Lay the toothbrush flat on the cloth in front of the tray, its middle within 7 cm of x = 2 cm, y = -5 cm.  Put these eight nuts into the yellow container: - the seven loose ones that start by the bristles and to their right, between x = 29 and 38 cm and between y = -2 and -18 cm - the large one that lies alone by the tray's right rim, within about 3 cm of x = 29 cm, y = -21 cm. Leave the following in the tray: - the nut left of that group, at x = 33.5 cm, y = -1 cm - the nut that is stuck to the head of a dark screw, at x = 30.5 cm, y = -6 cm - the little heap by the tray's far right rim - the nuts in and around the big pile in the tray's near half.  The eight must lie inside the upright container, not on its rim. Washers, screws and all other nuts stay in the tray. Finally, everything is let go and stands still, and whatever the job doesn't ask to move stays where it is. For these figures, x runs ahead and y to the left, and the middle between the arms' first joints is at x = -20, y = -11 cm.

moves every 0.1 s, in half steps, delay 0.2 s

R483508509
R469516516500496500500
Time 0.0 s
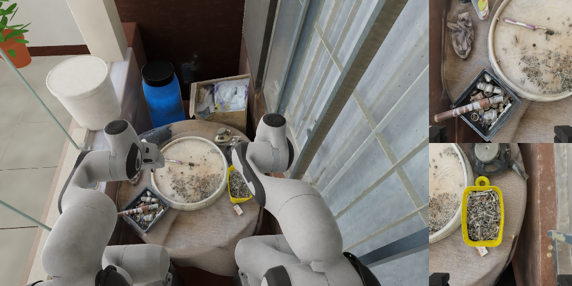C556 R545726374499600501600501503079e550641258 L430726368502600502600498505079e435641252

R450528526500492500500
R446532530500488500500
R444532532500484500500
R444530530500480502500
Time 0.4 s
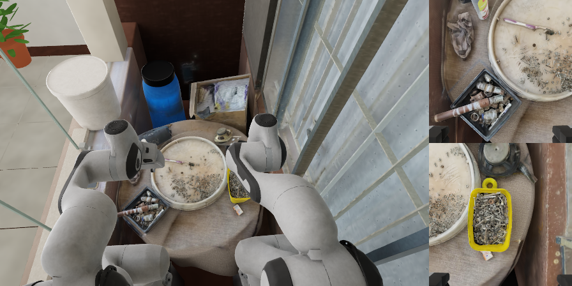C556 R538730377500600501600500508079e550639263 L430726368502600502600498505077e435641252

R446530532502478502500
R444530532502474502500
R444532530502474500500
R444532530500474500500
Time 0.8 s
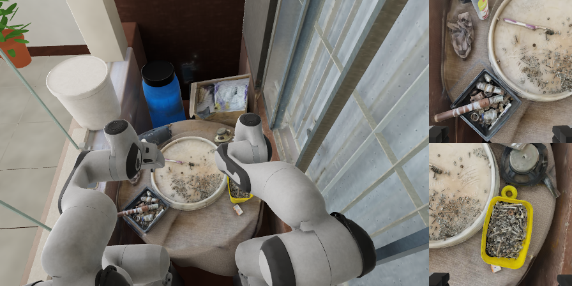C556 R527736383499600502597501523079e550636275 L430726368502600502600498505077e435641252

R446532530500474500500
R446532532502474500500
R446532532502476502460
R446534530502474500460
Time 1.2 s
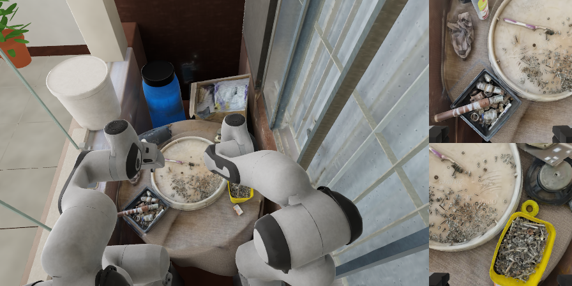C556 R515742389499600502591500542079e547635288 L430726368502600502600498505077e435641252

R444534530500474500468
R444534532502474500490
R448532532502474500509
R448534530502474500500
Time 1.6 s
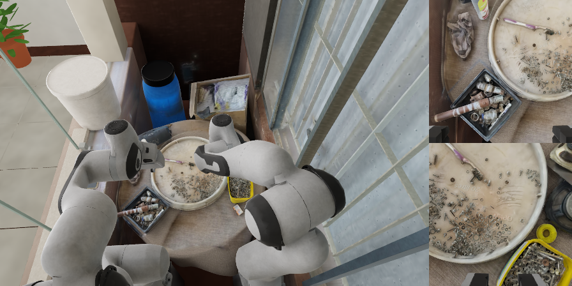C556 R504749394498600503581500559026e543635300 L430726368502600502600498505077e435641252

R446534530500474500500
R446534530502474500500
R448536532502476498500
R448536530502476498500
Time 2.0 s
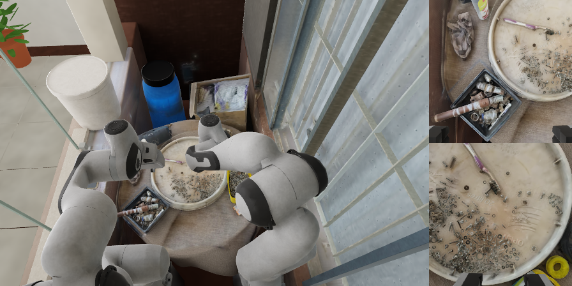C556 R493756400497600504568500573030e538638312 L430726368502600502600498505077e435641252

R446536530502474500500
R446536532502474500500
R448538530502474500500
R446538530502474498500
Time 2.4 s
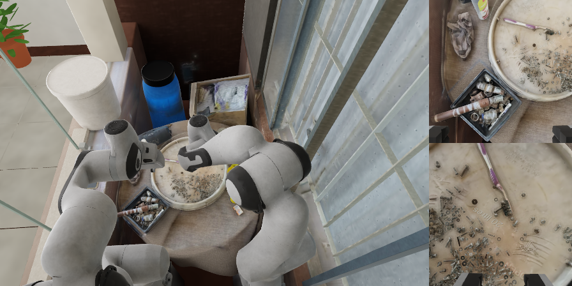C556 R482763406496600505553498585030e533643323 L430726368502600502600498505077e435641252

R448538530502474500500
R450538530502474500500
R450540530500476500500
R450542528500480498500
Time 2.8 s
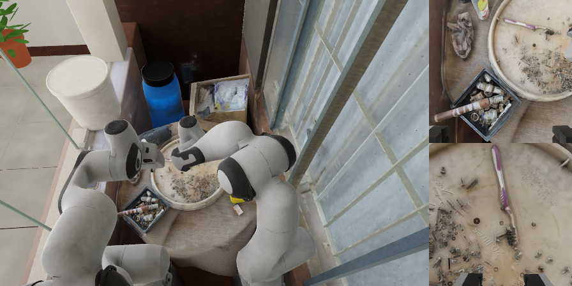C556 R471770411496600505535497594030e528650333 L430726368502600502600498505077e435641252

R448542528502484498500
R452542527502488498500
R473528518500494500500
R479526517
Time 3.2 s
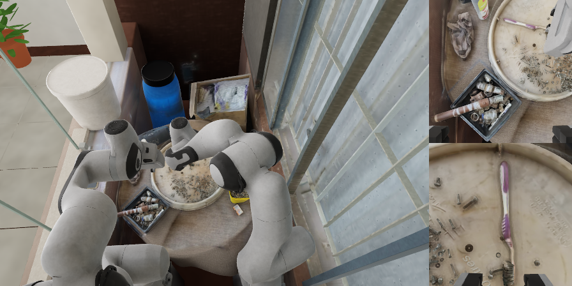C556 R461779416496600505522496597030e523658341 L430726368502600502600498505077e435641252

R481524515500498500500
R473530514
R481524511
R491518509
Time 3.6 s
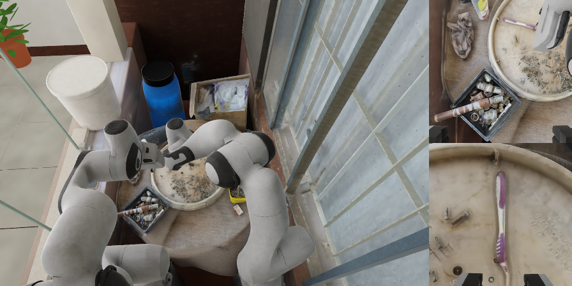C556 R455784419495600505520496598030e520663345 L430726368502600502600498505077e435641252

R498518506
R496522504
R494518506
R496514506
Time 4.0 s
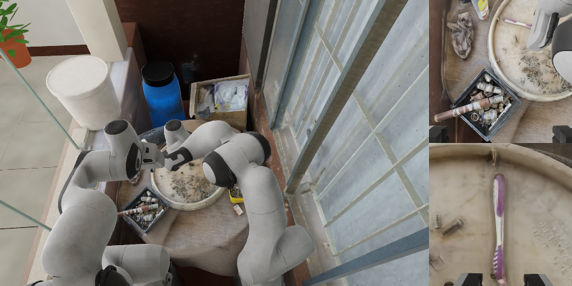C556 R454788420495600505519496598030e517667348 L430726368502600502600498505077e435641252

R496516504
R496518504
R496512504
R500506504
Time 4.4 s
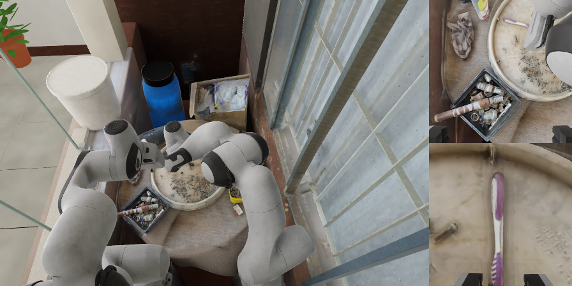C556 R453791421495600505519496598030e516669349 L430726368502600502600498505077e435641252

hold
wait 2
R496510498
R492518497
R492520495
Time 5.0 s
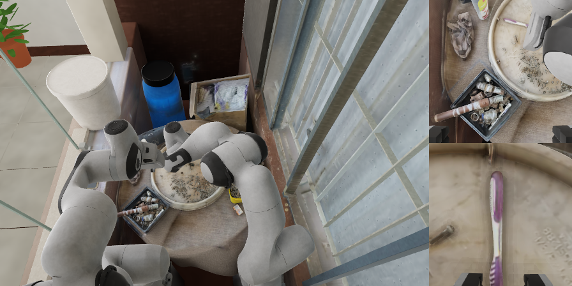C556 R452792421495600505519496598030e516670350 L430726368502600502600498505077e435641252

R494516498
R498508500
R498510500
R498514502
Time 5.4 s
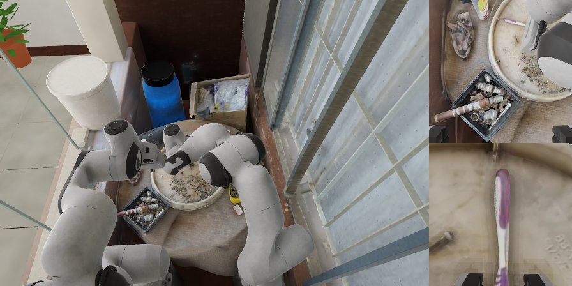C556 R451796420495600505519496598030e514672350 L430726368502600502600498505077e435641252

R500512502
R500506502
R500502502
R500502500500500500495
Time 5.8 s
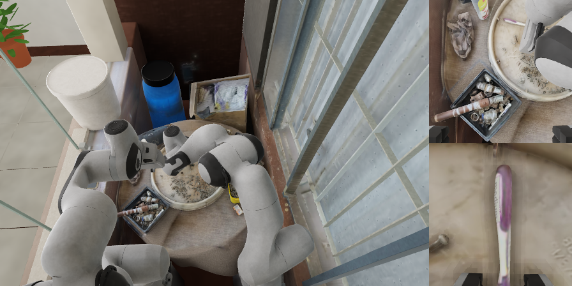C556 R451798420495600505519496598030e514673351 L430726368502600502600498505077e435641252

R500502500500500500495
R500502500500500500494
R500500500500500500494
R500500500500500500494
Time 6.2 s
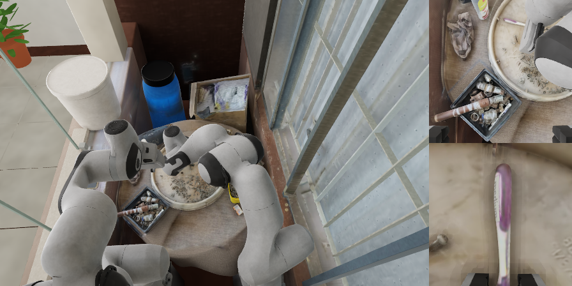C556 R451798420495600505519496598022e514674351 L430726368502600502600498505077e435641252

R500500500500500500495
R500500500500500500495
R500500500500500500495
R500500500500500500495
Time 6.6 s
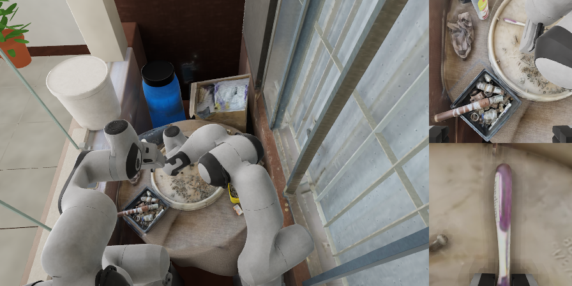C556 R451798420495600505519496598012e514674351 L430726368502600502600498505077e435641252

R502482498500500500495
R502462494500500500507
R510448471
R518450449
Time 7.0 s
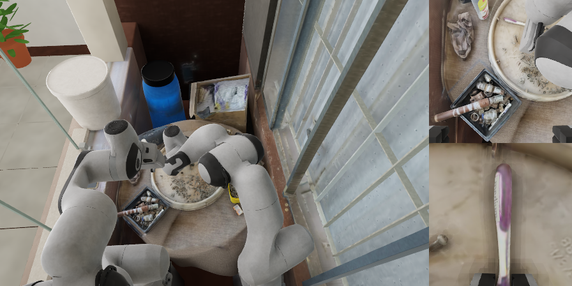C556 R451796421495600506519495598011e514672350 L430726368502600502600498505077e435641252

R525464436
R525472436
R525478434498500500500
R523480431
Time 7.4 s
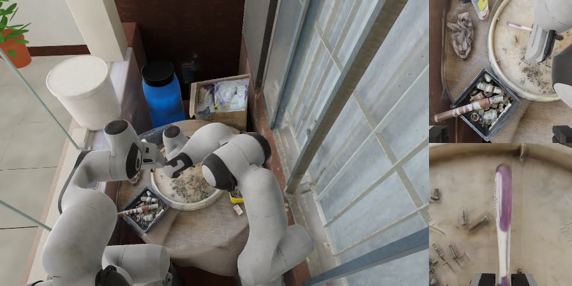C556 R454788411496600506519495598011e517663344 L430726368502600502600498505077e435641252

R523482431498500498500
R523486431
R523490429
R525492432498502500500
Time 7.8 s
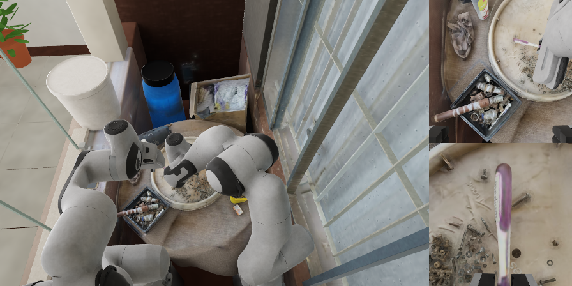C556 R459784398497600504519496598011e521655336 L430726368502600502600498505077e435641252

R527494432
R523494431498500500500
R521496429
R523498429498500500500
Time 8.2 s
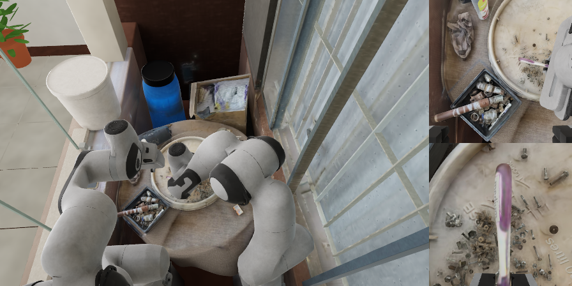C556 R463783384498600503519497598011e523649329 L430726368502600502600498505077e435641252

R525502432
R525504432498500498500
R523508431
R521508433498500498500
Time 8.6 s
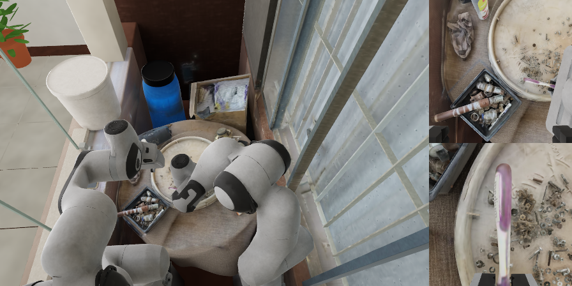C556 R468783370498600502519498598011e525645323 L430726368502600502600498505077e435641252

R523514435
R525518436
R523524437498500500500
R522528441
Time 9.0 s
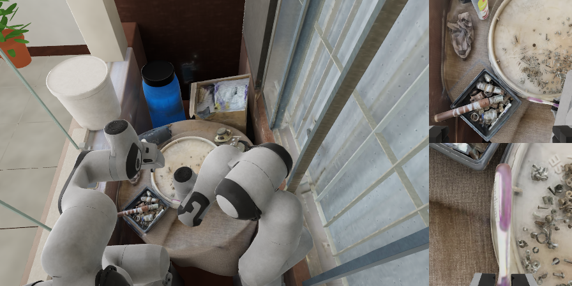C556 R472786357500600501519499598011e525643319 L430726368502600502600498505077e435641252

R512518467
R508524476
R507530480
R510536475
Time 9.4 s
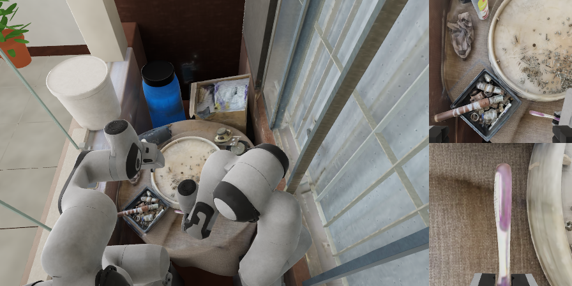C556 R475791347500600500519500598011e523644318 L430726368502600502600498505077e435641252

R507522482
R504514496
R502516498
R500522496
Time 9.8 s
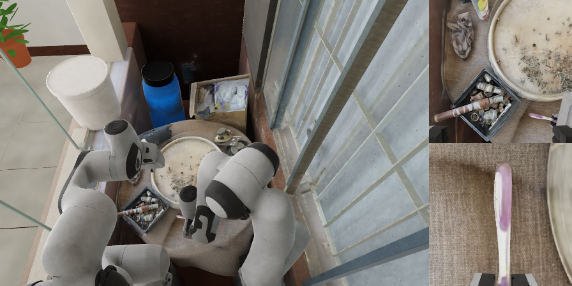C556 R477796343500600500519500598011e518647321 L430726368502600502600498505077e435641252

R500520498
R502514500
R502514498
R500516498
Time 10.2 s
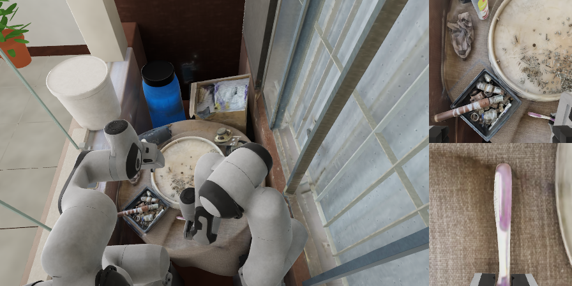C556 R477800343500600500519500598011e514649322 L430726368502600502600498505077e435641252

R500512500
R500506500
hold
hold
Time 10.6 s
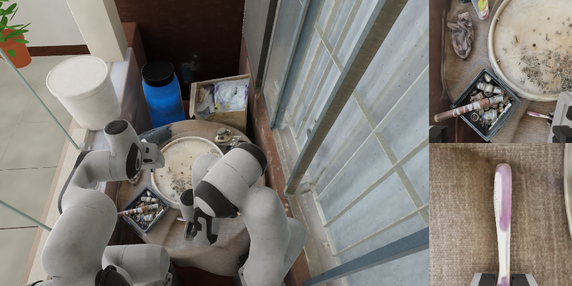C556 R477802343500600500519500598011e512651323 L430726368502600502600498505077e435641252

hold
hold
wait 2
R502498500500500500515
R500498500500500500515
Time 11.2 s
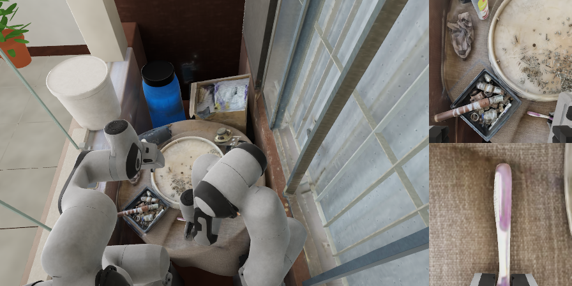C556 R477802342500600500519500598011e512651323 L430726368502600502600498505077e435641252

R500496500500500500511
R500496500
R502478500
R502460502
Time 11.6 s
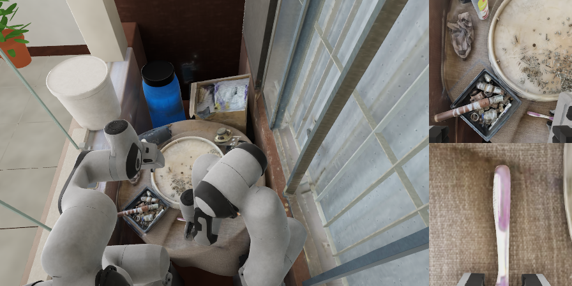C556 R477802343500600500519500598026e513650323 L430726368502600502600498505077e435641252

R511444519
R518444529
R523458544
R523464548498498498500
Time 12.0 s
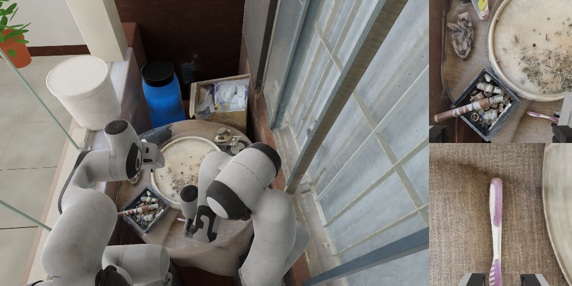C556 R478794345499600501519500598025e520645320 L430726368502600502600498505077e435641252

R524474552498496496500
R526476556500494496500
R526482558500494498495
R528486558500494498495
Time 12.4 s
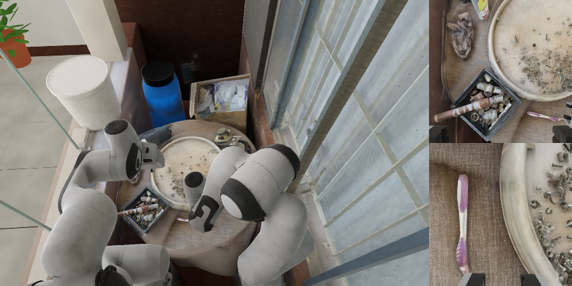C556 R483787355501600500517499598025e529642317 L430726368502600502600498505077e435641252

R528488558498494498500
R526488558500494496500
R528492560
R528496560500496498500
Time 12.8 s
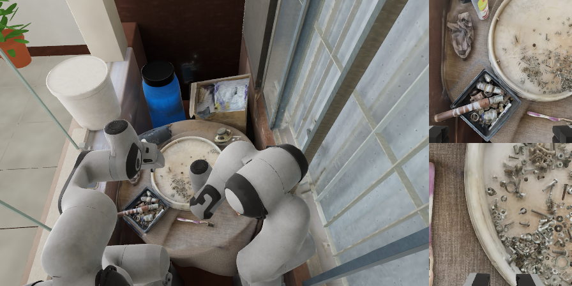C556 R489784367502600501513499599019e532641319 L430726368502600502600498505077e435641252

R528500562498494498500
R528500562498494496500
R526500562498494496500
R528502560500494498500
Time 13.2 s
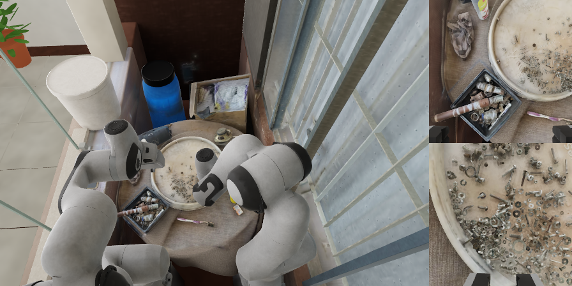C556 R495783380504600502510498599019e534642322 L430726368502600502600498505077e435641252

R528506560500494498500
R528508560500494498500
R526512562498494498500
R526512560
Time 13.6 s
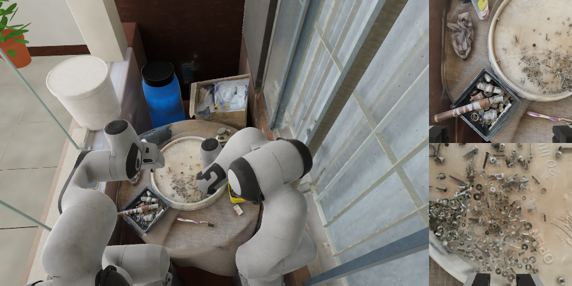C556 R500783392506600502506497600019e536645328 L430726368502600502600498505077e435641252

R517510537498498498500
R512510527
R510512525
R514514533
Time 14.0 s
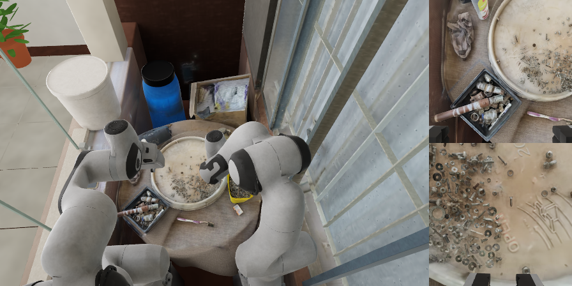C556 R505785402507600502503498600019e537648334 L430726368502600502600498505077e435641252

R512514527500498498500
R505512512
R504514506
R502518506
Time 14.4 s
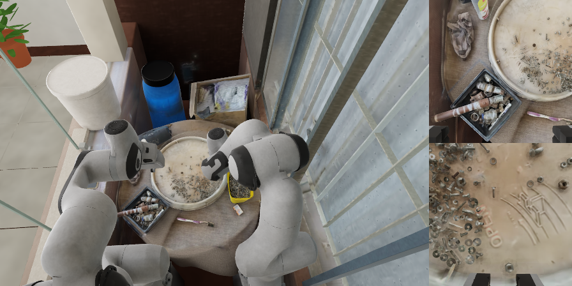C556 R507787407507600502503497600019e537650338 L430726368502600502600498505077e435641252

R503516508
R501514508
R502514506
R500512506
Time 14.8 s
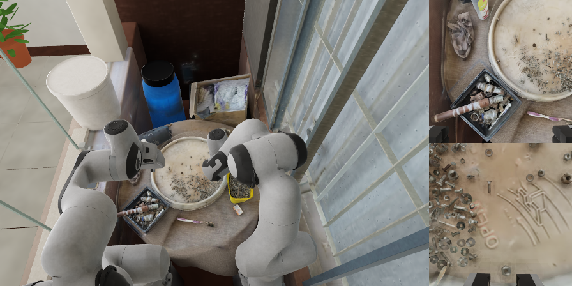C556 R508790408508600502503498600019e537652340 L430726368502600502600498505077e435641252

R500506502
hold
hold
hold
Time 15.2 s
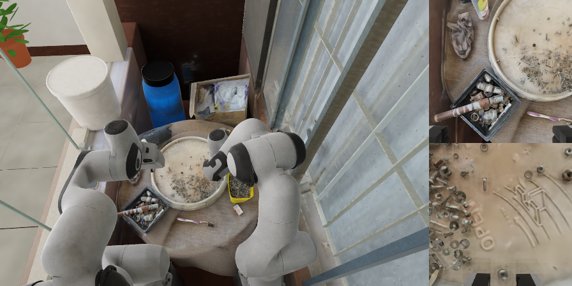C556 R508792409508600502503497600019e536654342 L430726368502600502600498505077e435641252

R500508500
R502516502
R502520502
R502518504
R500514502
R500514502
R500512502
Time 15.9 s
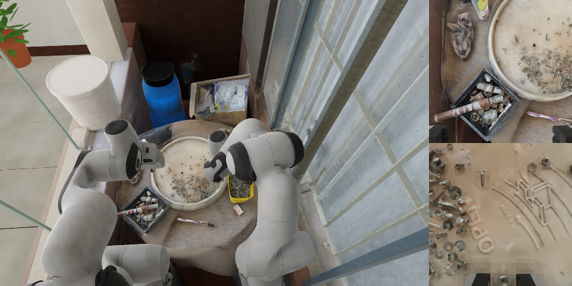C556 R509795409508600502503498600019e536655343 L430726368502600502600498505077e435641252

R500508502
R498506502
R498504502
R500504502
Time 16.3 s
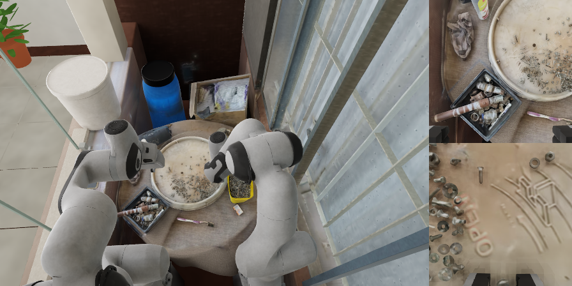C556 R509797409508600502503498600019e536656344 L430726368502600502600498505077e435641252

R500502502500500502495
R500504500500500502495
R500504500500500502494
R500502500498500500495
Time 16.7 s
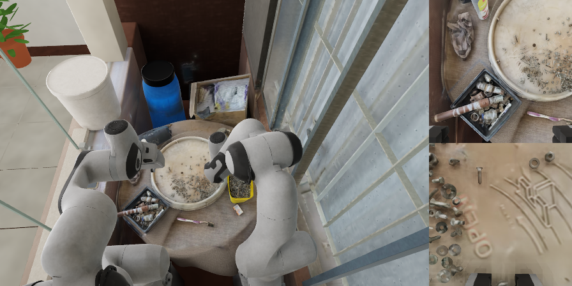C556 R509797409507600502503497600013e535656345 L430726368502600502600498505077e435641252

R498502500498500500495
R500502502500500500495
R500502502500500500495
R500502500500500500495
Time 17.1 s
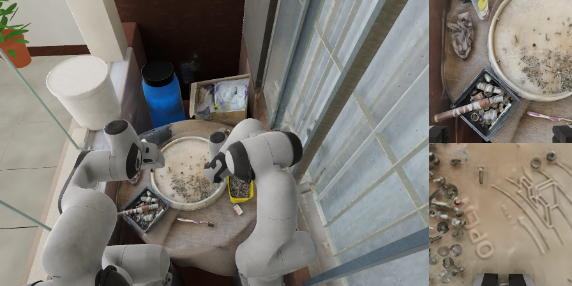C556 R509797409507600502503498600008e536656345 L430726368502600502600498505077e435641252

R500502500500500500507
hold
R498484500
R498466500
R500442496
R507430490
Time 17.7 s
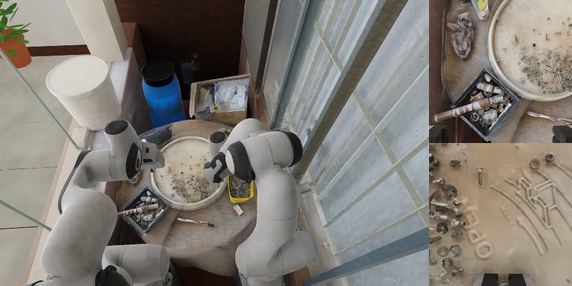C556 R509796409507600502503498600008e536656344 L430726368502600502600498505077e435641252

R515432485498500502500
R521438481498500504500
R534446476498500506500
R540452471
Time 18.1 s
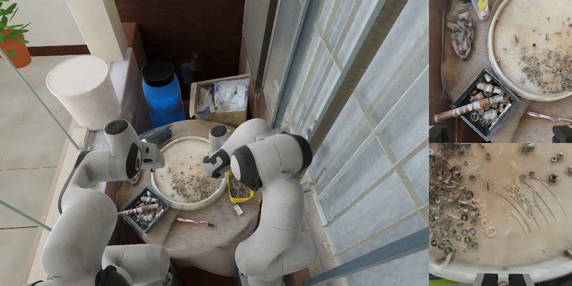C556 R510784409506600502503498600008e539649335 L430726368502600502600498505077e435641252

R550466468498500504500
R554476468
R556494468498500504500
R552504470500500504500
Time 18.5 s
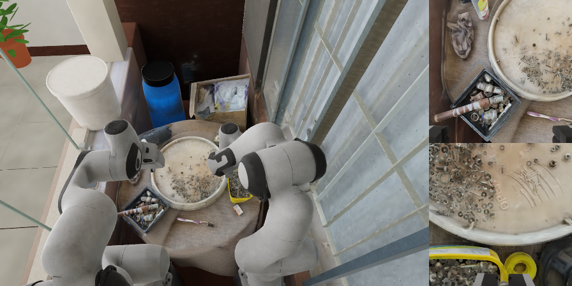C556 R519776404503600501503499600008e543643326 L430726368502600502600498505077e435641252

R532506480
R525510484
R521512485500498502500
R529518484
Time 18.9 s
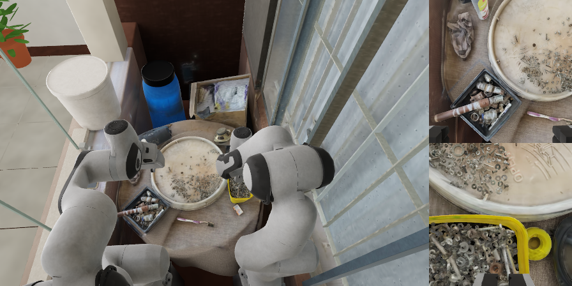C556 R528777399501600500503500600008e546641323 L430726368502600502600498505077e435641252

R521514489
R506514494
R502514494
R504516496
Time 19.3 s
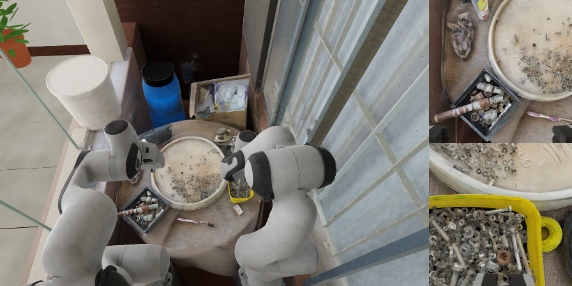C556 R533780397500600500502500600008e547642325 L430726368502600502600498505077e435641252

R506512496
R504510496
R502512496
R502512496
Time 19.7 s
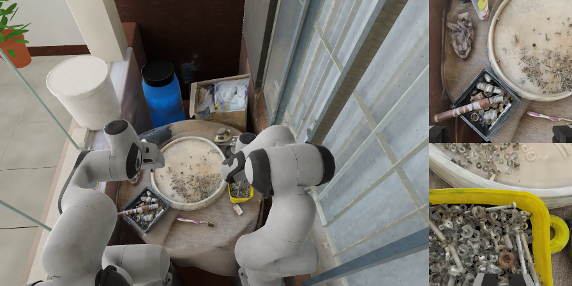C556 R534783397500600500502500600008e547643327 L430726368502600502600498505077e435641252

R502506498
hold
hold
hold
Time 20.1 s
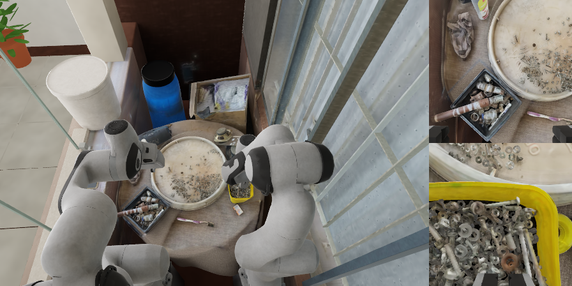C556 R534785396500600500502500600008e548644329 L430726368502600502600498505077e435641252

hold
hold
hold
hold
hold
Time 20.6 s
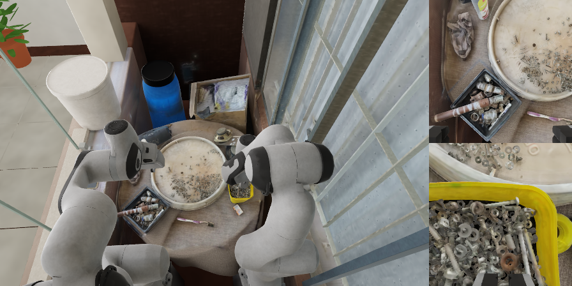C556 R534785396500600500502500600008e548644329 L430726368502600502600498505077e435641252

hold
hold
R500500500498500500514
R500500500498500500510
R498496502500500502506
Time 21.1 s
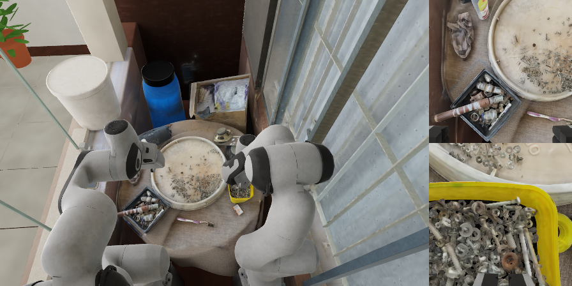C556 R534785396500600500502500600009e548644328 L430726368502600502600498505077e435641252

R498496500
R492484501
R486474503
R461474511
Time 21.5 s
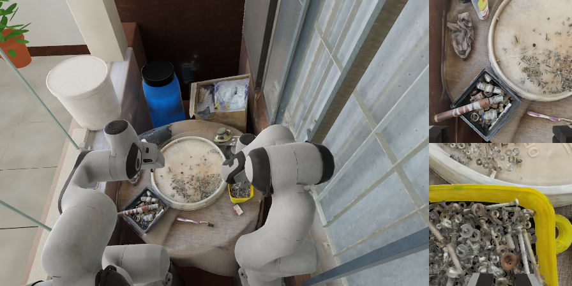C556 R534784396500600500502500600015e547643328 L430726368502600502600498505077e435641252

R445484516
R434498521500498498500
R436502523
R440506524502498496500
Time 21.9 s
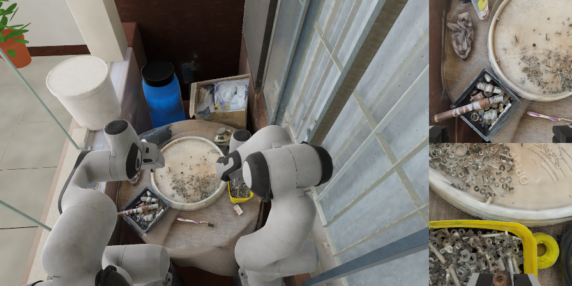C556 R525780399500600501502499600015e545642326 L430726368502600502600498505077e435641252

R440508524
R440510522502498498500
R440510522500496498500
R440512522502496496500
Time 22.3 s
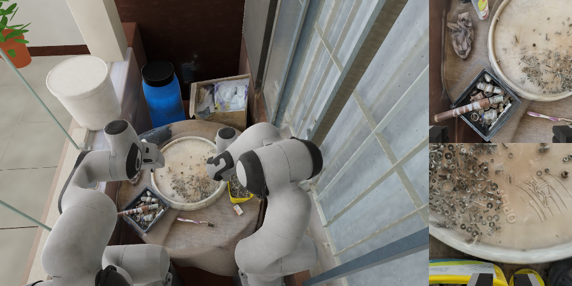C556 R512780403502600502500498600015e541645330 L430726368502600502600498505077e435641252

R438514524
R440516524502498498500
R442518524
R442518524502498496500
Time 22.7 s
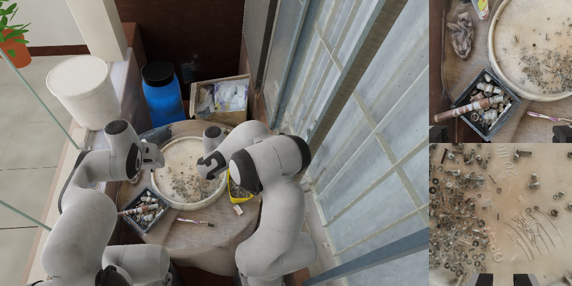C556 R499782407503600504497496600015e536649335 L430726368502600502600498505077e435641252

R440520524502496496500
R440524524
R446526522500498498500
R469518516
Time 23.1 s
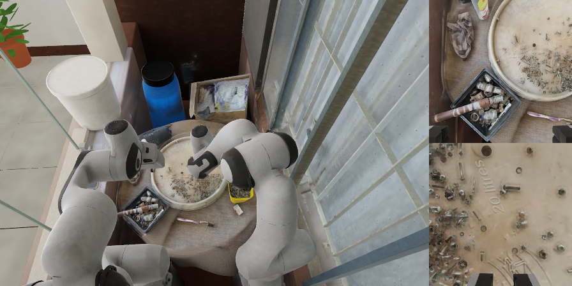C556 R487785411504600506495495600015e531653340 L430726368502600502600498505077e435641252

R473518512
R477520512
R471526514
R477520510
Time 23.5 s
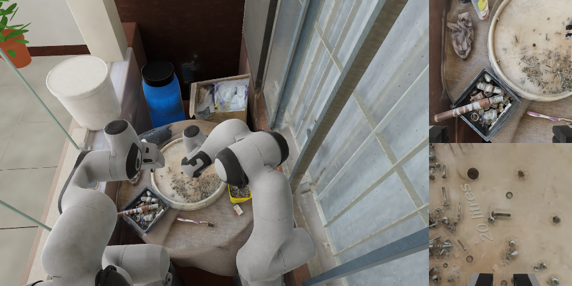C556 R480789414505600506494494600015e527658343 L430726368502600502600498505077e435641252

R489514507
R496516504
R496522504
R494520504
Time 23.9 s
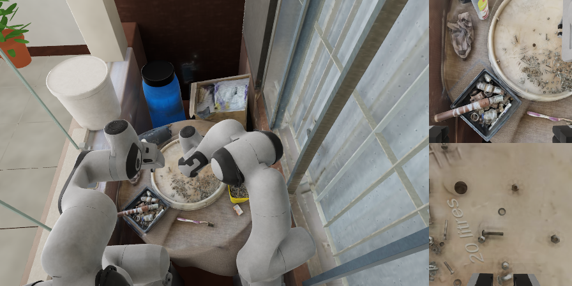C556 R476792416505600506494494600015e524661346 L430726368502600502600498505077e435641252

R496516506
R496516504
R496516504
R498512502
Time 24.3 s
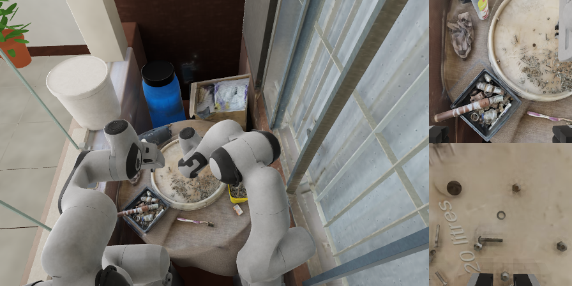C556 R475795416505600506494495600015e523664348 L430726368502600502600498505077e435641252

R500506502
hold
hold
hold
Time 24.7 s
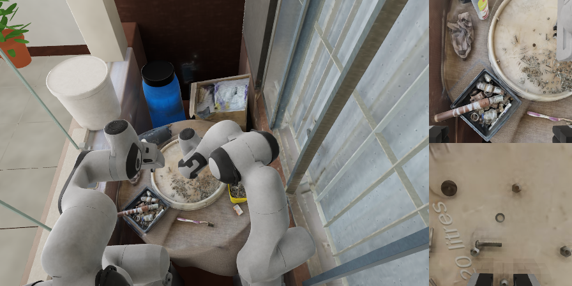C556 R475797416505600506494495600015e523665349 L430726368502600502600498505077e435641252

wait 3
R500506502
R500512504
R500512504
R500508502
hold
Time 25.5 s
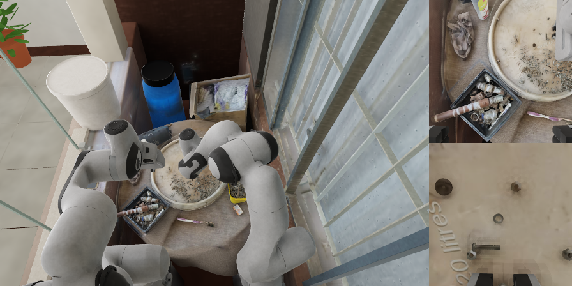C556 R475799417505600506494495600015e522666349 L430726368502600502600498505077e435641252

R500502500
hold
R500502500500498500495
R500502500500498500495
R500502498500500500495
R500502498500500500495
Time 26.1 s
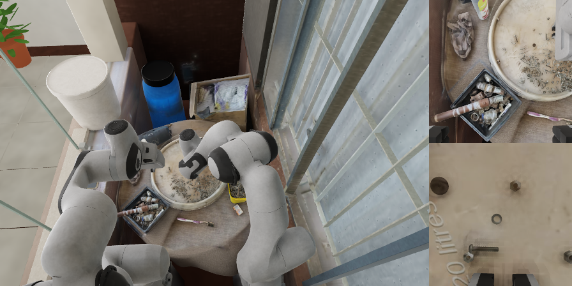C556 R475799417505600506494494600010e522666350 L430726368502600502600498505077e435641252

R500502498500500500495
R500502498500500500495
R500502498500500500507
R502484496
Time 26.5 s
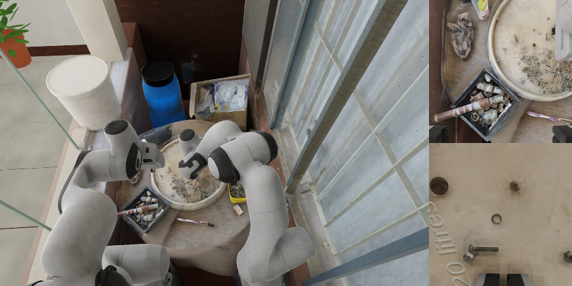C556 R475799417505600506494494600006e523666349 L430726368502600502600498505077e435641252

R506464494
R525446486
R542442477
R556456472
R556464472498498502500
R558470474496498504500
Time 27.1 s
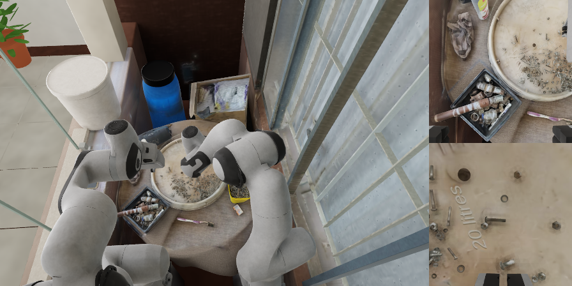C556 R481790415506600506494494600006e527659344 L430726368502600502600498505077e435641252

R560470472
R562474472498500504500
R562478470498500504500
R562480472
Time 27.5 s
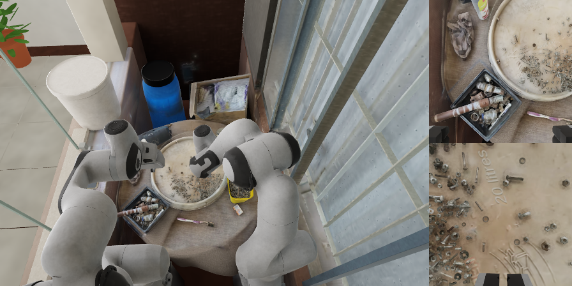C556 R493784410504600504494496600006e534652338 L430726368502600502600498505077e435641252

R564482475496498504500
R562484470
R564486471498500504500
R564490473498500504500
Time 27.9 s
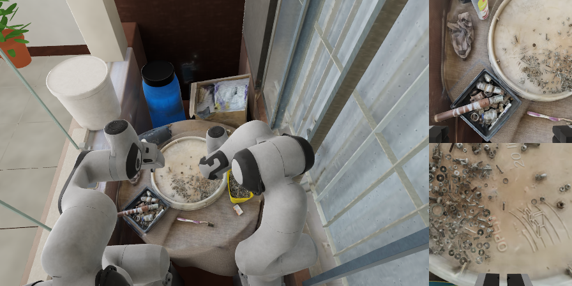C556 R506781405503600502494498600006e539647333 L430726368502600502600498505077e435641252

R560494472
R537496483
R529498484
R527502486
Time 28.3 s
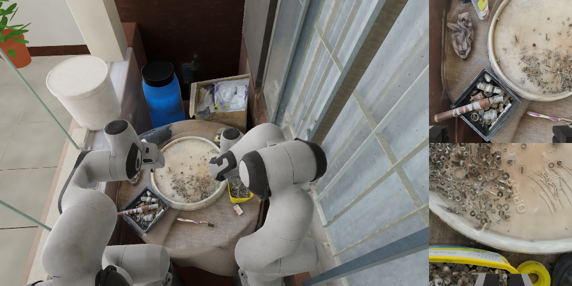C556 R519780400501600501494499600006e544644328 L430726368502600502600498505077e435641252

R537504485498500502500
R529502488
R517504491
R509508493
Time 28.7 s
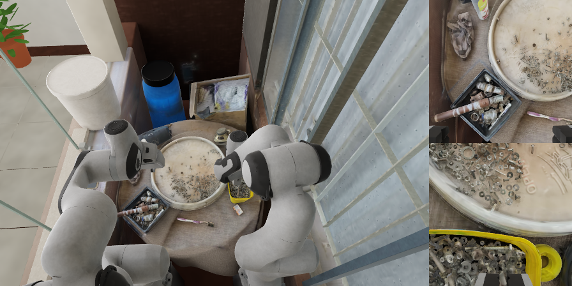C556 R525781397500600500494500600006e545643326 L430726368502600502600498505077e435641252

R510512495
R510514497
R508512497
R508512497
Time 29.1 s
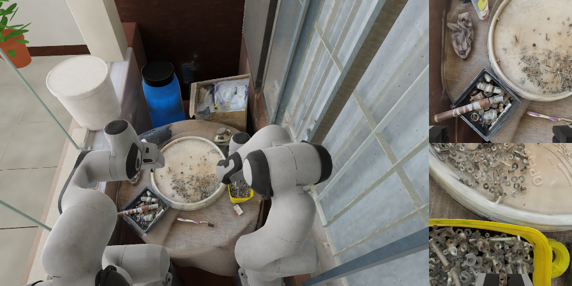C556 R527783396500600500494500600006e546643327 L430726368502600502600498505077e435641252

R508510497
R506504498
hold
hold
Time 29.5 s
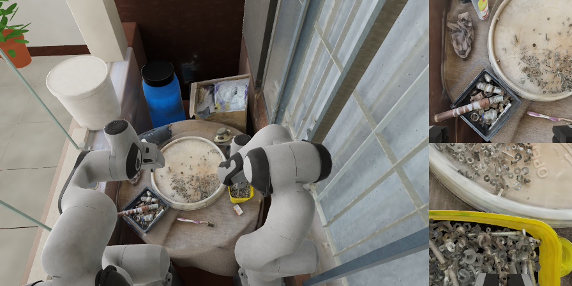C556 R528785396500600500494500600006e547644329 L430726368502600502600498505078e435641252

hold
R500498498500500500514
R500498498500500500512
R500496498500500500509
R500494500
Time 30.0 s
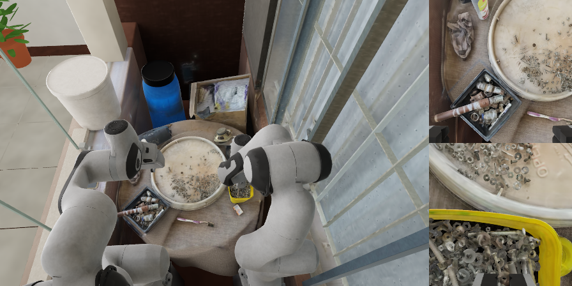C556 R529785396500600500494500600014e547644329 L430726368502600502600498505078e435641252

R492482503
R483470507
R461470519500508500500
R444480528500516500500
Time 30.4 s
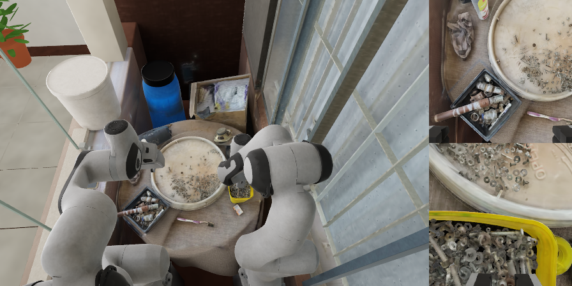C556 R528783396500600500494500600016e546644328 L430726368502600502600498505078e435641252

R433498533500524500500
R435504535502532500500
R441506536502534500500
R439506534502534500500
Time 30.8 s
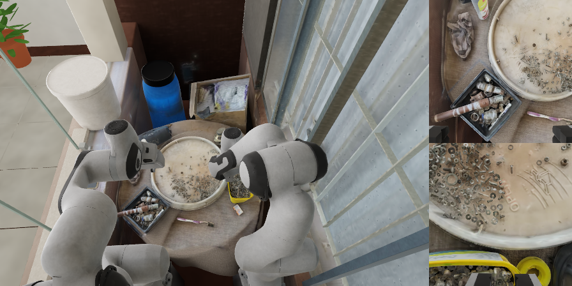C556 R516779402500600501508499600016e543644328 L430726368502600502600498505078e435641252

R439510534502536500500
R439512536502536498500
R439514534502534498500
R439514536502534500500
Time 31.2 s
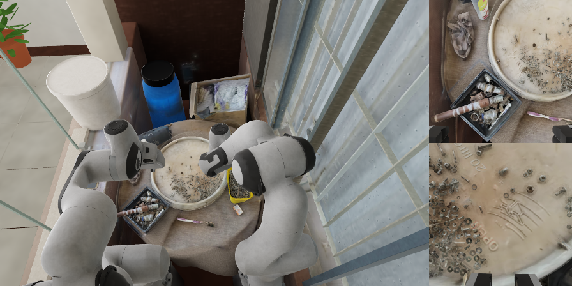C556 R504780408500600503534497594016e538647333 L430726368502600502600498505078e435641252

R439514536504536500500
R441518536504536500500
R439520534502534500500
R439520534502534500500
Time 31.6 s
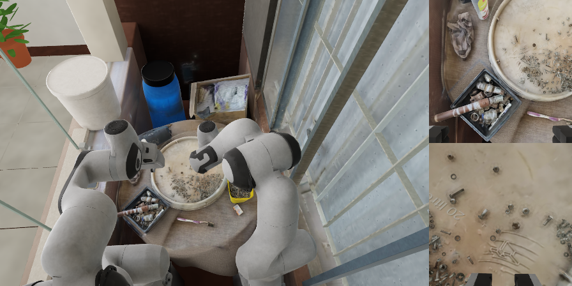C556 R491782415500600506557495582016e532652339 L430726368502600502600498505078e435641252

R441522536502536502500
R442524532504534502500
R466518520502518500500
R475518518500510500500
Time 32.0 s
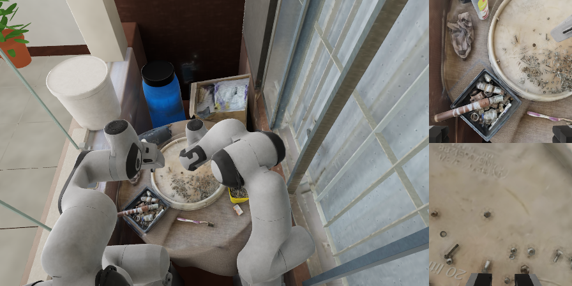C556 R479786422500600508576495564016e524659343 L430726368502600502600498505078e435641252

R477518518500510500500
R468522520500510500500
R473520512500506500500
R485514509
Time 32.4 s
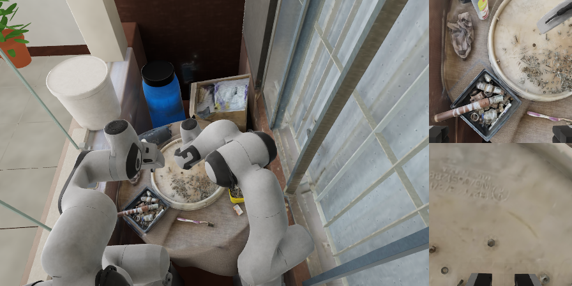C556 R473790425501600508582495557016e520663346 L430726368502600502600498505078e435641252

R493516508
R494520506
R494518506
R494514506
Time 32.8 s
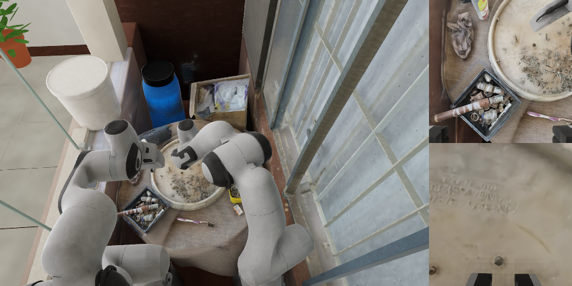C556 R470793427501600508583495556016e517667348 L430726368502600502600498505078e435641252

R494514504
R492516503
R496512504
R498506504
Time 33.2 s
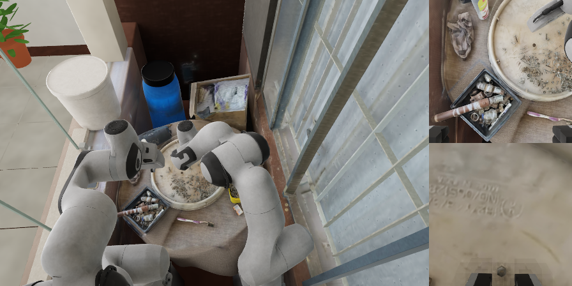C556 R469795428501600508583495556016e516669349 L430726368502600502600498505078e435641252

hold
hold
hold
hold
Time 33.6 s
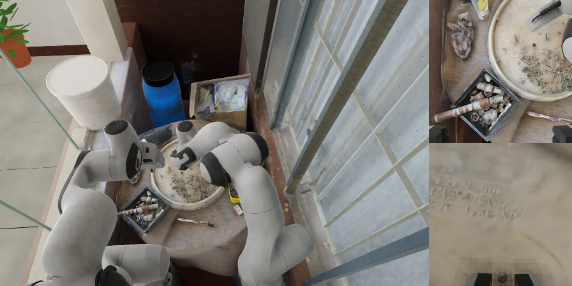C556 R469796428501600508583495556016e516670350 L430726368502600502600498505078e435641252

R498508502
R498512504
R500512504
R500508502
R500504500
hold
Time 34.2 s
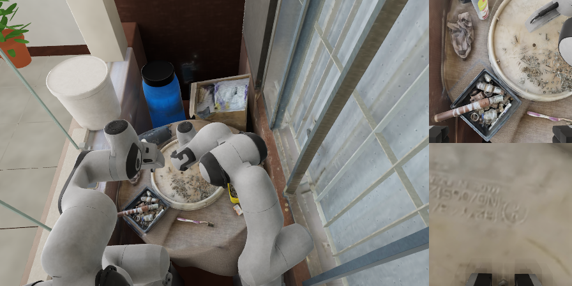C556 R469798428501600508583495555016e515671350 L430726368502600502600498505078e435641252

hold
R500504500500502500495
R500504500500502500495
R500504500500500500495
R500504500500500500495
R500504500500500500495
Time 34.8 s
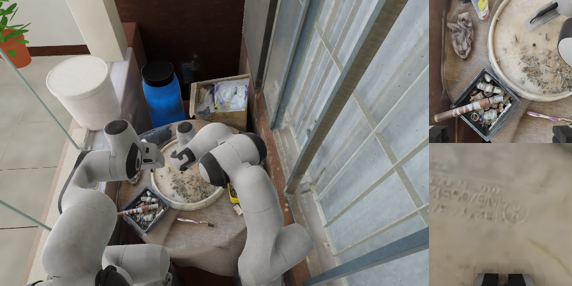C556 R468798428501600508583495555007e515672350 L430726368502600502600498505078e435641252

R502504500500500500495
R502502500500500500495
R502504500500500500495
R502504500500500500507
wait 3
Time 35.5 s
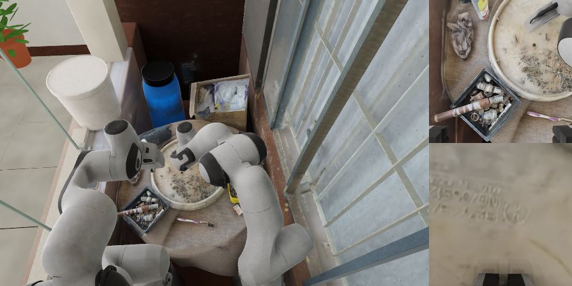C556 R468798428501600508583495555006e515671350 L430726368502600502600498505078e435641252

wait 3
R504484496
R509464493
R528446480
R542442469498504500500
R555454464498508500500
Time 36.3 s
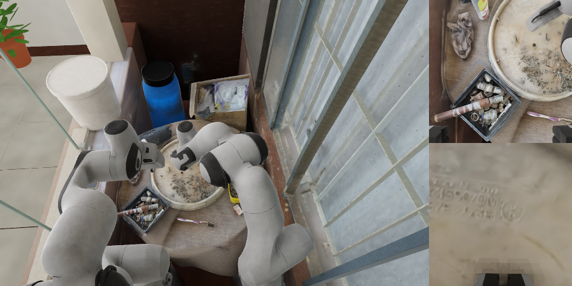C556 R470795428501600509583494555006e516669349 L430726368502600502600498505078e435641252

R555462464498510502500
R555466464498512502500
R557466462496514502500
R557468462498514502500
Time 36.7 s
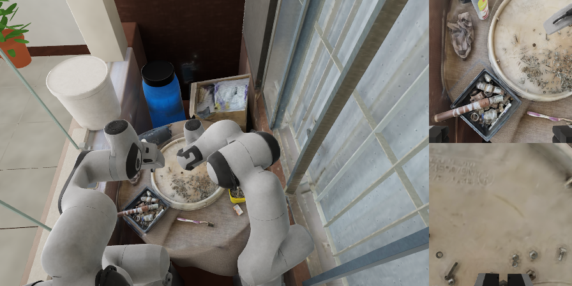C556 R480786422501600507587495550006e522659342 L430726368502600502600498505078e435641252

R557472462498512502500
R559476460498512502500
R561478462496514502500
R561478462496514502500
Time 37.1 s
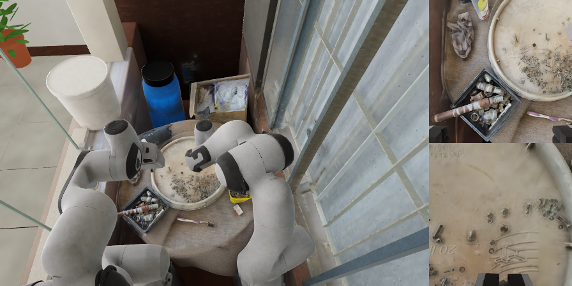C556 R492781415501600505591497541006e528651336 L430726368502600502600498505078e435641252

R561480462498512502500
R559484460498512502500
R561488460498512500500
R561494460496512500500
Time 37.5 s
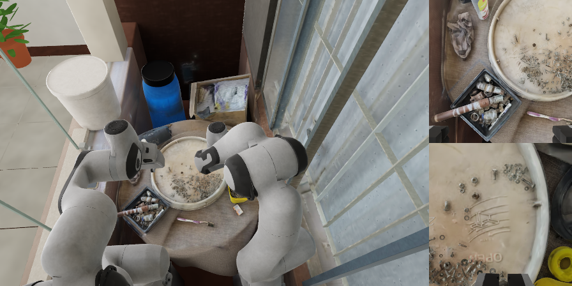C556 R505778408500600503595499531006e534646329 L430726368502600502600498505078e435641252

R559496462498512502500
R536498477500508502500
R530504480500504500500
R525510482498504500500
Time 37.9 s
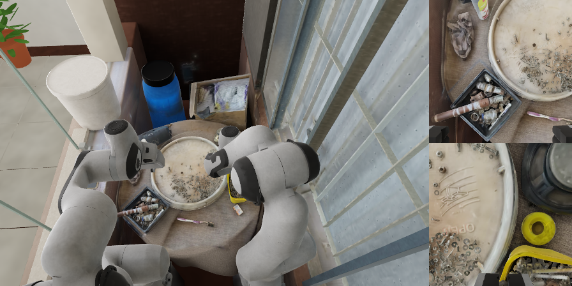C556 R517777401500600501597500523006e538643325 L430726368502600502600498505078e435641252

R534512478
R523506486500502500500
R511510491
R504512494
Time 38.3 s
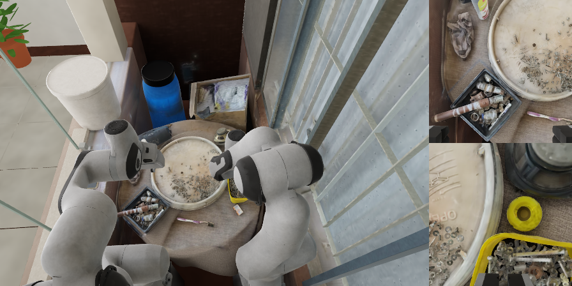C556 R523780397500600500598500520006e540642324 L430726368502600502600498505078e435641252

R506516494
R504514496
R504512496
R504512496
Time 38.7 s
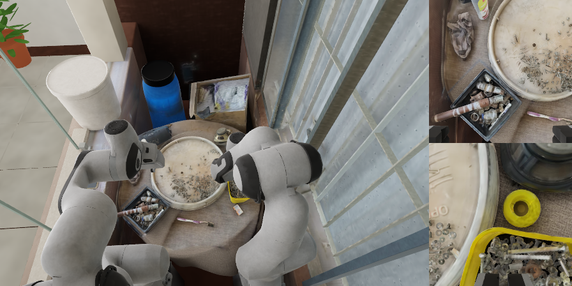C556 R524782396501600500598499520006e540643326 L430726368502600502600498505078e435641252

R504514494
R504508496
hold
hold
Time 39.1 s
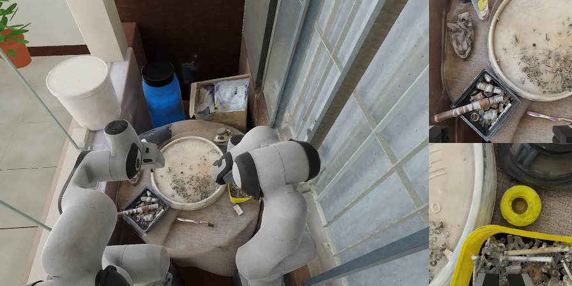C556 R525785396501600500598499520006e539644328 L430726368502600502600498505078e435641252

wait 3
R498498498500502502514
R500498498500502500513
R500496500500500500509
R500496500
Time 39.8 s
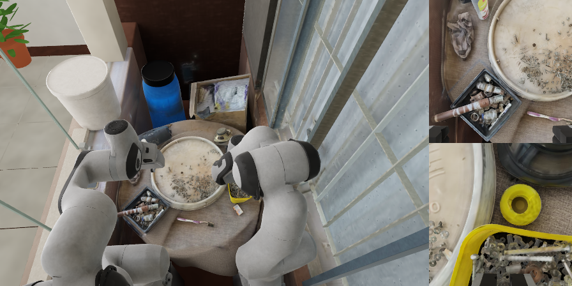C556 R525785395500600500598500519015e539644328 L430726368502600502600498505078e435641252

R494480504
R489464509
R468462524500506500500
R453474537500510498500
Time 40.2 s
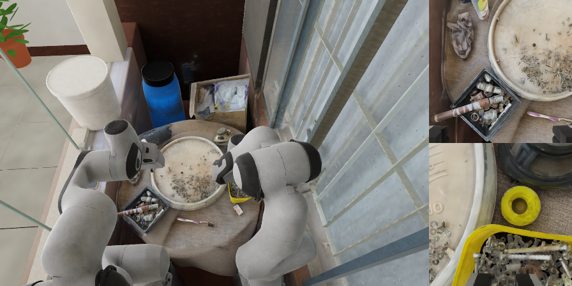C556 R525783396500600500598500519017e539643327 L430726368502600502600498505078e435641252

R443496546502514498500
R444504548502516496500
R449510546502518496500
R447510546502518496500
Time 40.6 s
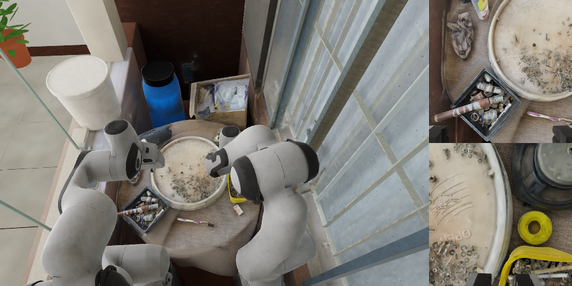C556 R515778403500600502599499512017e537644326 L430726368502600502600498505078e435641252

R447514546502518498500
R449518546502518498500
R449522546504516496500
R449524546504516496500
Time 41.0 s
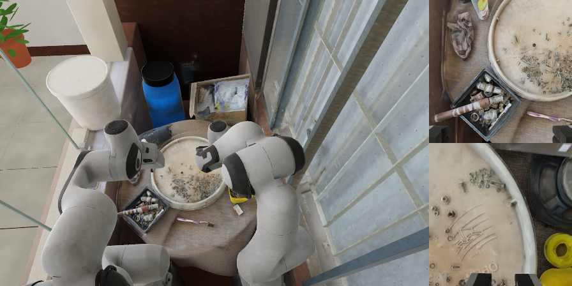C556 R504780412502600503600498499017e531648333 L430726368502600502600498505078e435641252

R449528544504518496500
R453528545502518498500
R472518528502510498500
R478518522502506500500
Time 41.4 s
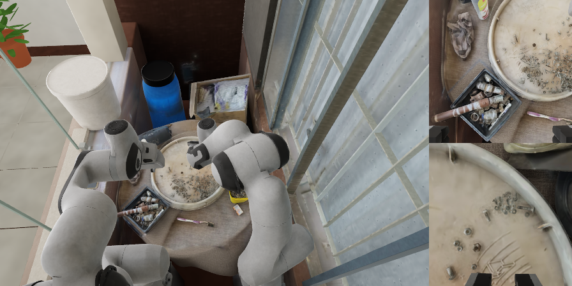C556 R494784421504600506599497487017e525655339 L430726368502600502600498505078e435641252

R480520521502506500500
R472528526502506500500
R477524518
R489516511500504498500
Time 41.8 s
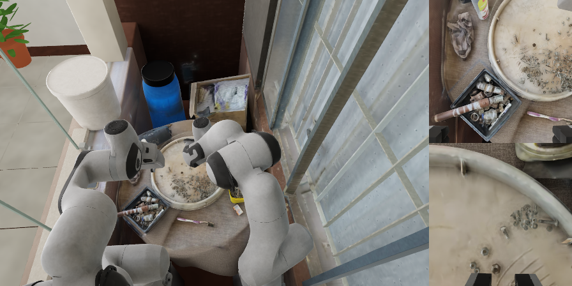C556 R489788426505600507598497482017e521659343 L430726368502600502600498505078e435641252

R495514508
R495520508
R495520508
R496516506
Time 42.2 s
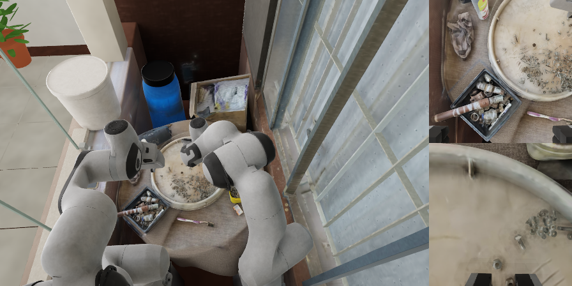C556 R486792428506600507598496481017e518663345 L430726368502600502600498505078e435641252

R496516506
R494518506
R496512506
R496506502
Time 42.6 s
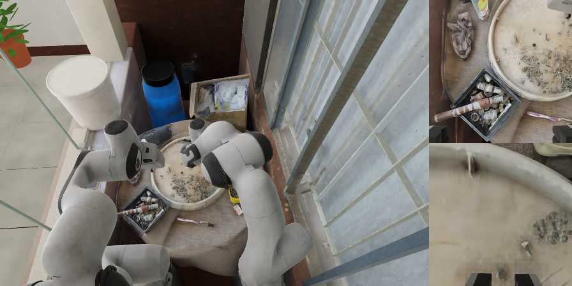C556 R486795429506600507598496481017e517666347 L430726368502600502600498505078e435641252

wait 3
R500508502
R502512504
R502514504
R500510504
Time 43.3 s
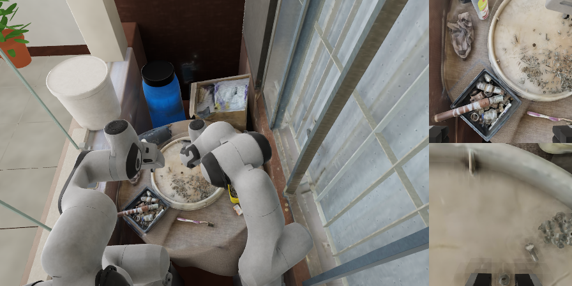C556 R485796429506600507598496480017e517667347 L430726368502600502600498505078e435641252

R500506502
R500504502
hold
R500502502500500502495
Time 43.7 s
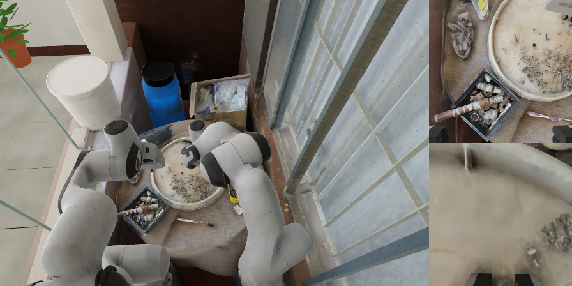C556 R486798429506600507598496480017e517668348 L430726368502600502600498505078e435641252

R500502502500500502495
R500502502500500500495
R500502500500500500495
R498502500500500500495
R500502500500500500495
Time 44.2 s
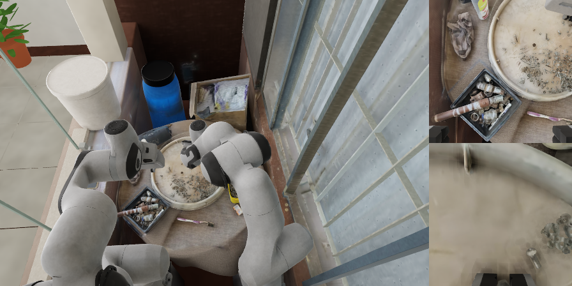C556 R486798430505600507598496480009e517668348 L430726368502600502600498505078e435641252

R500502500500500500495
R502484498500500500495
R502466494500500500507
R517448481
R532442468
R547454459498496500500
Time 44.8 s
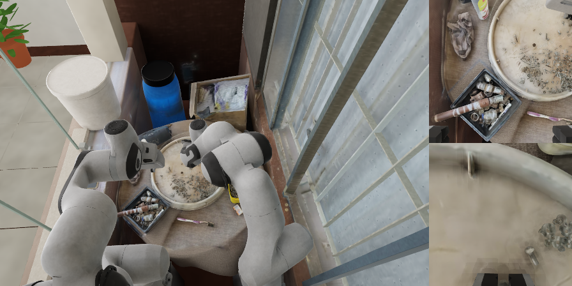C556 R486794429505600507598497480008e518666347 L430726368502600502600498505078e435641252

R549464459498494502500
R551472460498494502500
R549474457498494502500
R549476457498492502500
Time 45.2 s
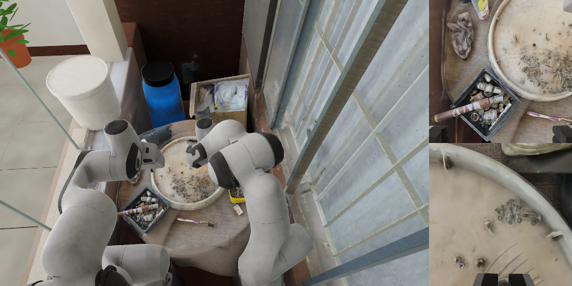C556 R495786422505600505598496482008e524657340 L430726368502600502600498505078e435641252

R551478458498492504500
R553480456498494504500
R553482456498494502500
R551484456498494502500
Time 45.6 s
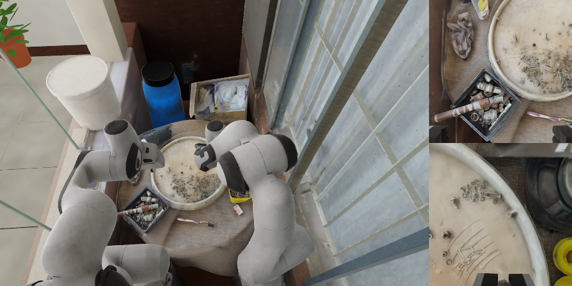C556 R505783414504600504599497487008e530650335 L430726368502600502600498505078e435641252

R551486458498494502500
R555490458498494504500
R551492456498492504500
R551494456498492504500
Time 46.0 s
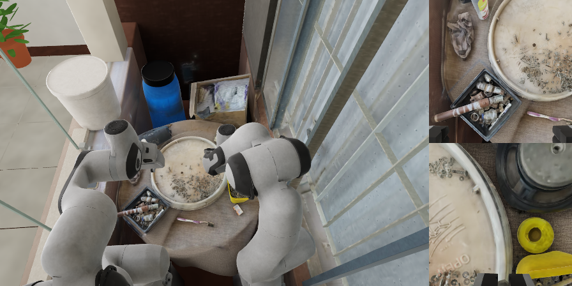C556 R516780406503600502600498491008e536645329 L430726368502600502600498505078e435641252

R549496459500494502500
R530496474
R526500478
R524502478500498502500
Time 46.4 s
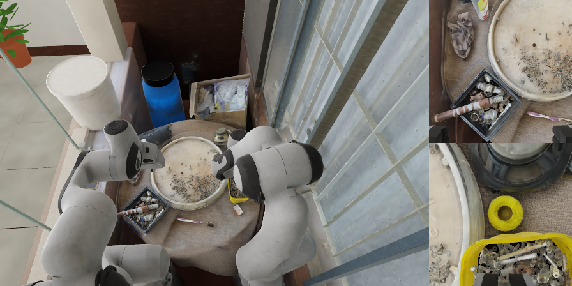C556 R526780398501600500600499496008e540642325 L430726368502600502600498505078e435641252

R532504476
R526500480500498502500
R513504487
R507508490
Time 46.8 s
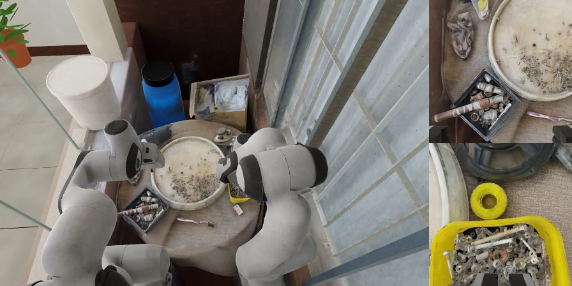C556 R532781394500600500600500496008e542642324 L430726368502600502600498505078e435641252

R507510492
R507512492
R509510493
R509510493
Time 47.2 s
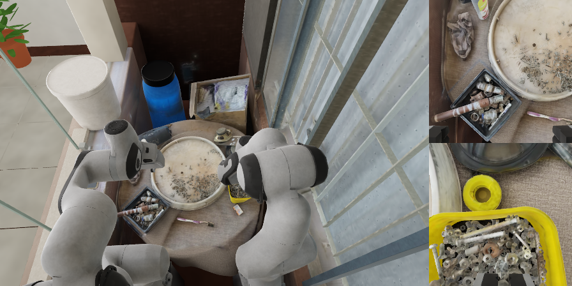C556 R533783393500600500600500497008e542642324 L430726368502600502600498505078e435641252

R504506496
hold
hold
hold
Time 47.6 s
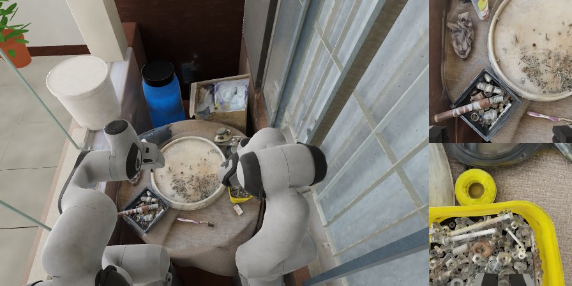C556 R535785392500600500600500497008e542643326 L430726368502600502600498505078e435641252

hold
hold
hold
R500498498500498500514
R500498498500498500509
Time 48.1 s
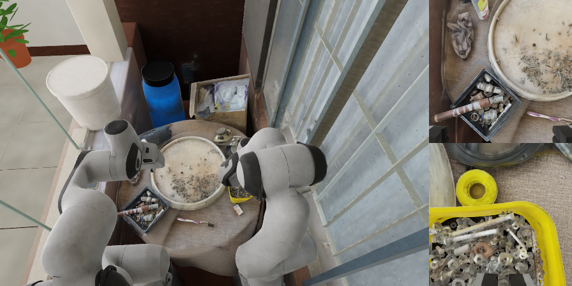C556 R535785392500600500600500497008e542643326 L430726368502600502600498505078e435641252

R500498498500500500505
R500496500
R494484506
R485472509
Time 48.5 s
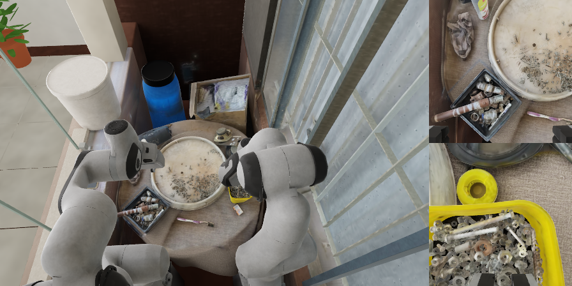C556 R535785392500600500600500498013e542642325 L430726368502600502600498505078e435641252

R464472521
R450484530500496498500
R441498538500492498500
R443502538500492498500
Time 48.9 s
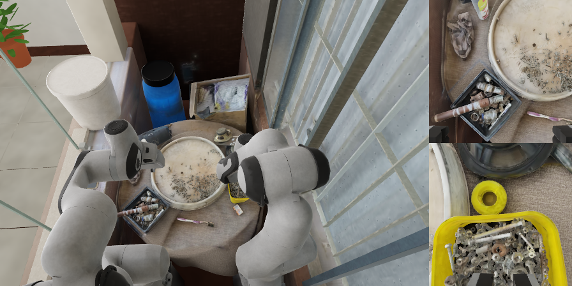C556 R530780394500600501600500498014e542641322 L430726368502600502600498505078e435641252

R447502538502492498500
R445504538502492496500
R445508538502490496500
R445510538502490496500
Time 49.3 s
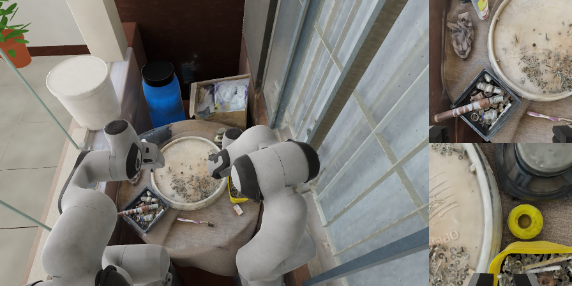C556 R518780402500600502600499504014e538644327 L430726368502600502600498505078e435641252

R445510538502492496500
R445512538500492496500
R445514540500492496500
R447516540502490496500
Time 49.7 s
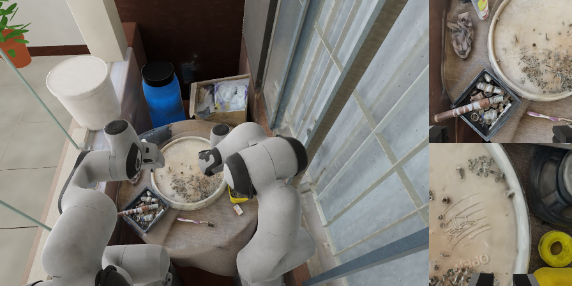C556 R507781409502600504599497511014e533647332 L430726368502600502600498505078e435641252

R447518538502490496500
R445518536502492498500
R447522538502492496500
R451524537502492496500
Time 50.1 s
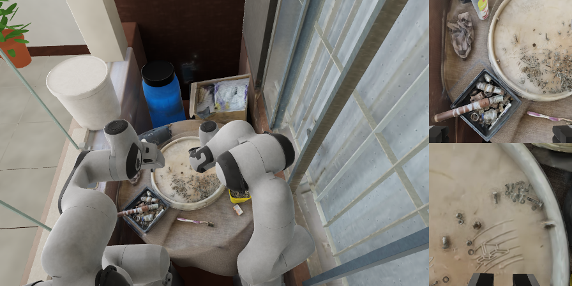C556 R495784416503600505598496517014e527653338 L430726368502600502600498505078e435641252

R470518522500494496500
R476516520
R480516521
R472522522502496498500
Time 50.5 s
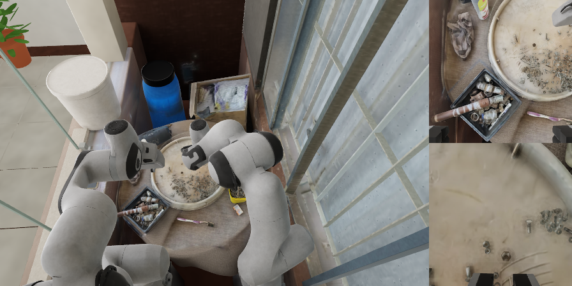C556 R487788422504600506597494522014e522659343 L430726368502600502600498505078e435641252

R479520515
R489516509
R497516508
R497520508
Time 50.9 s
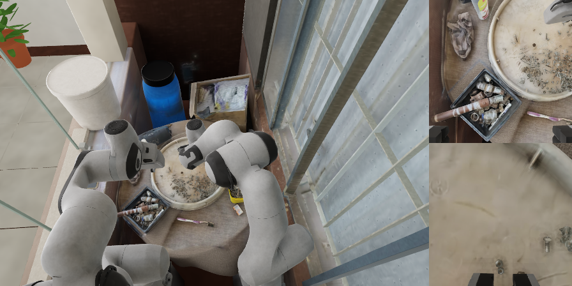C556 R482791425505600507597494523014e520663345 L430726368502600502600498505078e435641252

R495520508
R496516506
R496516506
R498516506
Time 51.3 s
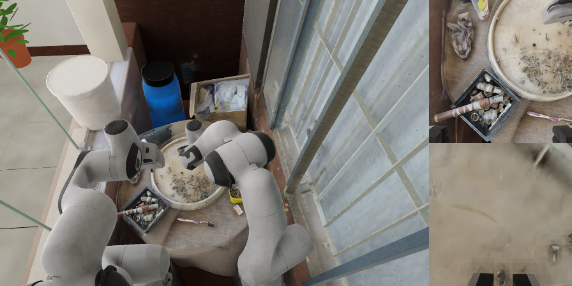C556 R482794426505600507597494523014e519665347 L430726368502600502600498505078e435641252

R498510506
R500504504
hold
hold
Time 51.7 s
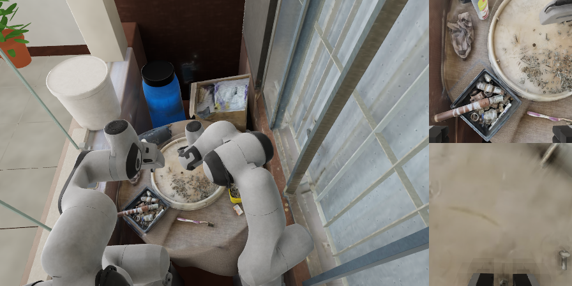C556 R481796427505600507597494523014e519667348 L430726368502600502600498505078e435641252

hold
R502508502
R502514502
R500514504
R500510504
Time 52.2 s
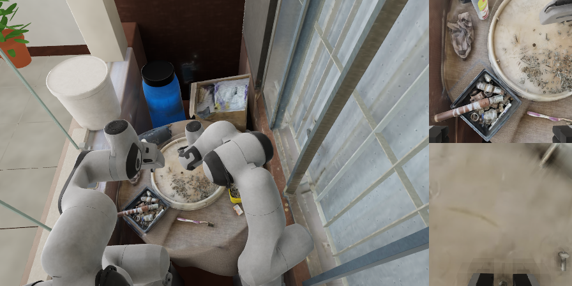C556 R481796427505600507597493523014e518667348 L430726368502600502600498505078e435641252

R500504502
R500504500
R500504500
R500504502500500500495
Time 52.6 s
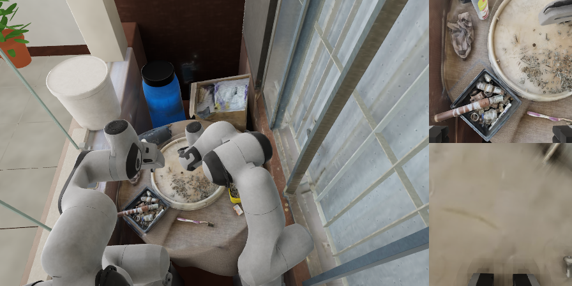C556 R481798427505600507597493523014e518668349 L430726368502600502600498505078e435641252

R500502502500500500495
R500502502500500500495
R500502500500500500495
R500502500500500500495
R500502500500500500495
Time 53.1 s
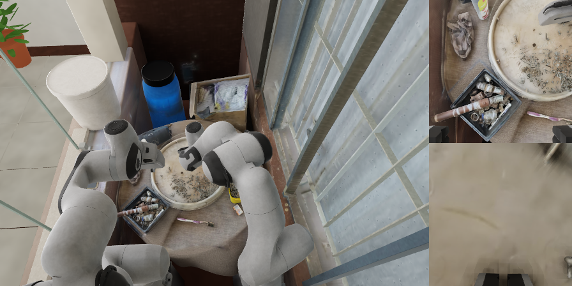C556 R481798427505600507597493523006e518668349 L430726368502600502600498505078e435641252

R502482498500500500507
R504464494
R522446480
R537442465498496500500
R551454458498490502500
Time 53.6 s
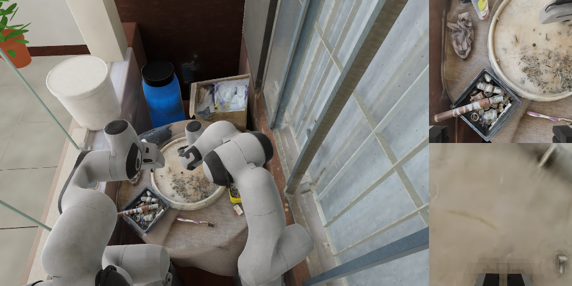C556 R482794427505600507597493523006e519666347 L430726368502600502600498505078e435641252

R551462458498488502500
R553470456496488502500
R553472454496486502500
R555476456496486504500
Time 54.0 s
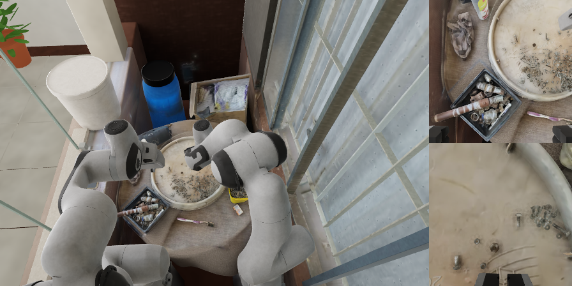C556 R492786420505600506595494529006e526656341 L430726368502600502600498505078e435641252

R555478456498486504500
R555482454498486504500
R554484452498486502500
R557486454496486502500
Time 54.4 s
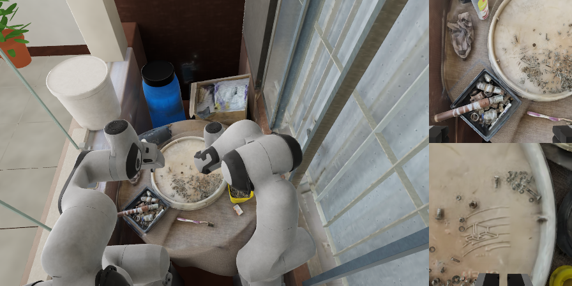C556 R503782411503600504592496539006e533649335 L430726368502600502600498505078e435641252

R557488456496486504500
R557490456496486504500
R553494456498488504500
R530496470500492502500
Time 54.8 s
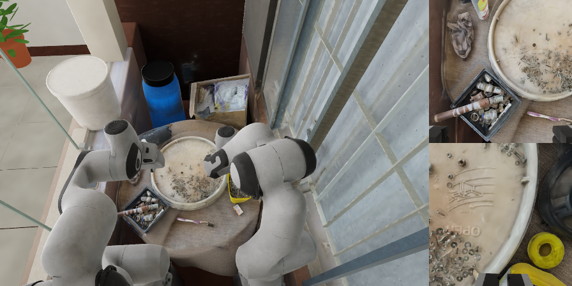C556 R515780403502600501588498548006e538645329 L430726368502600502600498505078e435641252

R526500476500494502500
R526502476
R534504472498496502500
R526500478
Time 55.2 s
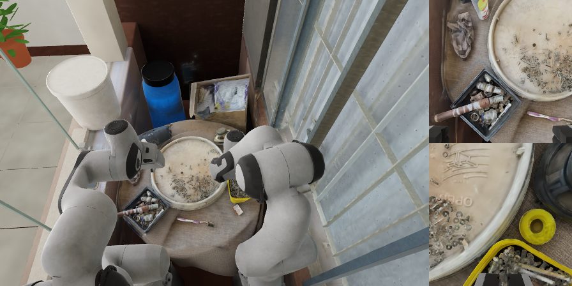C556 R522781397501600500585499553006e541643325 L430726368502600502600498505078e435641252

R513504487
R509508491
R507512490
R509512493
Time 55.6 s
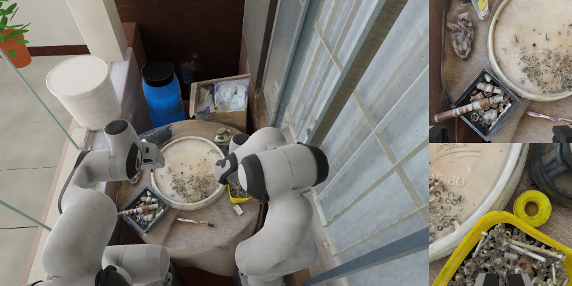C556 R527782394500600500584500554006e543642324 L430726368502600502600498505078e435641252

R509510493500498500500
R509510493
R507510492
R504504496
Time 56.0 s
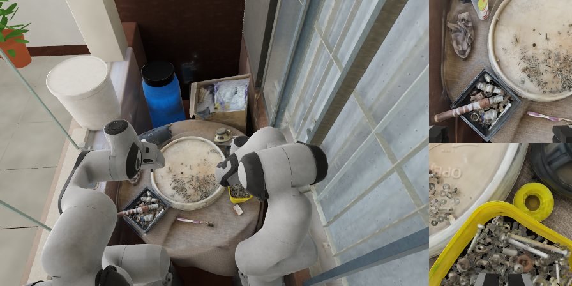C556 R528784393500600500584500555006e543643326 L430726368502600502600498505078e435641252

hold
R502496498
R502498496
R502498496
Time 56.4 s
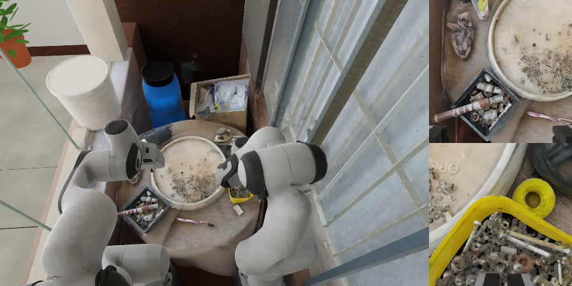C556 R529785392500600500584500555006e543643327 L430726368502600502600498505078e435641252

hold
hold
hold
hold
hold
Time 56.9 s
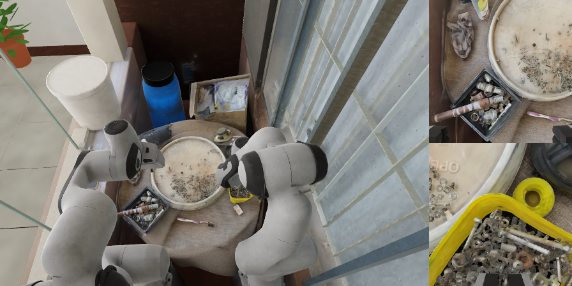C556 R529785392500600500584500555006e543643326 L430726368502600502600498505078e435641252

hold
R498498500500500500514
R498498500500500500510
R498498500500500500506
R500498500
R492484505
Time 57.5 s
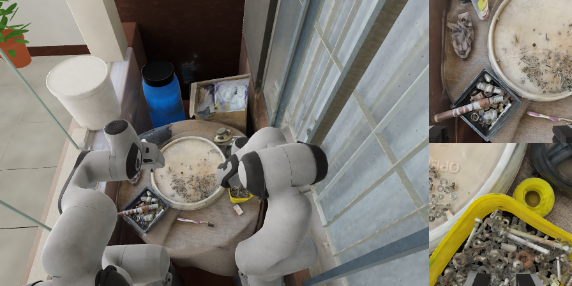C556 R529785392500600500583500555016e543643326 L430726368502600502600498505078e435641252

R485470509
R464470521500498500500
R450482532500496500500
R439498540502492498500
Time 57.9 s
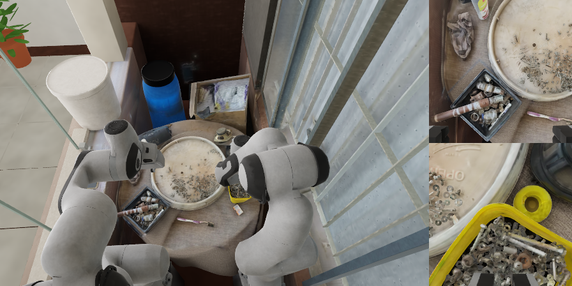C556 R527781394500600500583500555013e543642324 L430726368502600502600498505078e435641252

R443504540502490498500
R447506538502492498500
R447506538502492498500
R443508540502490496500
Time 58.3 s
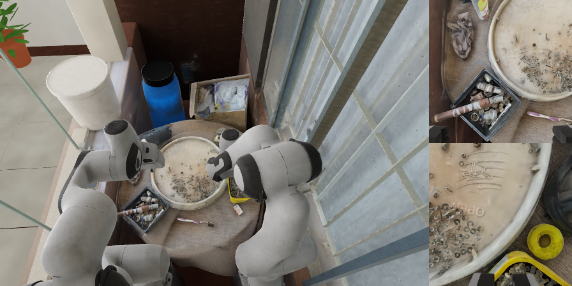C556 R516780401501600502580498560013e539644327 L430726368502600502600498505078e435641252

R443512540502490496500
R445516540502490496500
R447516540502490496500
R447518538502492496500
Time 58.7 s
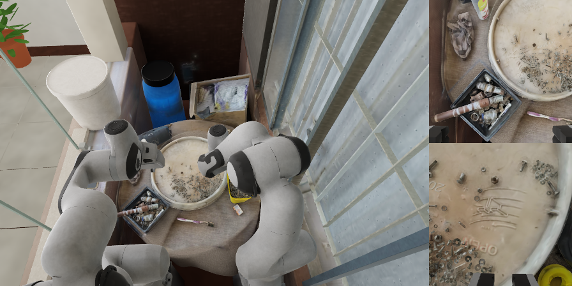C556 R504781408502600504575496566013e535648333 L430726368502600502600498505078e435641252

R447518540502492496500
R449524540502490496500
R451526539502490496500
R470518524
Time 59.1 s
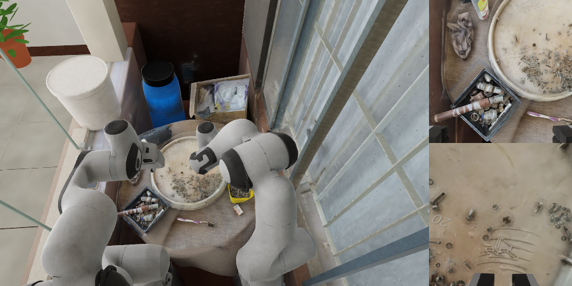C556 R493784415504600505570493571013e530653339 L430726368502600502600498505078e435641252

R476518520
R478518520500498500500
R472524522
R479520517500498498500
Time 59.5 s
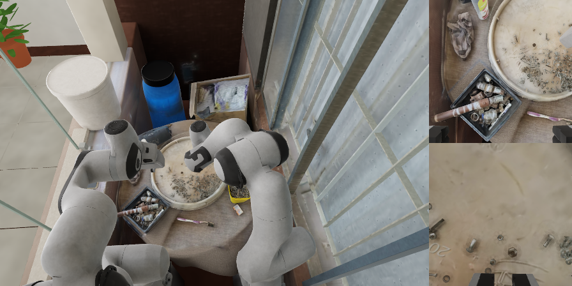C556 R486788420505600506567492574013e526658343 L430726368502600502600498505078e435641252

R491516509
R495516508
R496520506
R495518508
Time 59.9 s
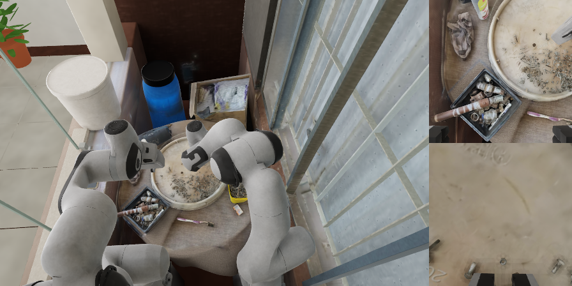C556 R483791423505600506566492574013e524662347 L430726368502600502600498505078e435641252

R496516506
R496516506
R496518506
R496512506
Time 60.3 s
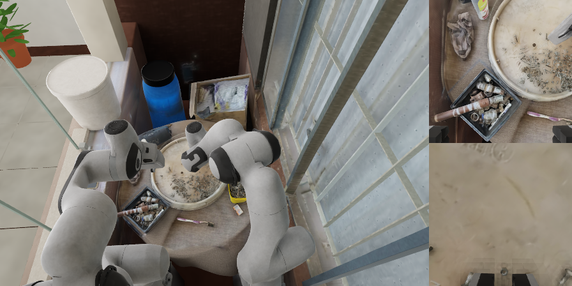C556 R482794424505600506566492574013e523664348 L430726368502600502600498505078e435641252

R498506504
hold
hold
hold
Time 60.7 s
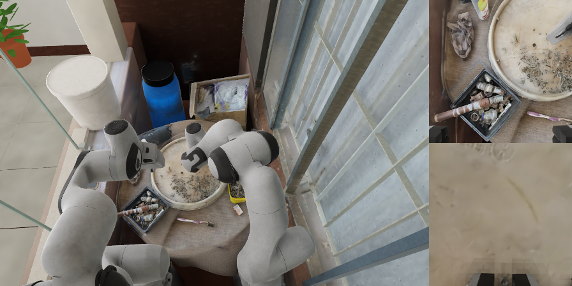C556 R482796424505600506566492574013e522666349 L430726368502600502600498505078e435641252

R502506502
R502512504
R502514504
R500510504
R498504502
R498502502
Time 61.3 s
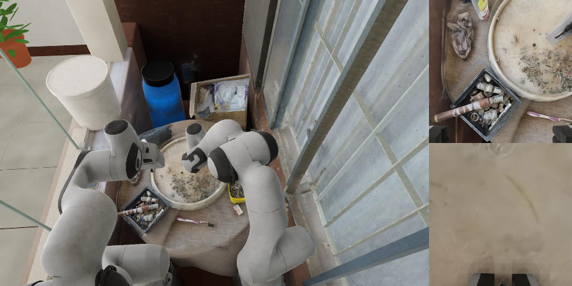C556 R482798424506600506566492574013e522667350 L430726368502600502600498505078e435641252

hold
R500504502500500500495
R500502502500500500495
R500502502500500500495
hold
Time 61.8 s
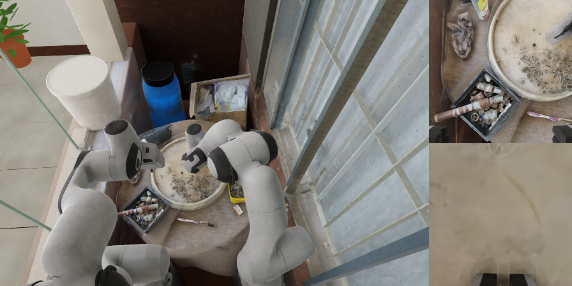C556 R482798425506600506566492574008e522667350 L430726368502600502600498505078e435641252

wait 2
R502484498500500500507
R504464494
R519446481
R533440466
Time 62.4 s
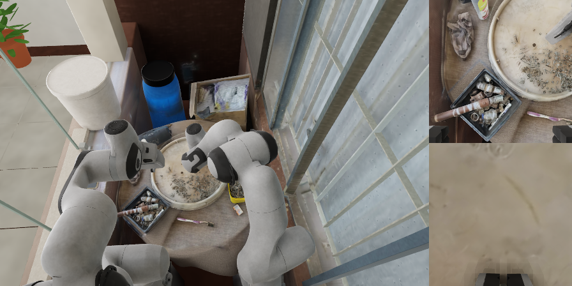C556 R482797425506600507566491574005e523666349 L430726368502600502600498505078e435641252

R545452457498504504500
R545460457498506504500
R547464457498506504500
R547466455498506504500
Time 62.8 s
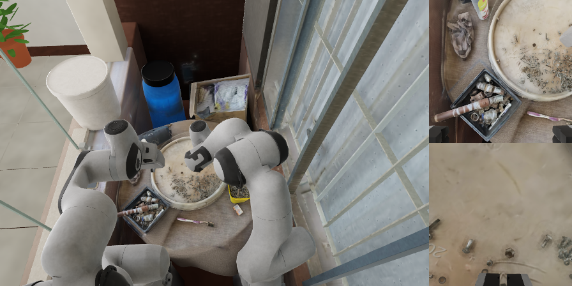C556 R489787419505600506568492573005e527657343 L430726368502600502600498505078e435641252

R549468455496506504500
R553472456498506504500
R551476456498506504500
R552478452498506504500
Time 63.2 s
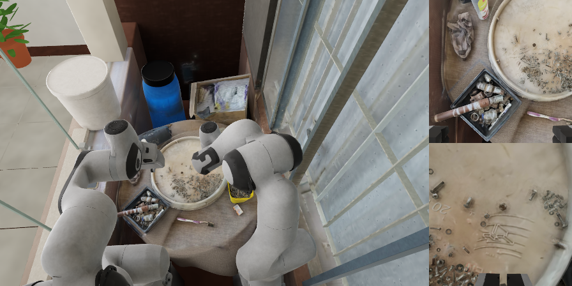C556 R499781412504600504571494570005e533649335 L430726368502600502600498505078e435641252

R552482452498506504500
R553484454498506504500
R553492454498506504500
R553496456498506504500
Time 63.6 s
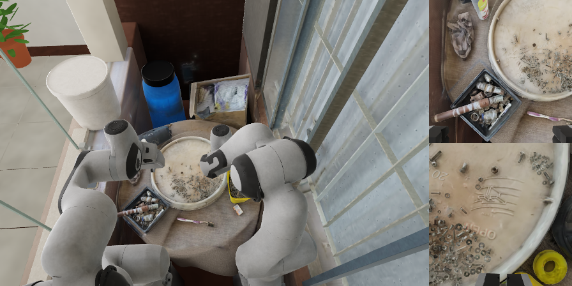C556 R510777403502600502575497566005e538644327 L430726368502600502600498505078e435641252

R530498470
R524504476498502502500
R524512478
R532516474498502502500
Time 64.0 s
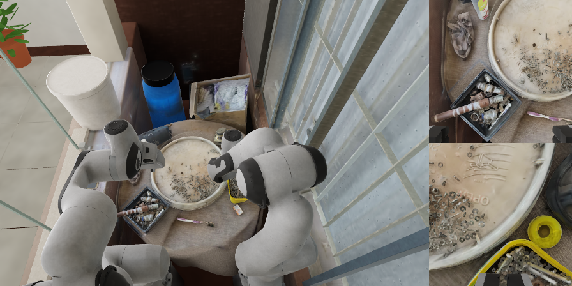C556 R519777396501600501577499564005e541641322 L430726368502600502600498505078e435641252

R521510481
R507510488
R503514492
R504518494
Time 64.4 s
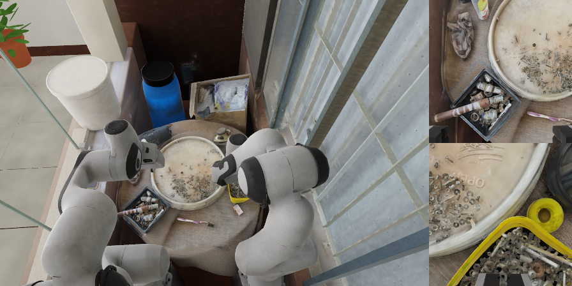C556 R523780393500600500578500563005e542641322 L430726368502600502600498505078e435641252

R506516494
R506512496
R504512494
R504514494
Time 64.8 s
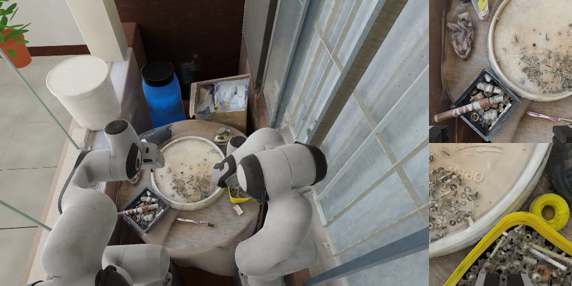C556 R524783392500600500578500563005e542642325 L430726368502600502600498505078e435641252

R504508494
R502502496
hold
hold
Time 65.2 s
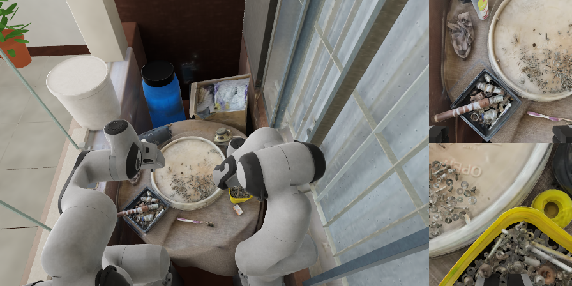C556 R525785392500600500578500563005e542643327 L430726368502600502600498505078e435641252

hold
R500498498500502500514
R500498498500502500514
R500496498500500500510
R500494498
R496478502
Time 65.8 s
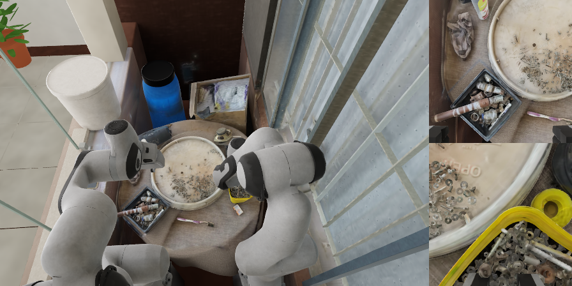C556 R525785391500600500578500562020e542643326 L430726368502600502600498505078e435641252

R492462505
R474458522500504500500
R459466533500506498500
R447488544500506498500
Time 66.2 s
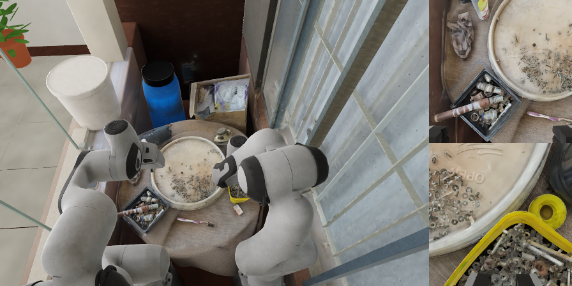C556 R523780392500600500578500562017e542641323 L430726368502600502600498505078e435641252

R445498544502508498500
R449510546502508498500
R449514546502508496500
R449516546502508496500
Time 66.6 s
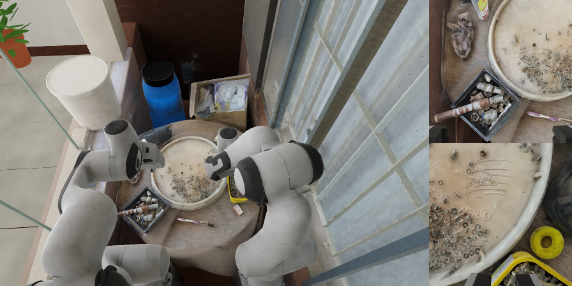C556 R513777401501600502581498559017e539643325 L430726368502600502600498505078e435641252

R449520546502508496500
R451524545500508496500
R453526547502508496500
R453528547502508496500
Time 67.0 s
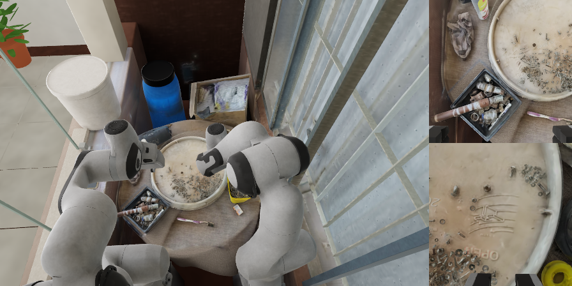C556 R502780409503600504584495554017e534648333 L430726368502600502600498505078e435641252

R455530543502508496500
R472522526
R480522523
R485522519500504500500
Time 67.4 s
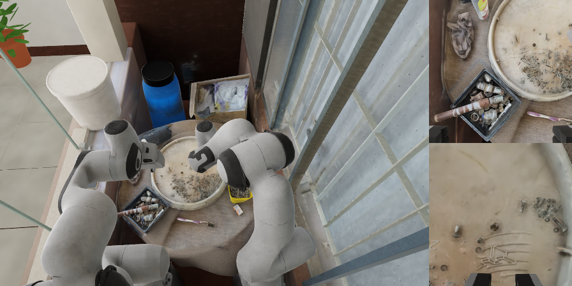C556 R493785417505600505586493550017e529654340 L430726368502600502600498505078e435641252

R476526524
R481522519502502498500
R491518511
R498518506
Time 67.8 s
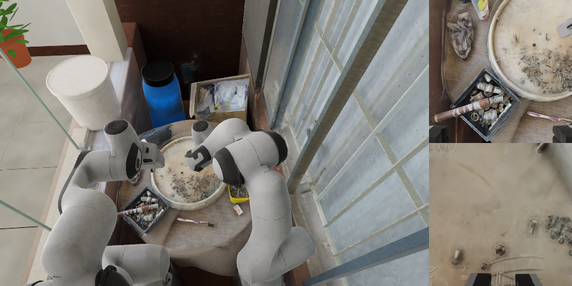C556 R489790421505600505587493548017e526659344 L430726368502600502600498505078e435641252

R496522506
R495518508
R495514508
R498514506
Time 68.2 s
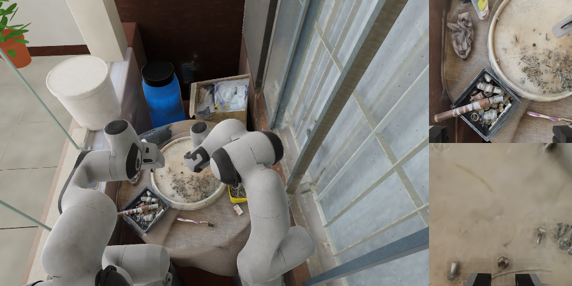C556 R488793422506600506587492548017e524662346 L430726368502600502600498505078e435641252

R497518508
R498512506
R498506504
hold
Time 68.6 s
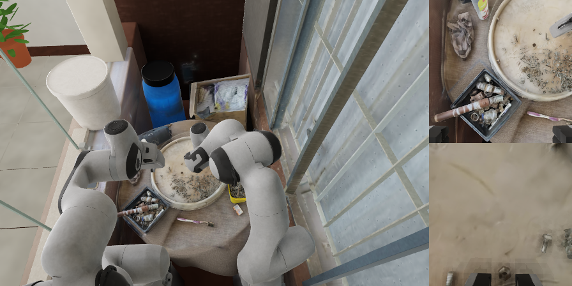C556 R488796423506600506587492548017e523663348 L430726368502600502600498505078e435641252

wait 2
R500506504
R500512506
R500512506
R500510504
R500504502
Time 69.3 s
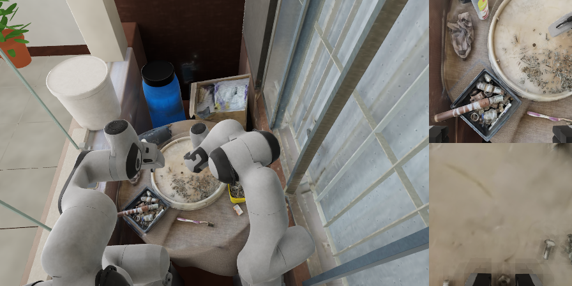C556 R488797424506600506587492548017e523665349 L430726368502600502600498505078e435641252

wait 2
R500502500500500500495
R500502500500500500495
R500502500500500500495
R500502500500500502495
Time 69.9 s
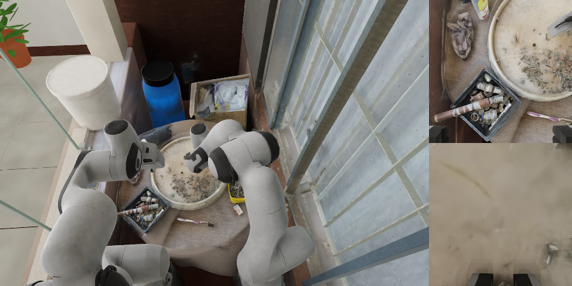C556 R488798424506600506587491548012e523665349 L430726368502600502600498505078e435641252

R500502500500500502495
R500502500500500500495
R500502500500500500495
R500502500500500500495
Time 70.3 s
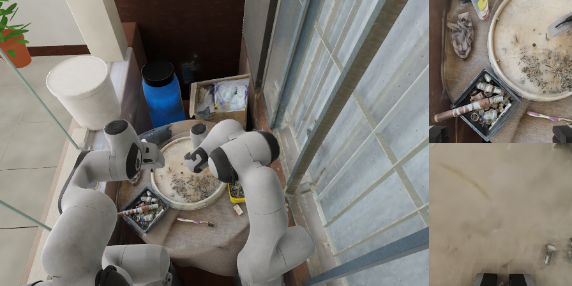C556 R488798424506600506587492548009e523665349 L430726368502600502600498505078e435641252

R500482496500500500507
R503464492
R518446479
R533442466498502500500
R545454457496504502500
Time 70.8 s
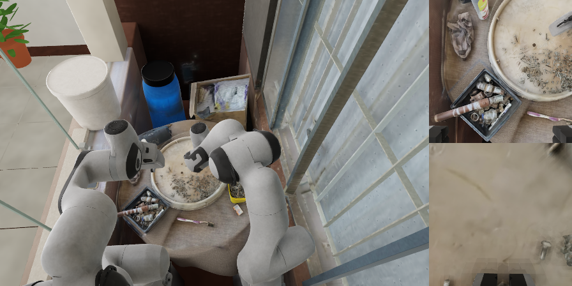C556 R488794424506600507587491548009e524663347 L430726368502600502600498505078e435641252

R547464455
R547470453498502504500
R547472453498504504500
R552476452498504504500
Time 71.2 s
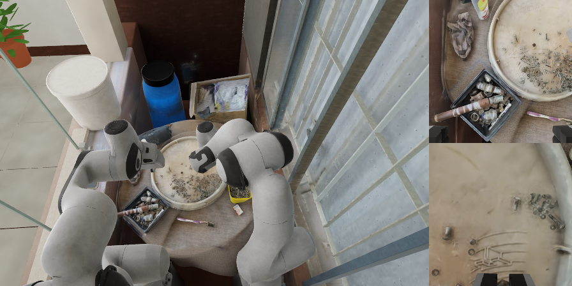C556 R496786416506600505588493546009e529654340 L430726368502600502600498505078e435641252

R551478454498502504500
R552482452498502504500
R552484450498504504500
R552486452
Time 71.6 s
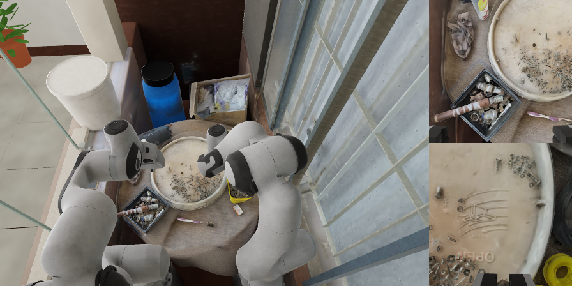C556 R507782407504600503590495544009e535647332 L430726368502600502600498505078e435641252

R552488452498502504500
R554494452498504504500
R551496456
R530496470
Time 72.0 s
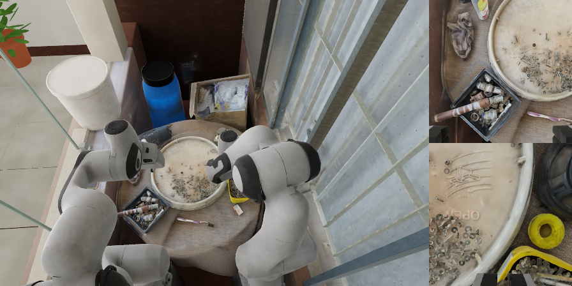C556 R517780398502600502591498542009e539643325 L430726368502600502600498505078e435641252

R524498476498502502500
R524502478
R532504472
R524502478
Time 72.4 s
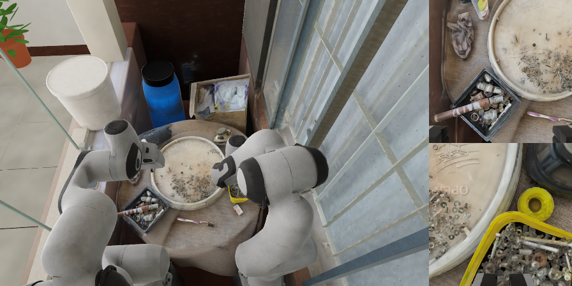C556 R524780392500600501592499540009e542641322 L430726368502600502600498505078e435641252

R515504485
R511510491
R508512495
R508512495
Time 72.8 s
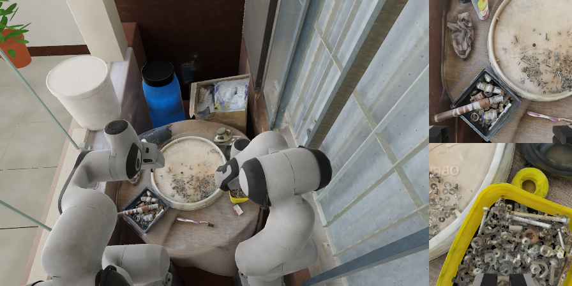C556 R528782388500600500592500540009e543640321 L430726368502600502600498505078e435641252

R508510495
R509510493
R506508494
R504504496
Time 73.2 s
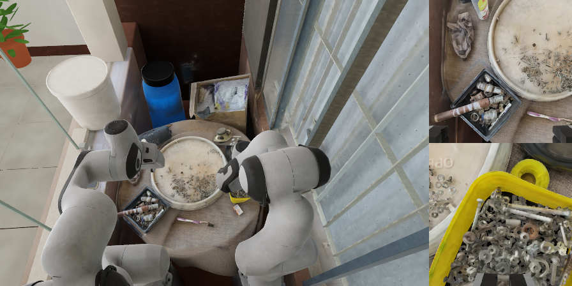C556 R529784387500600500592500540009e543641322 L430726368502600502600498505078e435641252

R504500498
hold
hold
R502498500500500500514
R502498500500500500508
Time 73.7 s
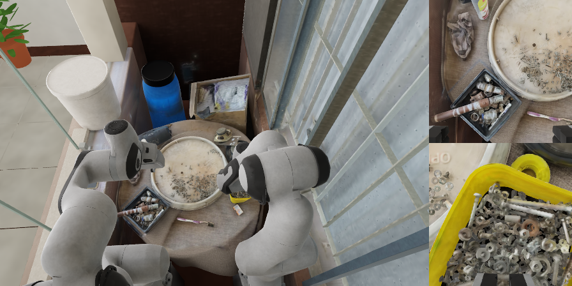C556 R530785386500600500592500540009e543642323 L430726368502600502600498505078e435641252

R500496500
R500494498
R494480504500500500505
R487468507
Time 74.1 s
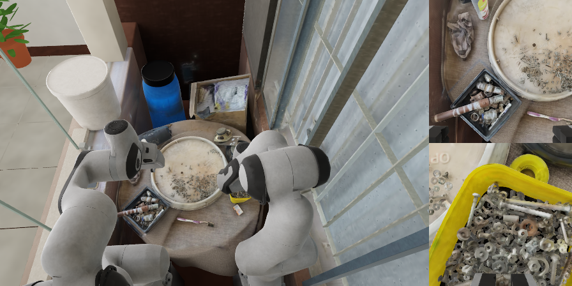C556 R530785386500600501592500540012e543641323 L430726368502600502600498505078e435641252

R466468522498502500500
R452478531498504500500
R441492540500506498500
R443498540500508498500
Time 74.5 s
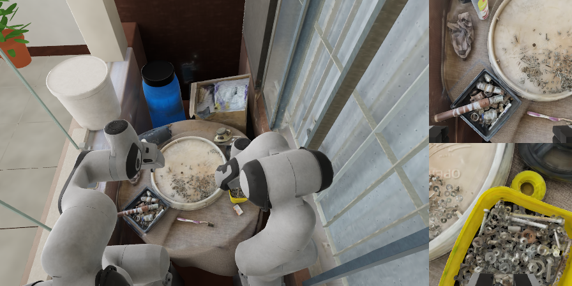C556 R526779389500600501592500540014e543640320 L430726368502600502600498505078e435641252

R445504538500508496500
R445506540500506496500
R447508540502506496500
R449510540502508496500
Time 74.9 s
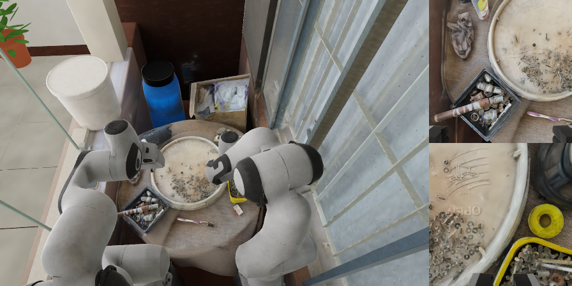C556 R515779397502600502594498535014e539642324 L430726368502600502600498505078e435641252

R449512538500508496500
R445514538500508496500
R447518540500508498500
R449520540502506498500
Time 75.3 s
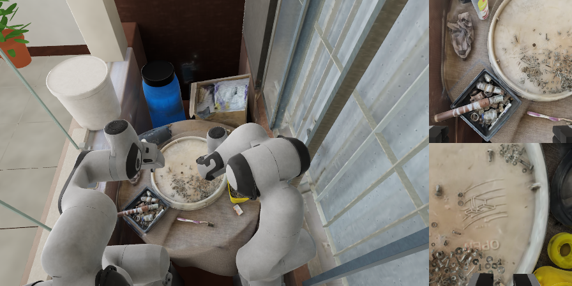C556 R504781405504600503595495530014e534647331 L430726368502600502600498505078e435641252

R451524539502506496500
R451524537502506496500
R468516522
R478518520500504498500
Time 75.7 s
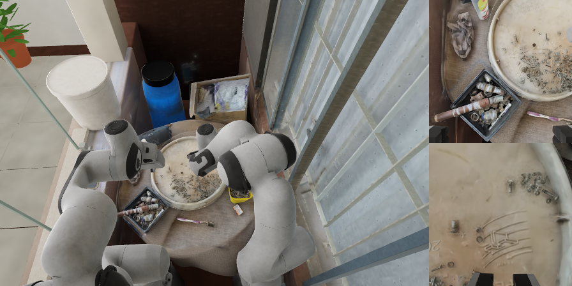C556 R493785413505600504596494526014e529652337 L430726368502600502600498505078e435641252

R483520519
R472526520
R479520513
R493514508
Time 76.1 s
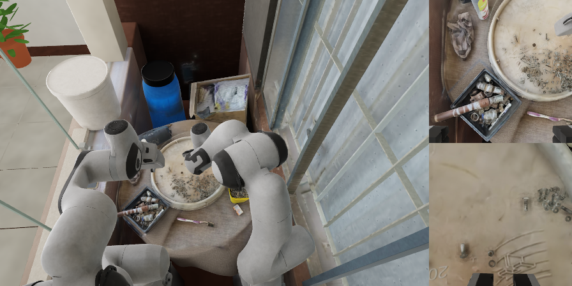C556 R488789417506600505597493524014e525657341 L430726368502600502600498505078e435641252

R498514504
R496520504
R494518506
R496514506
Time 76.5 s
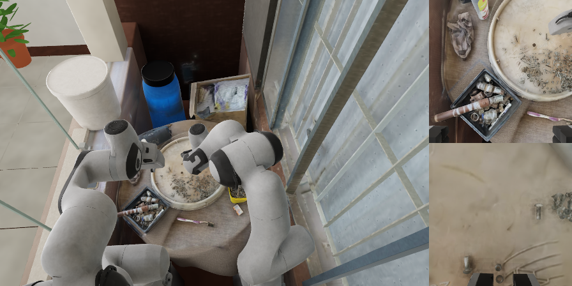C556 R487792418506600504597493524014e523660344 L430726368502600502600498505078e435641252

R496514504
R496516504
R496510502
R498502502
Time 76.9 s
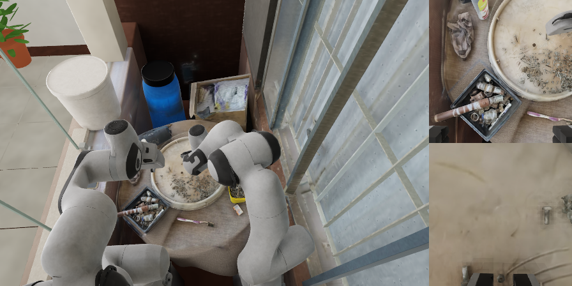C556 R486795419506600504597493524014e522662346 L430726368502600502600498505078e435641252

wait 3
R500504502
R500512504
R500512504
R498510504
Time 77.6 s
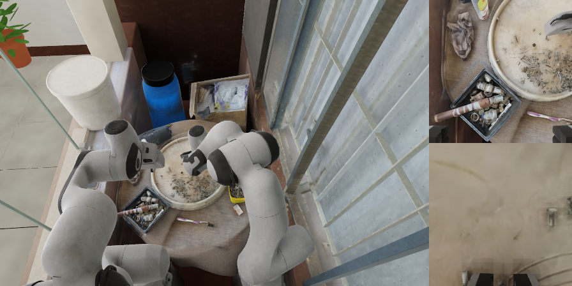C556 R486797419507600505597493524014e522663346 L430726368502600502600498505078e435641252

R500504502
hold
R500504500
R498504500500502500495
R498504500500502500495
R500502502500500500495
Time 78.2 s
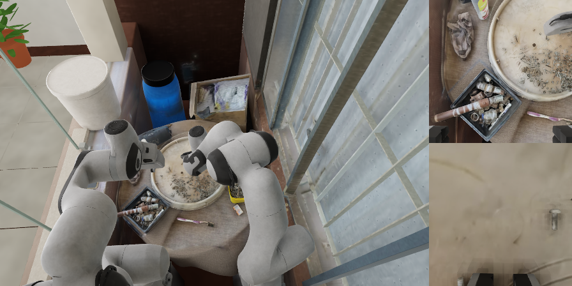C556 R486798420507600504597492524013e521664347 L430726368502600502600498505078e435641252

R500502502500500500495
hold
hold
R500502500500500500507
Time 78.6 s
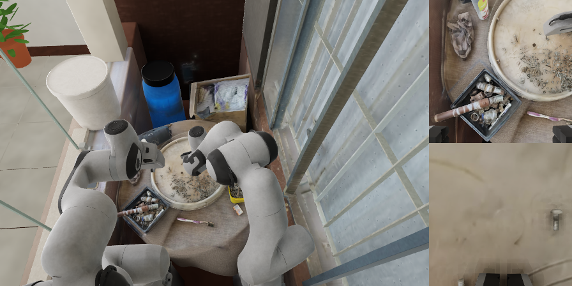C556 R486798420507600505597492523005e521664347 L430726368502600502600498505078e435641252

R500484498
R500466496
R513446483
R526438470
R539448461498500502500
R543458461
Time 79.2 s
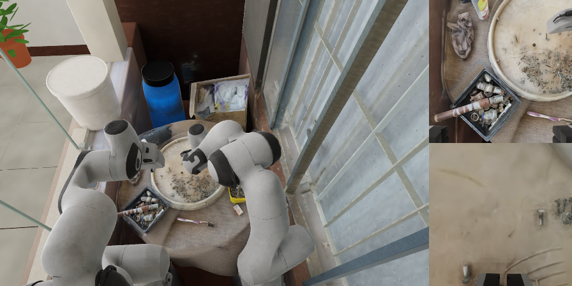C556 R487792418507600505597492523005e523660344 L430726368502600502600498505078e435641252

R545464461498500504500
R543466459
R545470457498500506500
R547472455
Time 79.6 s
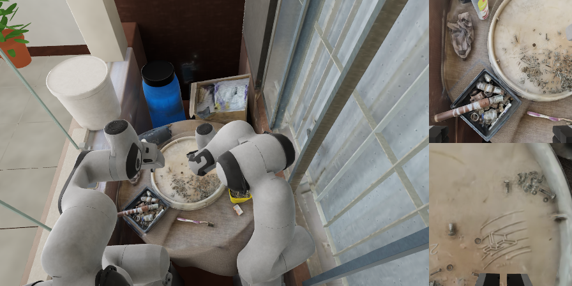C556 R496784411506600504597493523005e529651336 L430726368502600502600498505078e435641252

R549476455498500504500
R549478455498500504500
R549484455
R551486456498498504500
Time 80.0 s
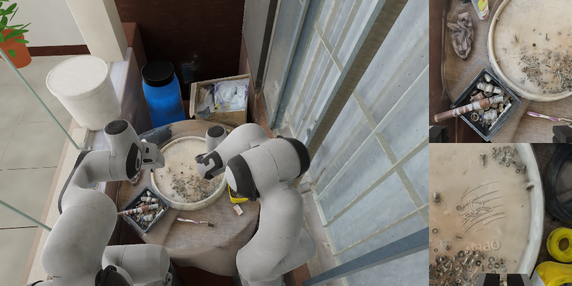C556 R506779403504600502597496523005e535645328 L430726368502600502600498505078e435641252

R551492456
R549496457498500504500
R530498472
R524504478
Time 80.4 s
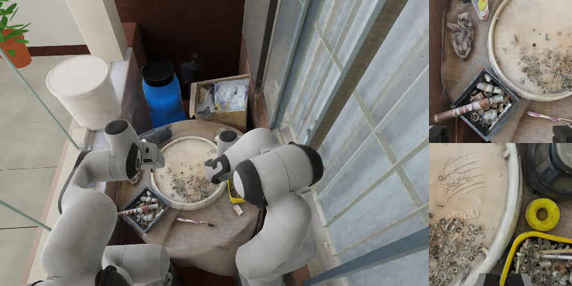C556 R516777395502600501597498523005e540641322 L430726368502600502600498505078e435641252

R522508480
R528512474
R521506481
R509508491
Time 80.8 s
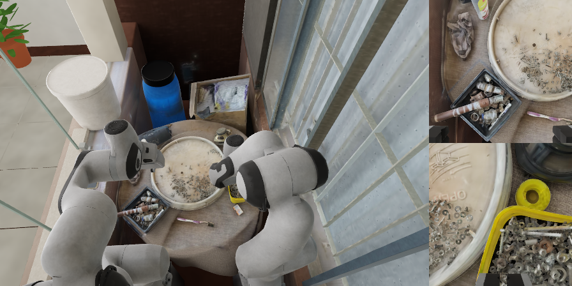C556 R522779390501600500597499523005e541640320 L430726368502600502600498505078e435641252

R504512494
R506516494500500502500
R506516494
R504512496
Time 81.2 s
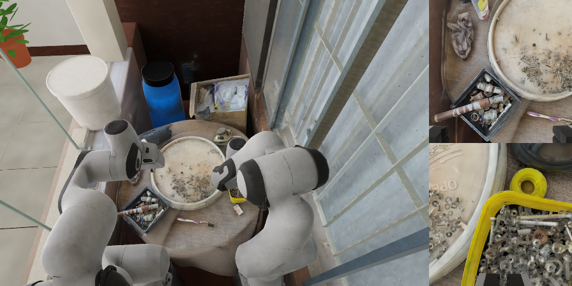C556 R524781388501600500597499523005e542641321 L430726368502600502600498505078e435641252

R502512496
R502512496
R502506496
hold
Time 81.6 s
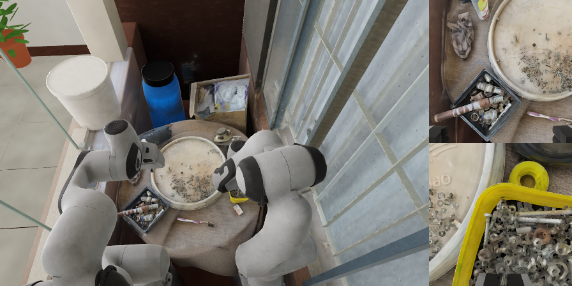C556 R525784388500600500597500523005e541642323 L430726368502600502600498505078e435641252

hold
hold
R500498498500498500514
R500498498500498500510
R500496498500500500507
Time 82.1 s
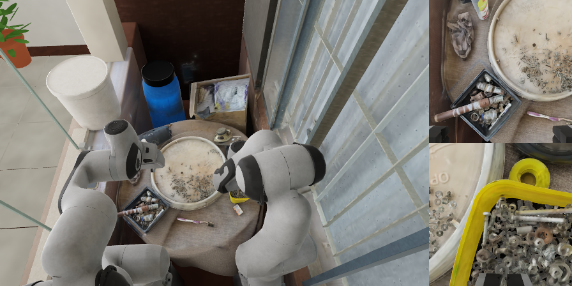C556 R525785387500600500597500523007e541642324 L430726368502600502600498505078e435641252

R500496500
R500480500
R500468498
R501448492500500500540
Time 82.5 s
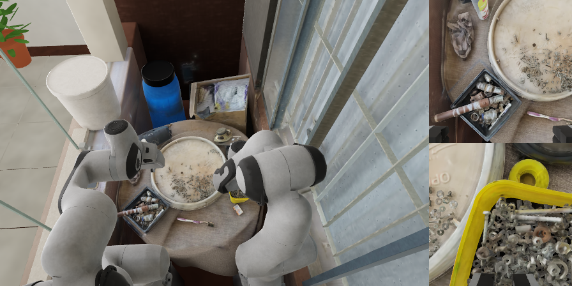C556 R525784387500600500597500523013e542641322 L430726368502600502600498505078e435641252

R503444486500500500540
R504444478498500500540
R506446474498500500530
R506452470500500502519
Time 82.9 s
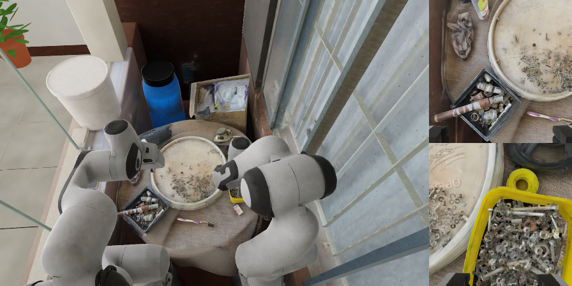C556 R526774386500600501597499523054e544638312 L430726368502600502600498505078e435641252

R506458468500500502506
R504478478
R498494494
R498504502
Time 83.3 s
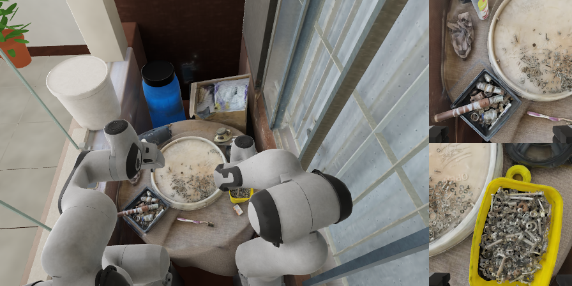C556 R527765380500600500597500523078e546635298 L430726368502600502600498505078e435641252

R498504502
hold
hold
hold
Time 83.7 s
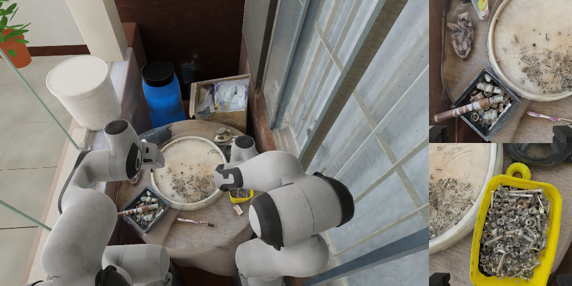C556 R527765380500600500597500523078e546635297 L430726368502600502600498505078e435641252

hold
hold
hold
hold
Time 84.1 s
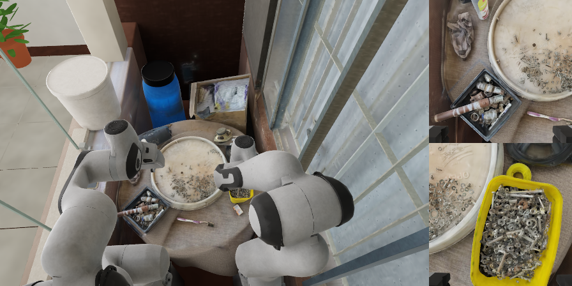C556 R527765380500600500597500523078e546635297 L430726368502600502600498505078e435641252

hold
hold
hold
hold
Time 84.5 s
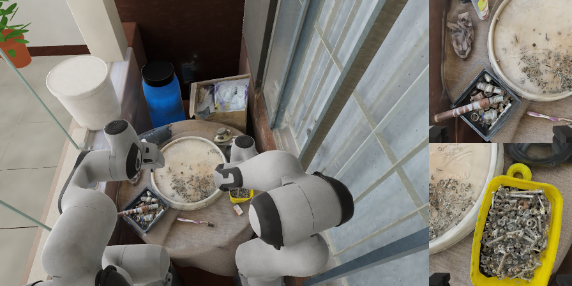C556 R527765380500600500597500523078e546635297 L430726368502600502600498505078e435641252

hold
hold
hold
hold
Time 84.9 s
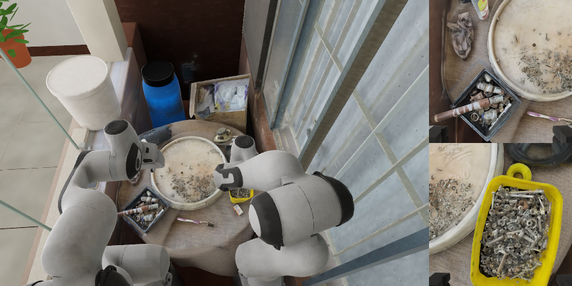C556 R527765380500600500597500523078e546635297 L430726368502600502600498505078e435641252

done
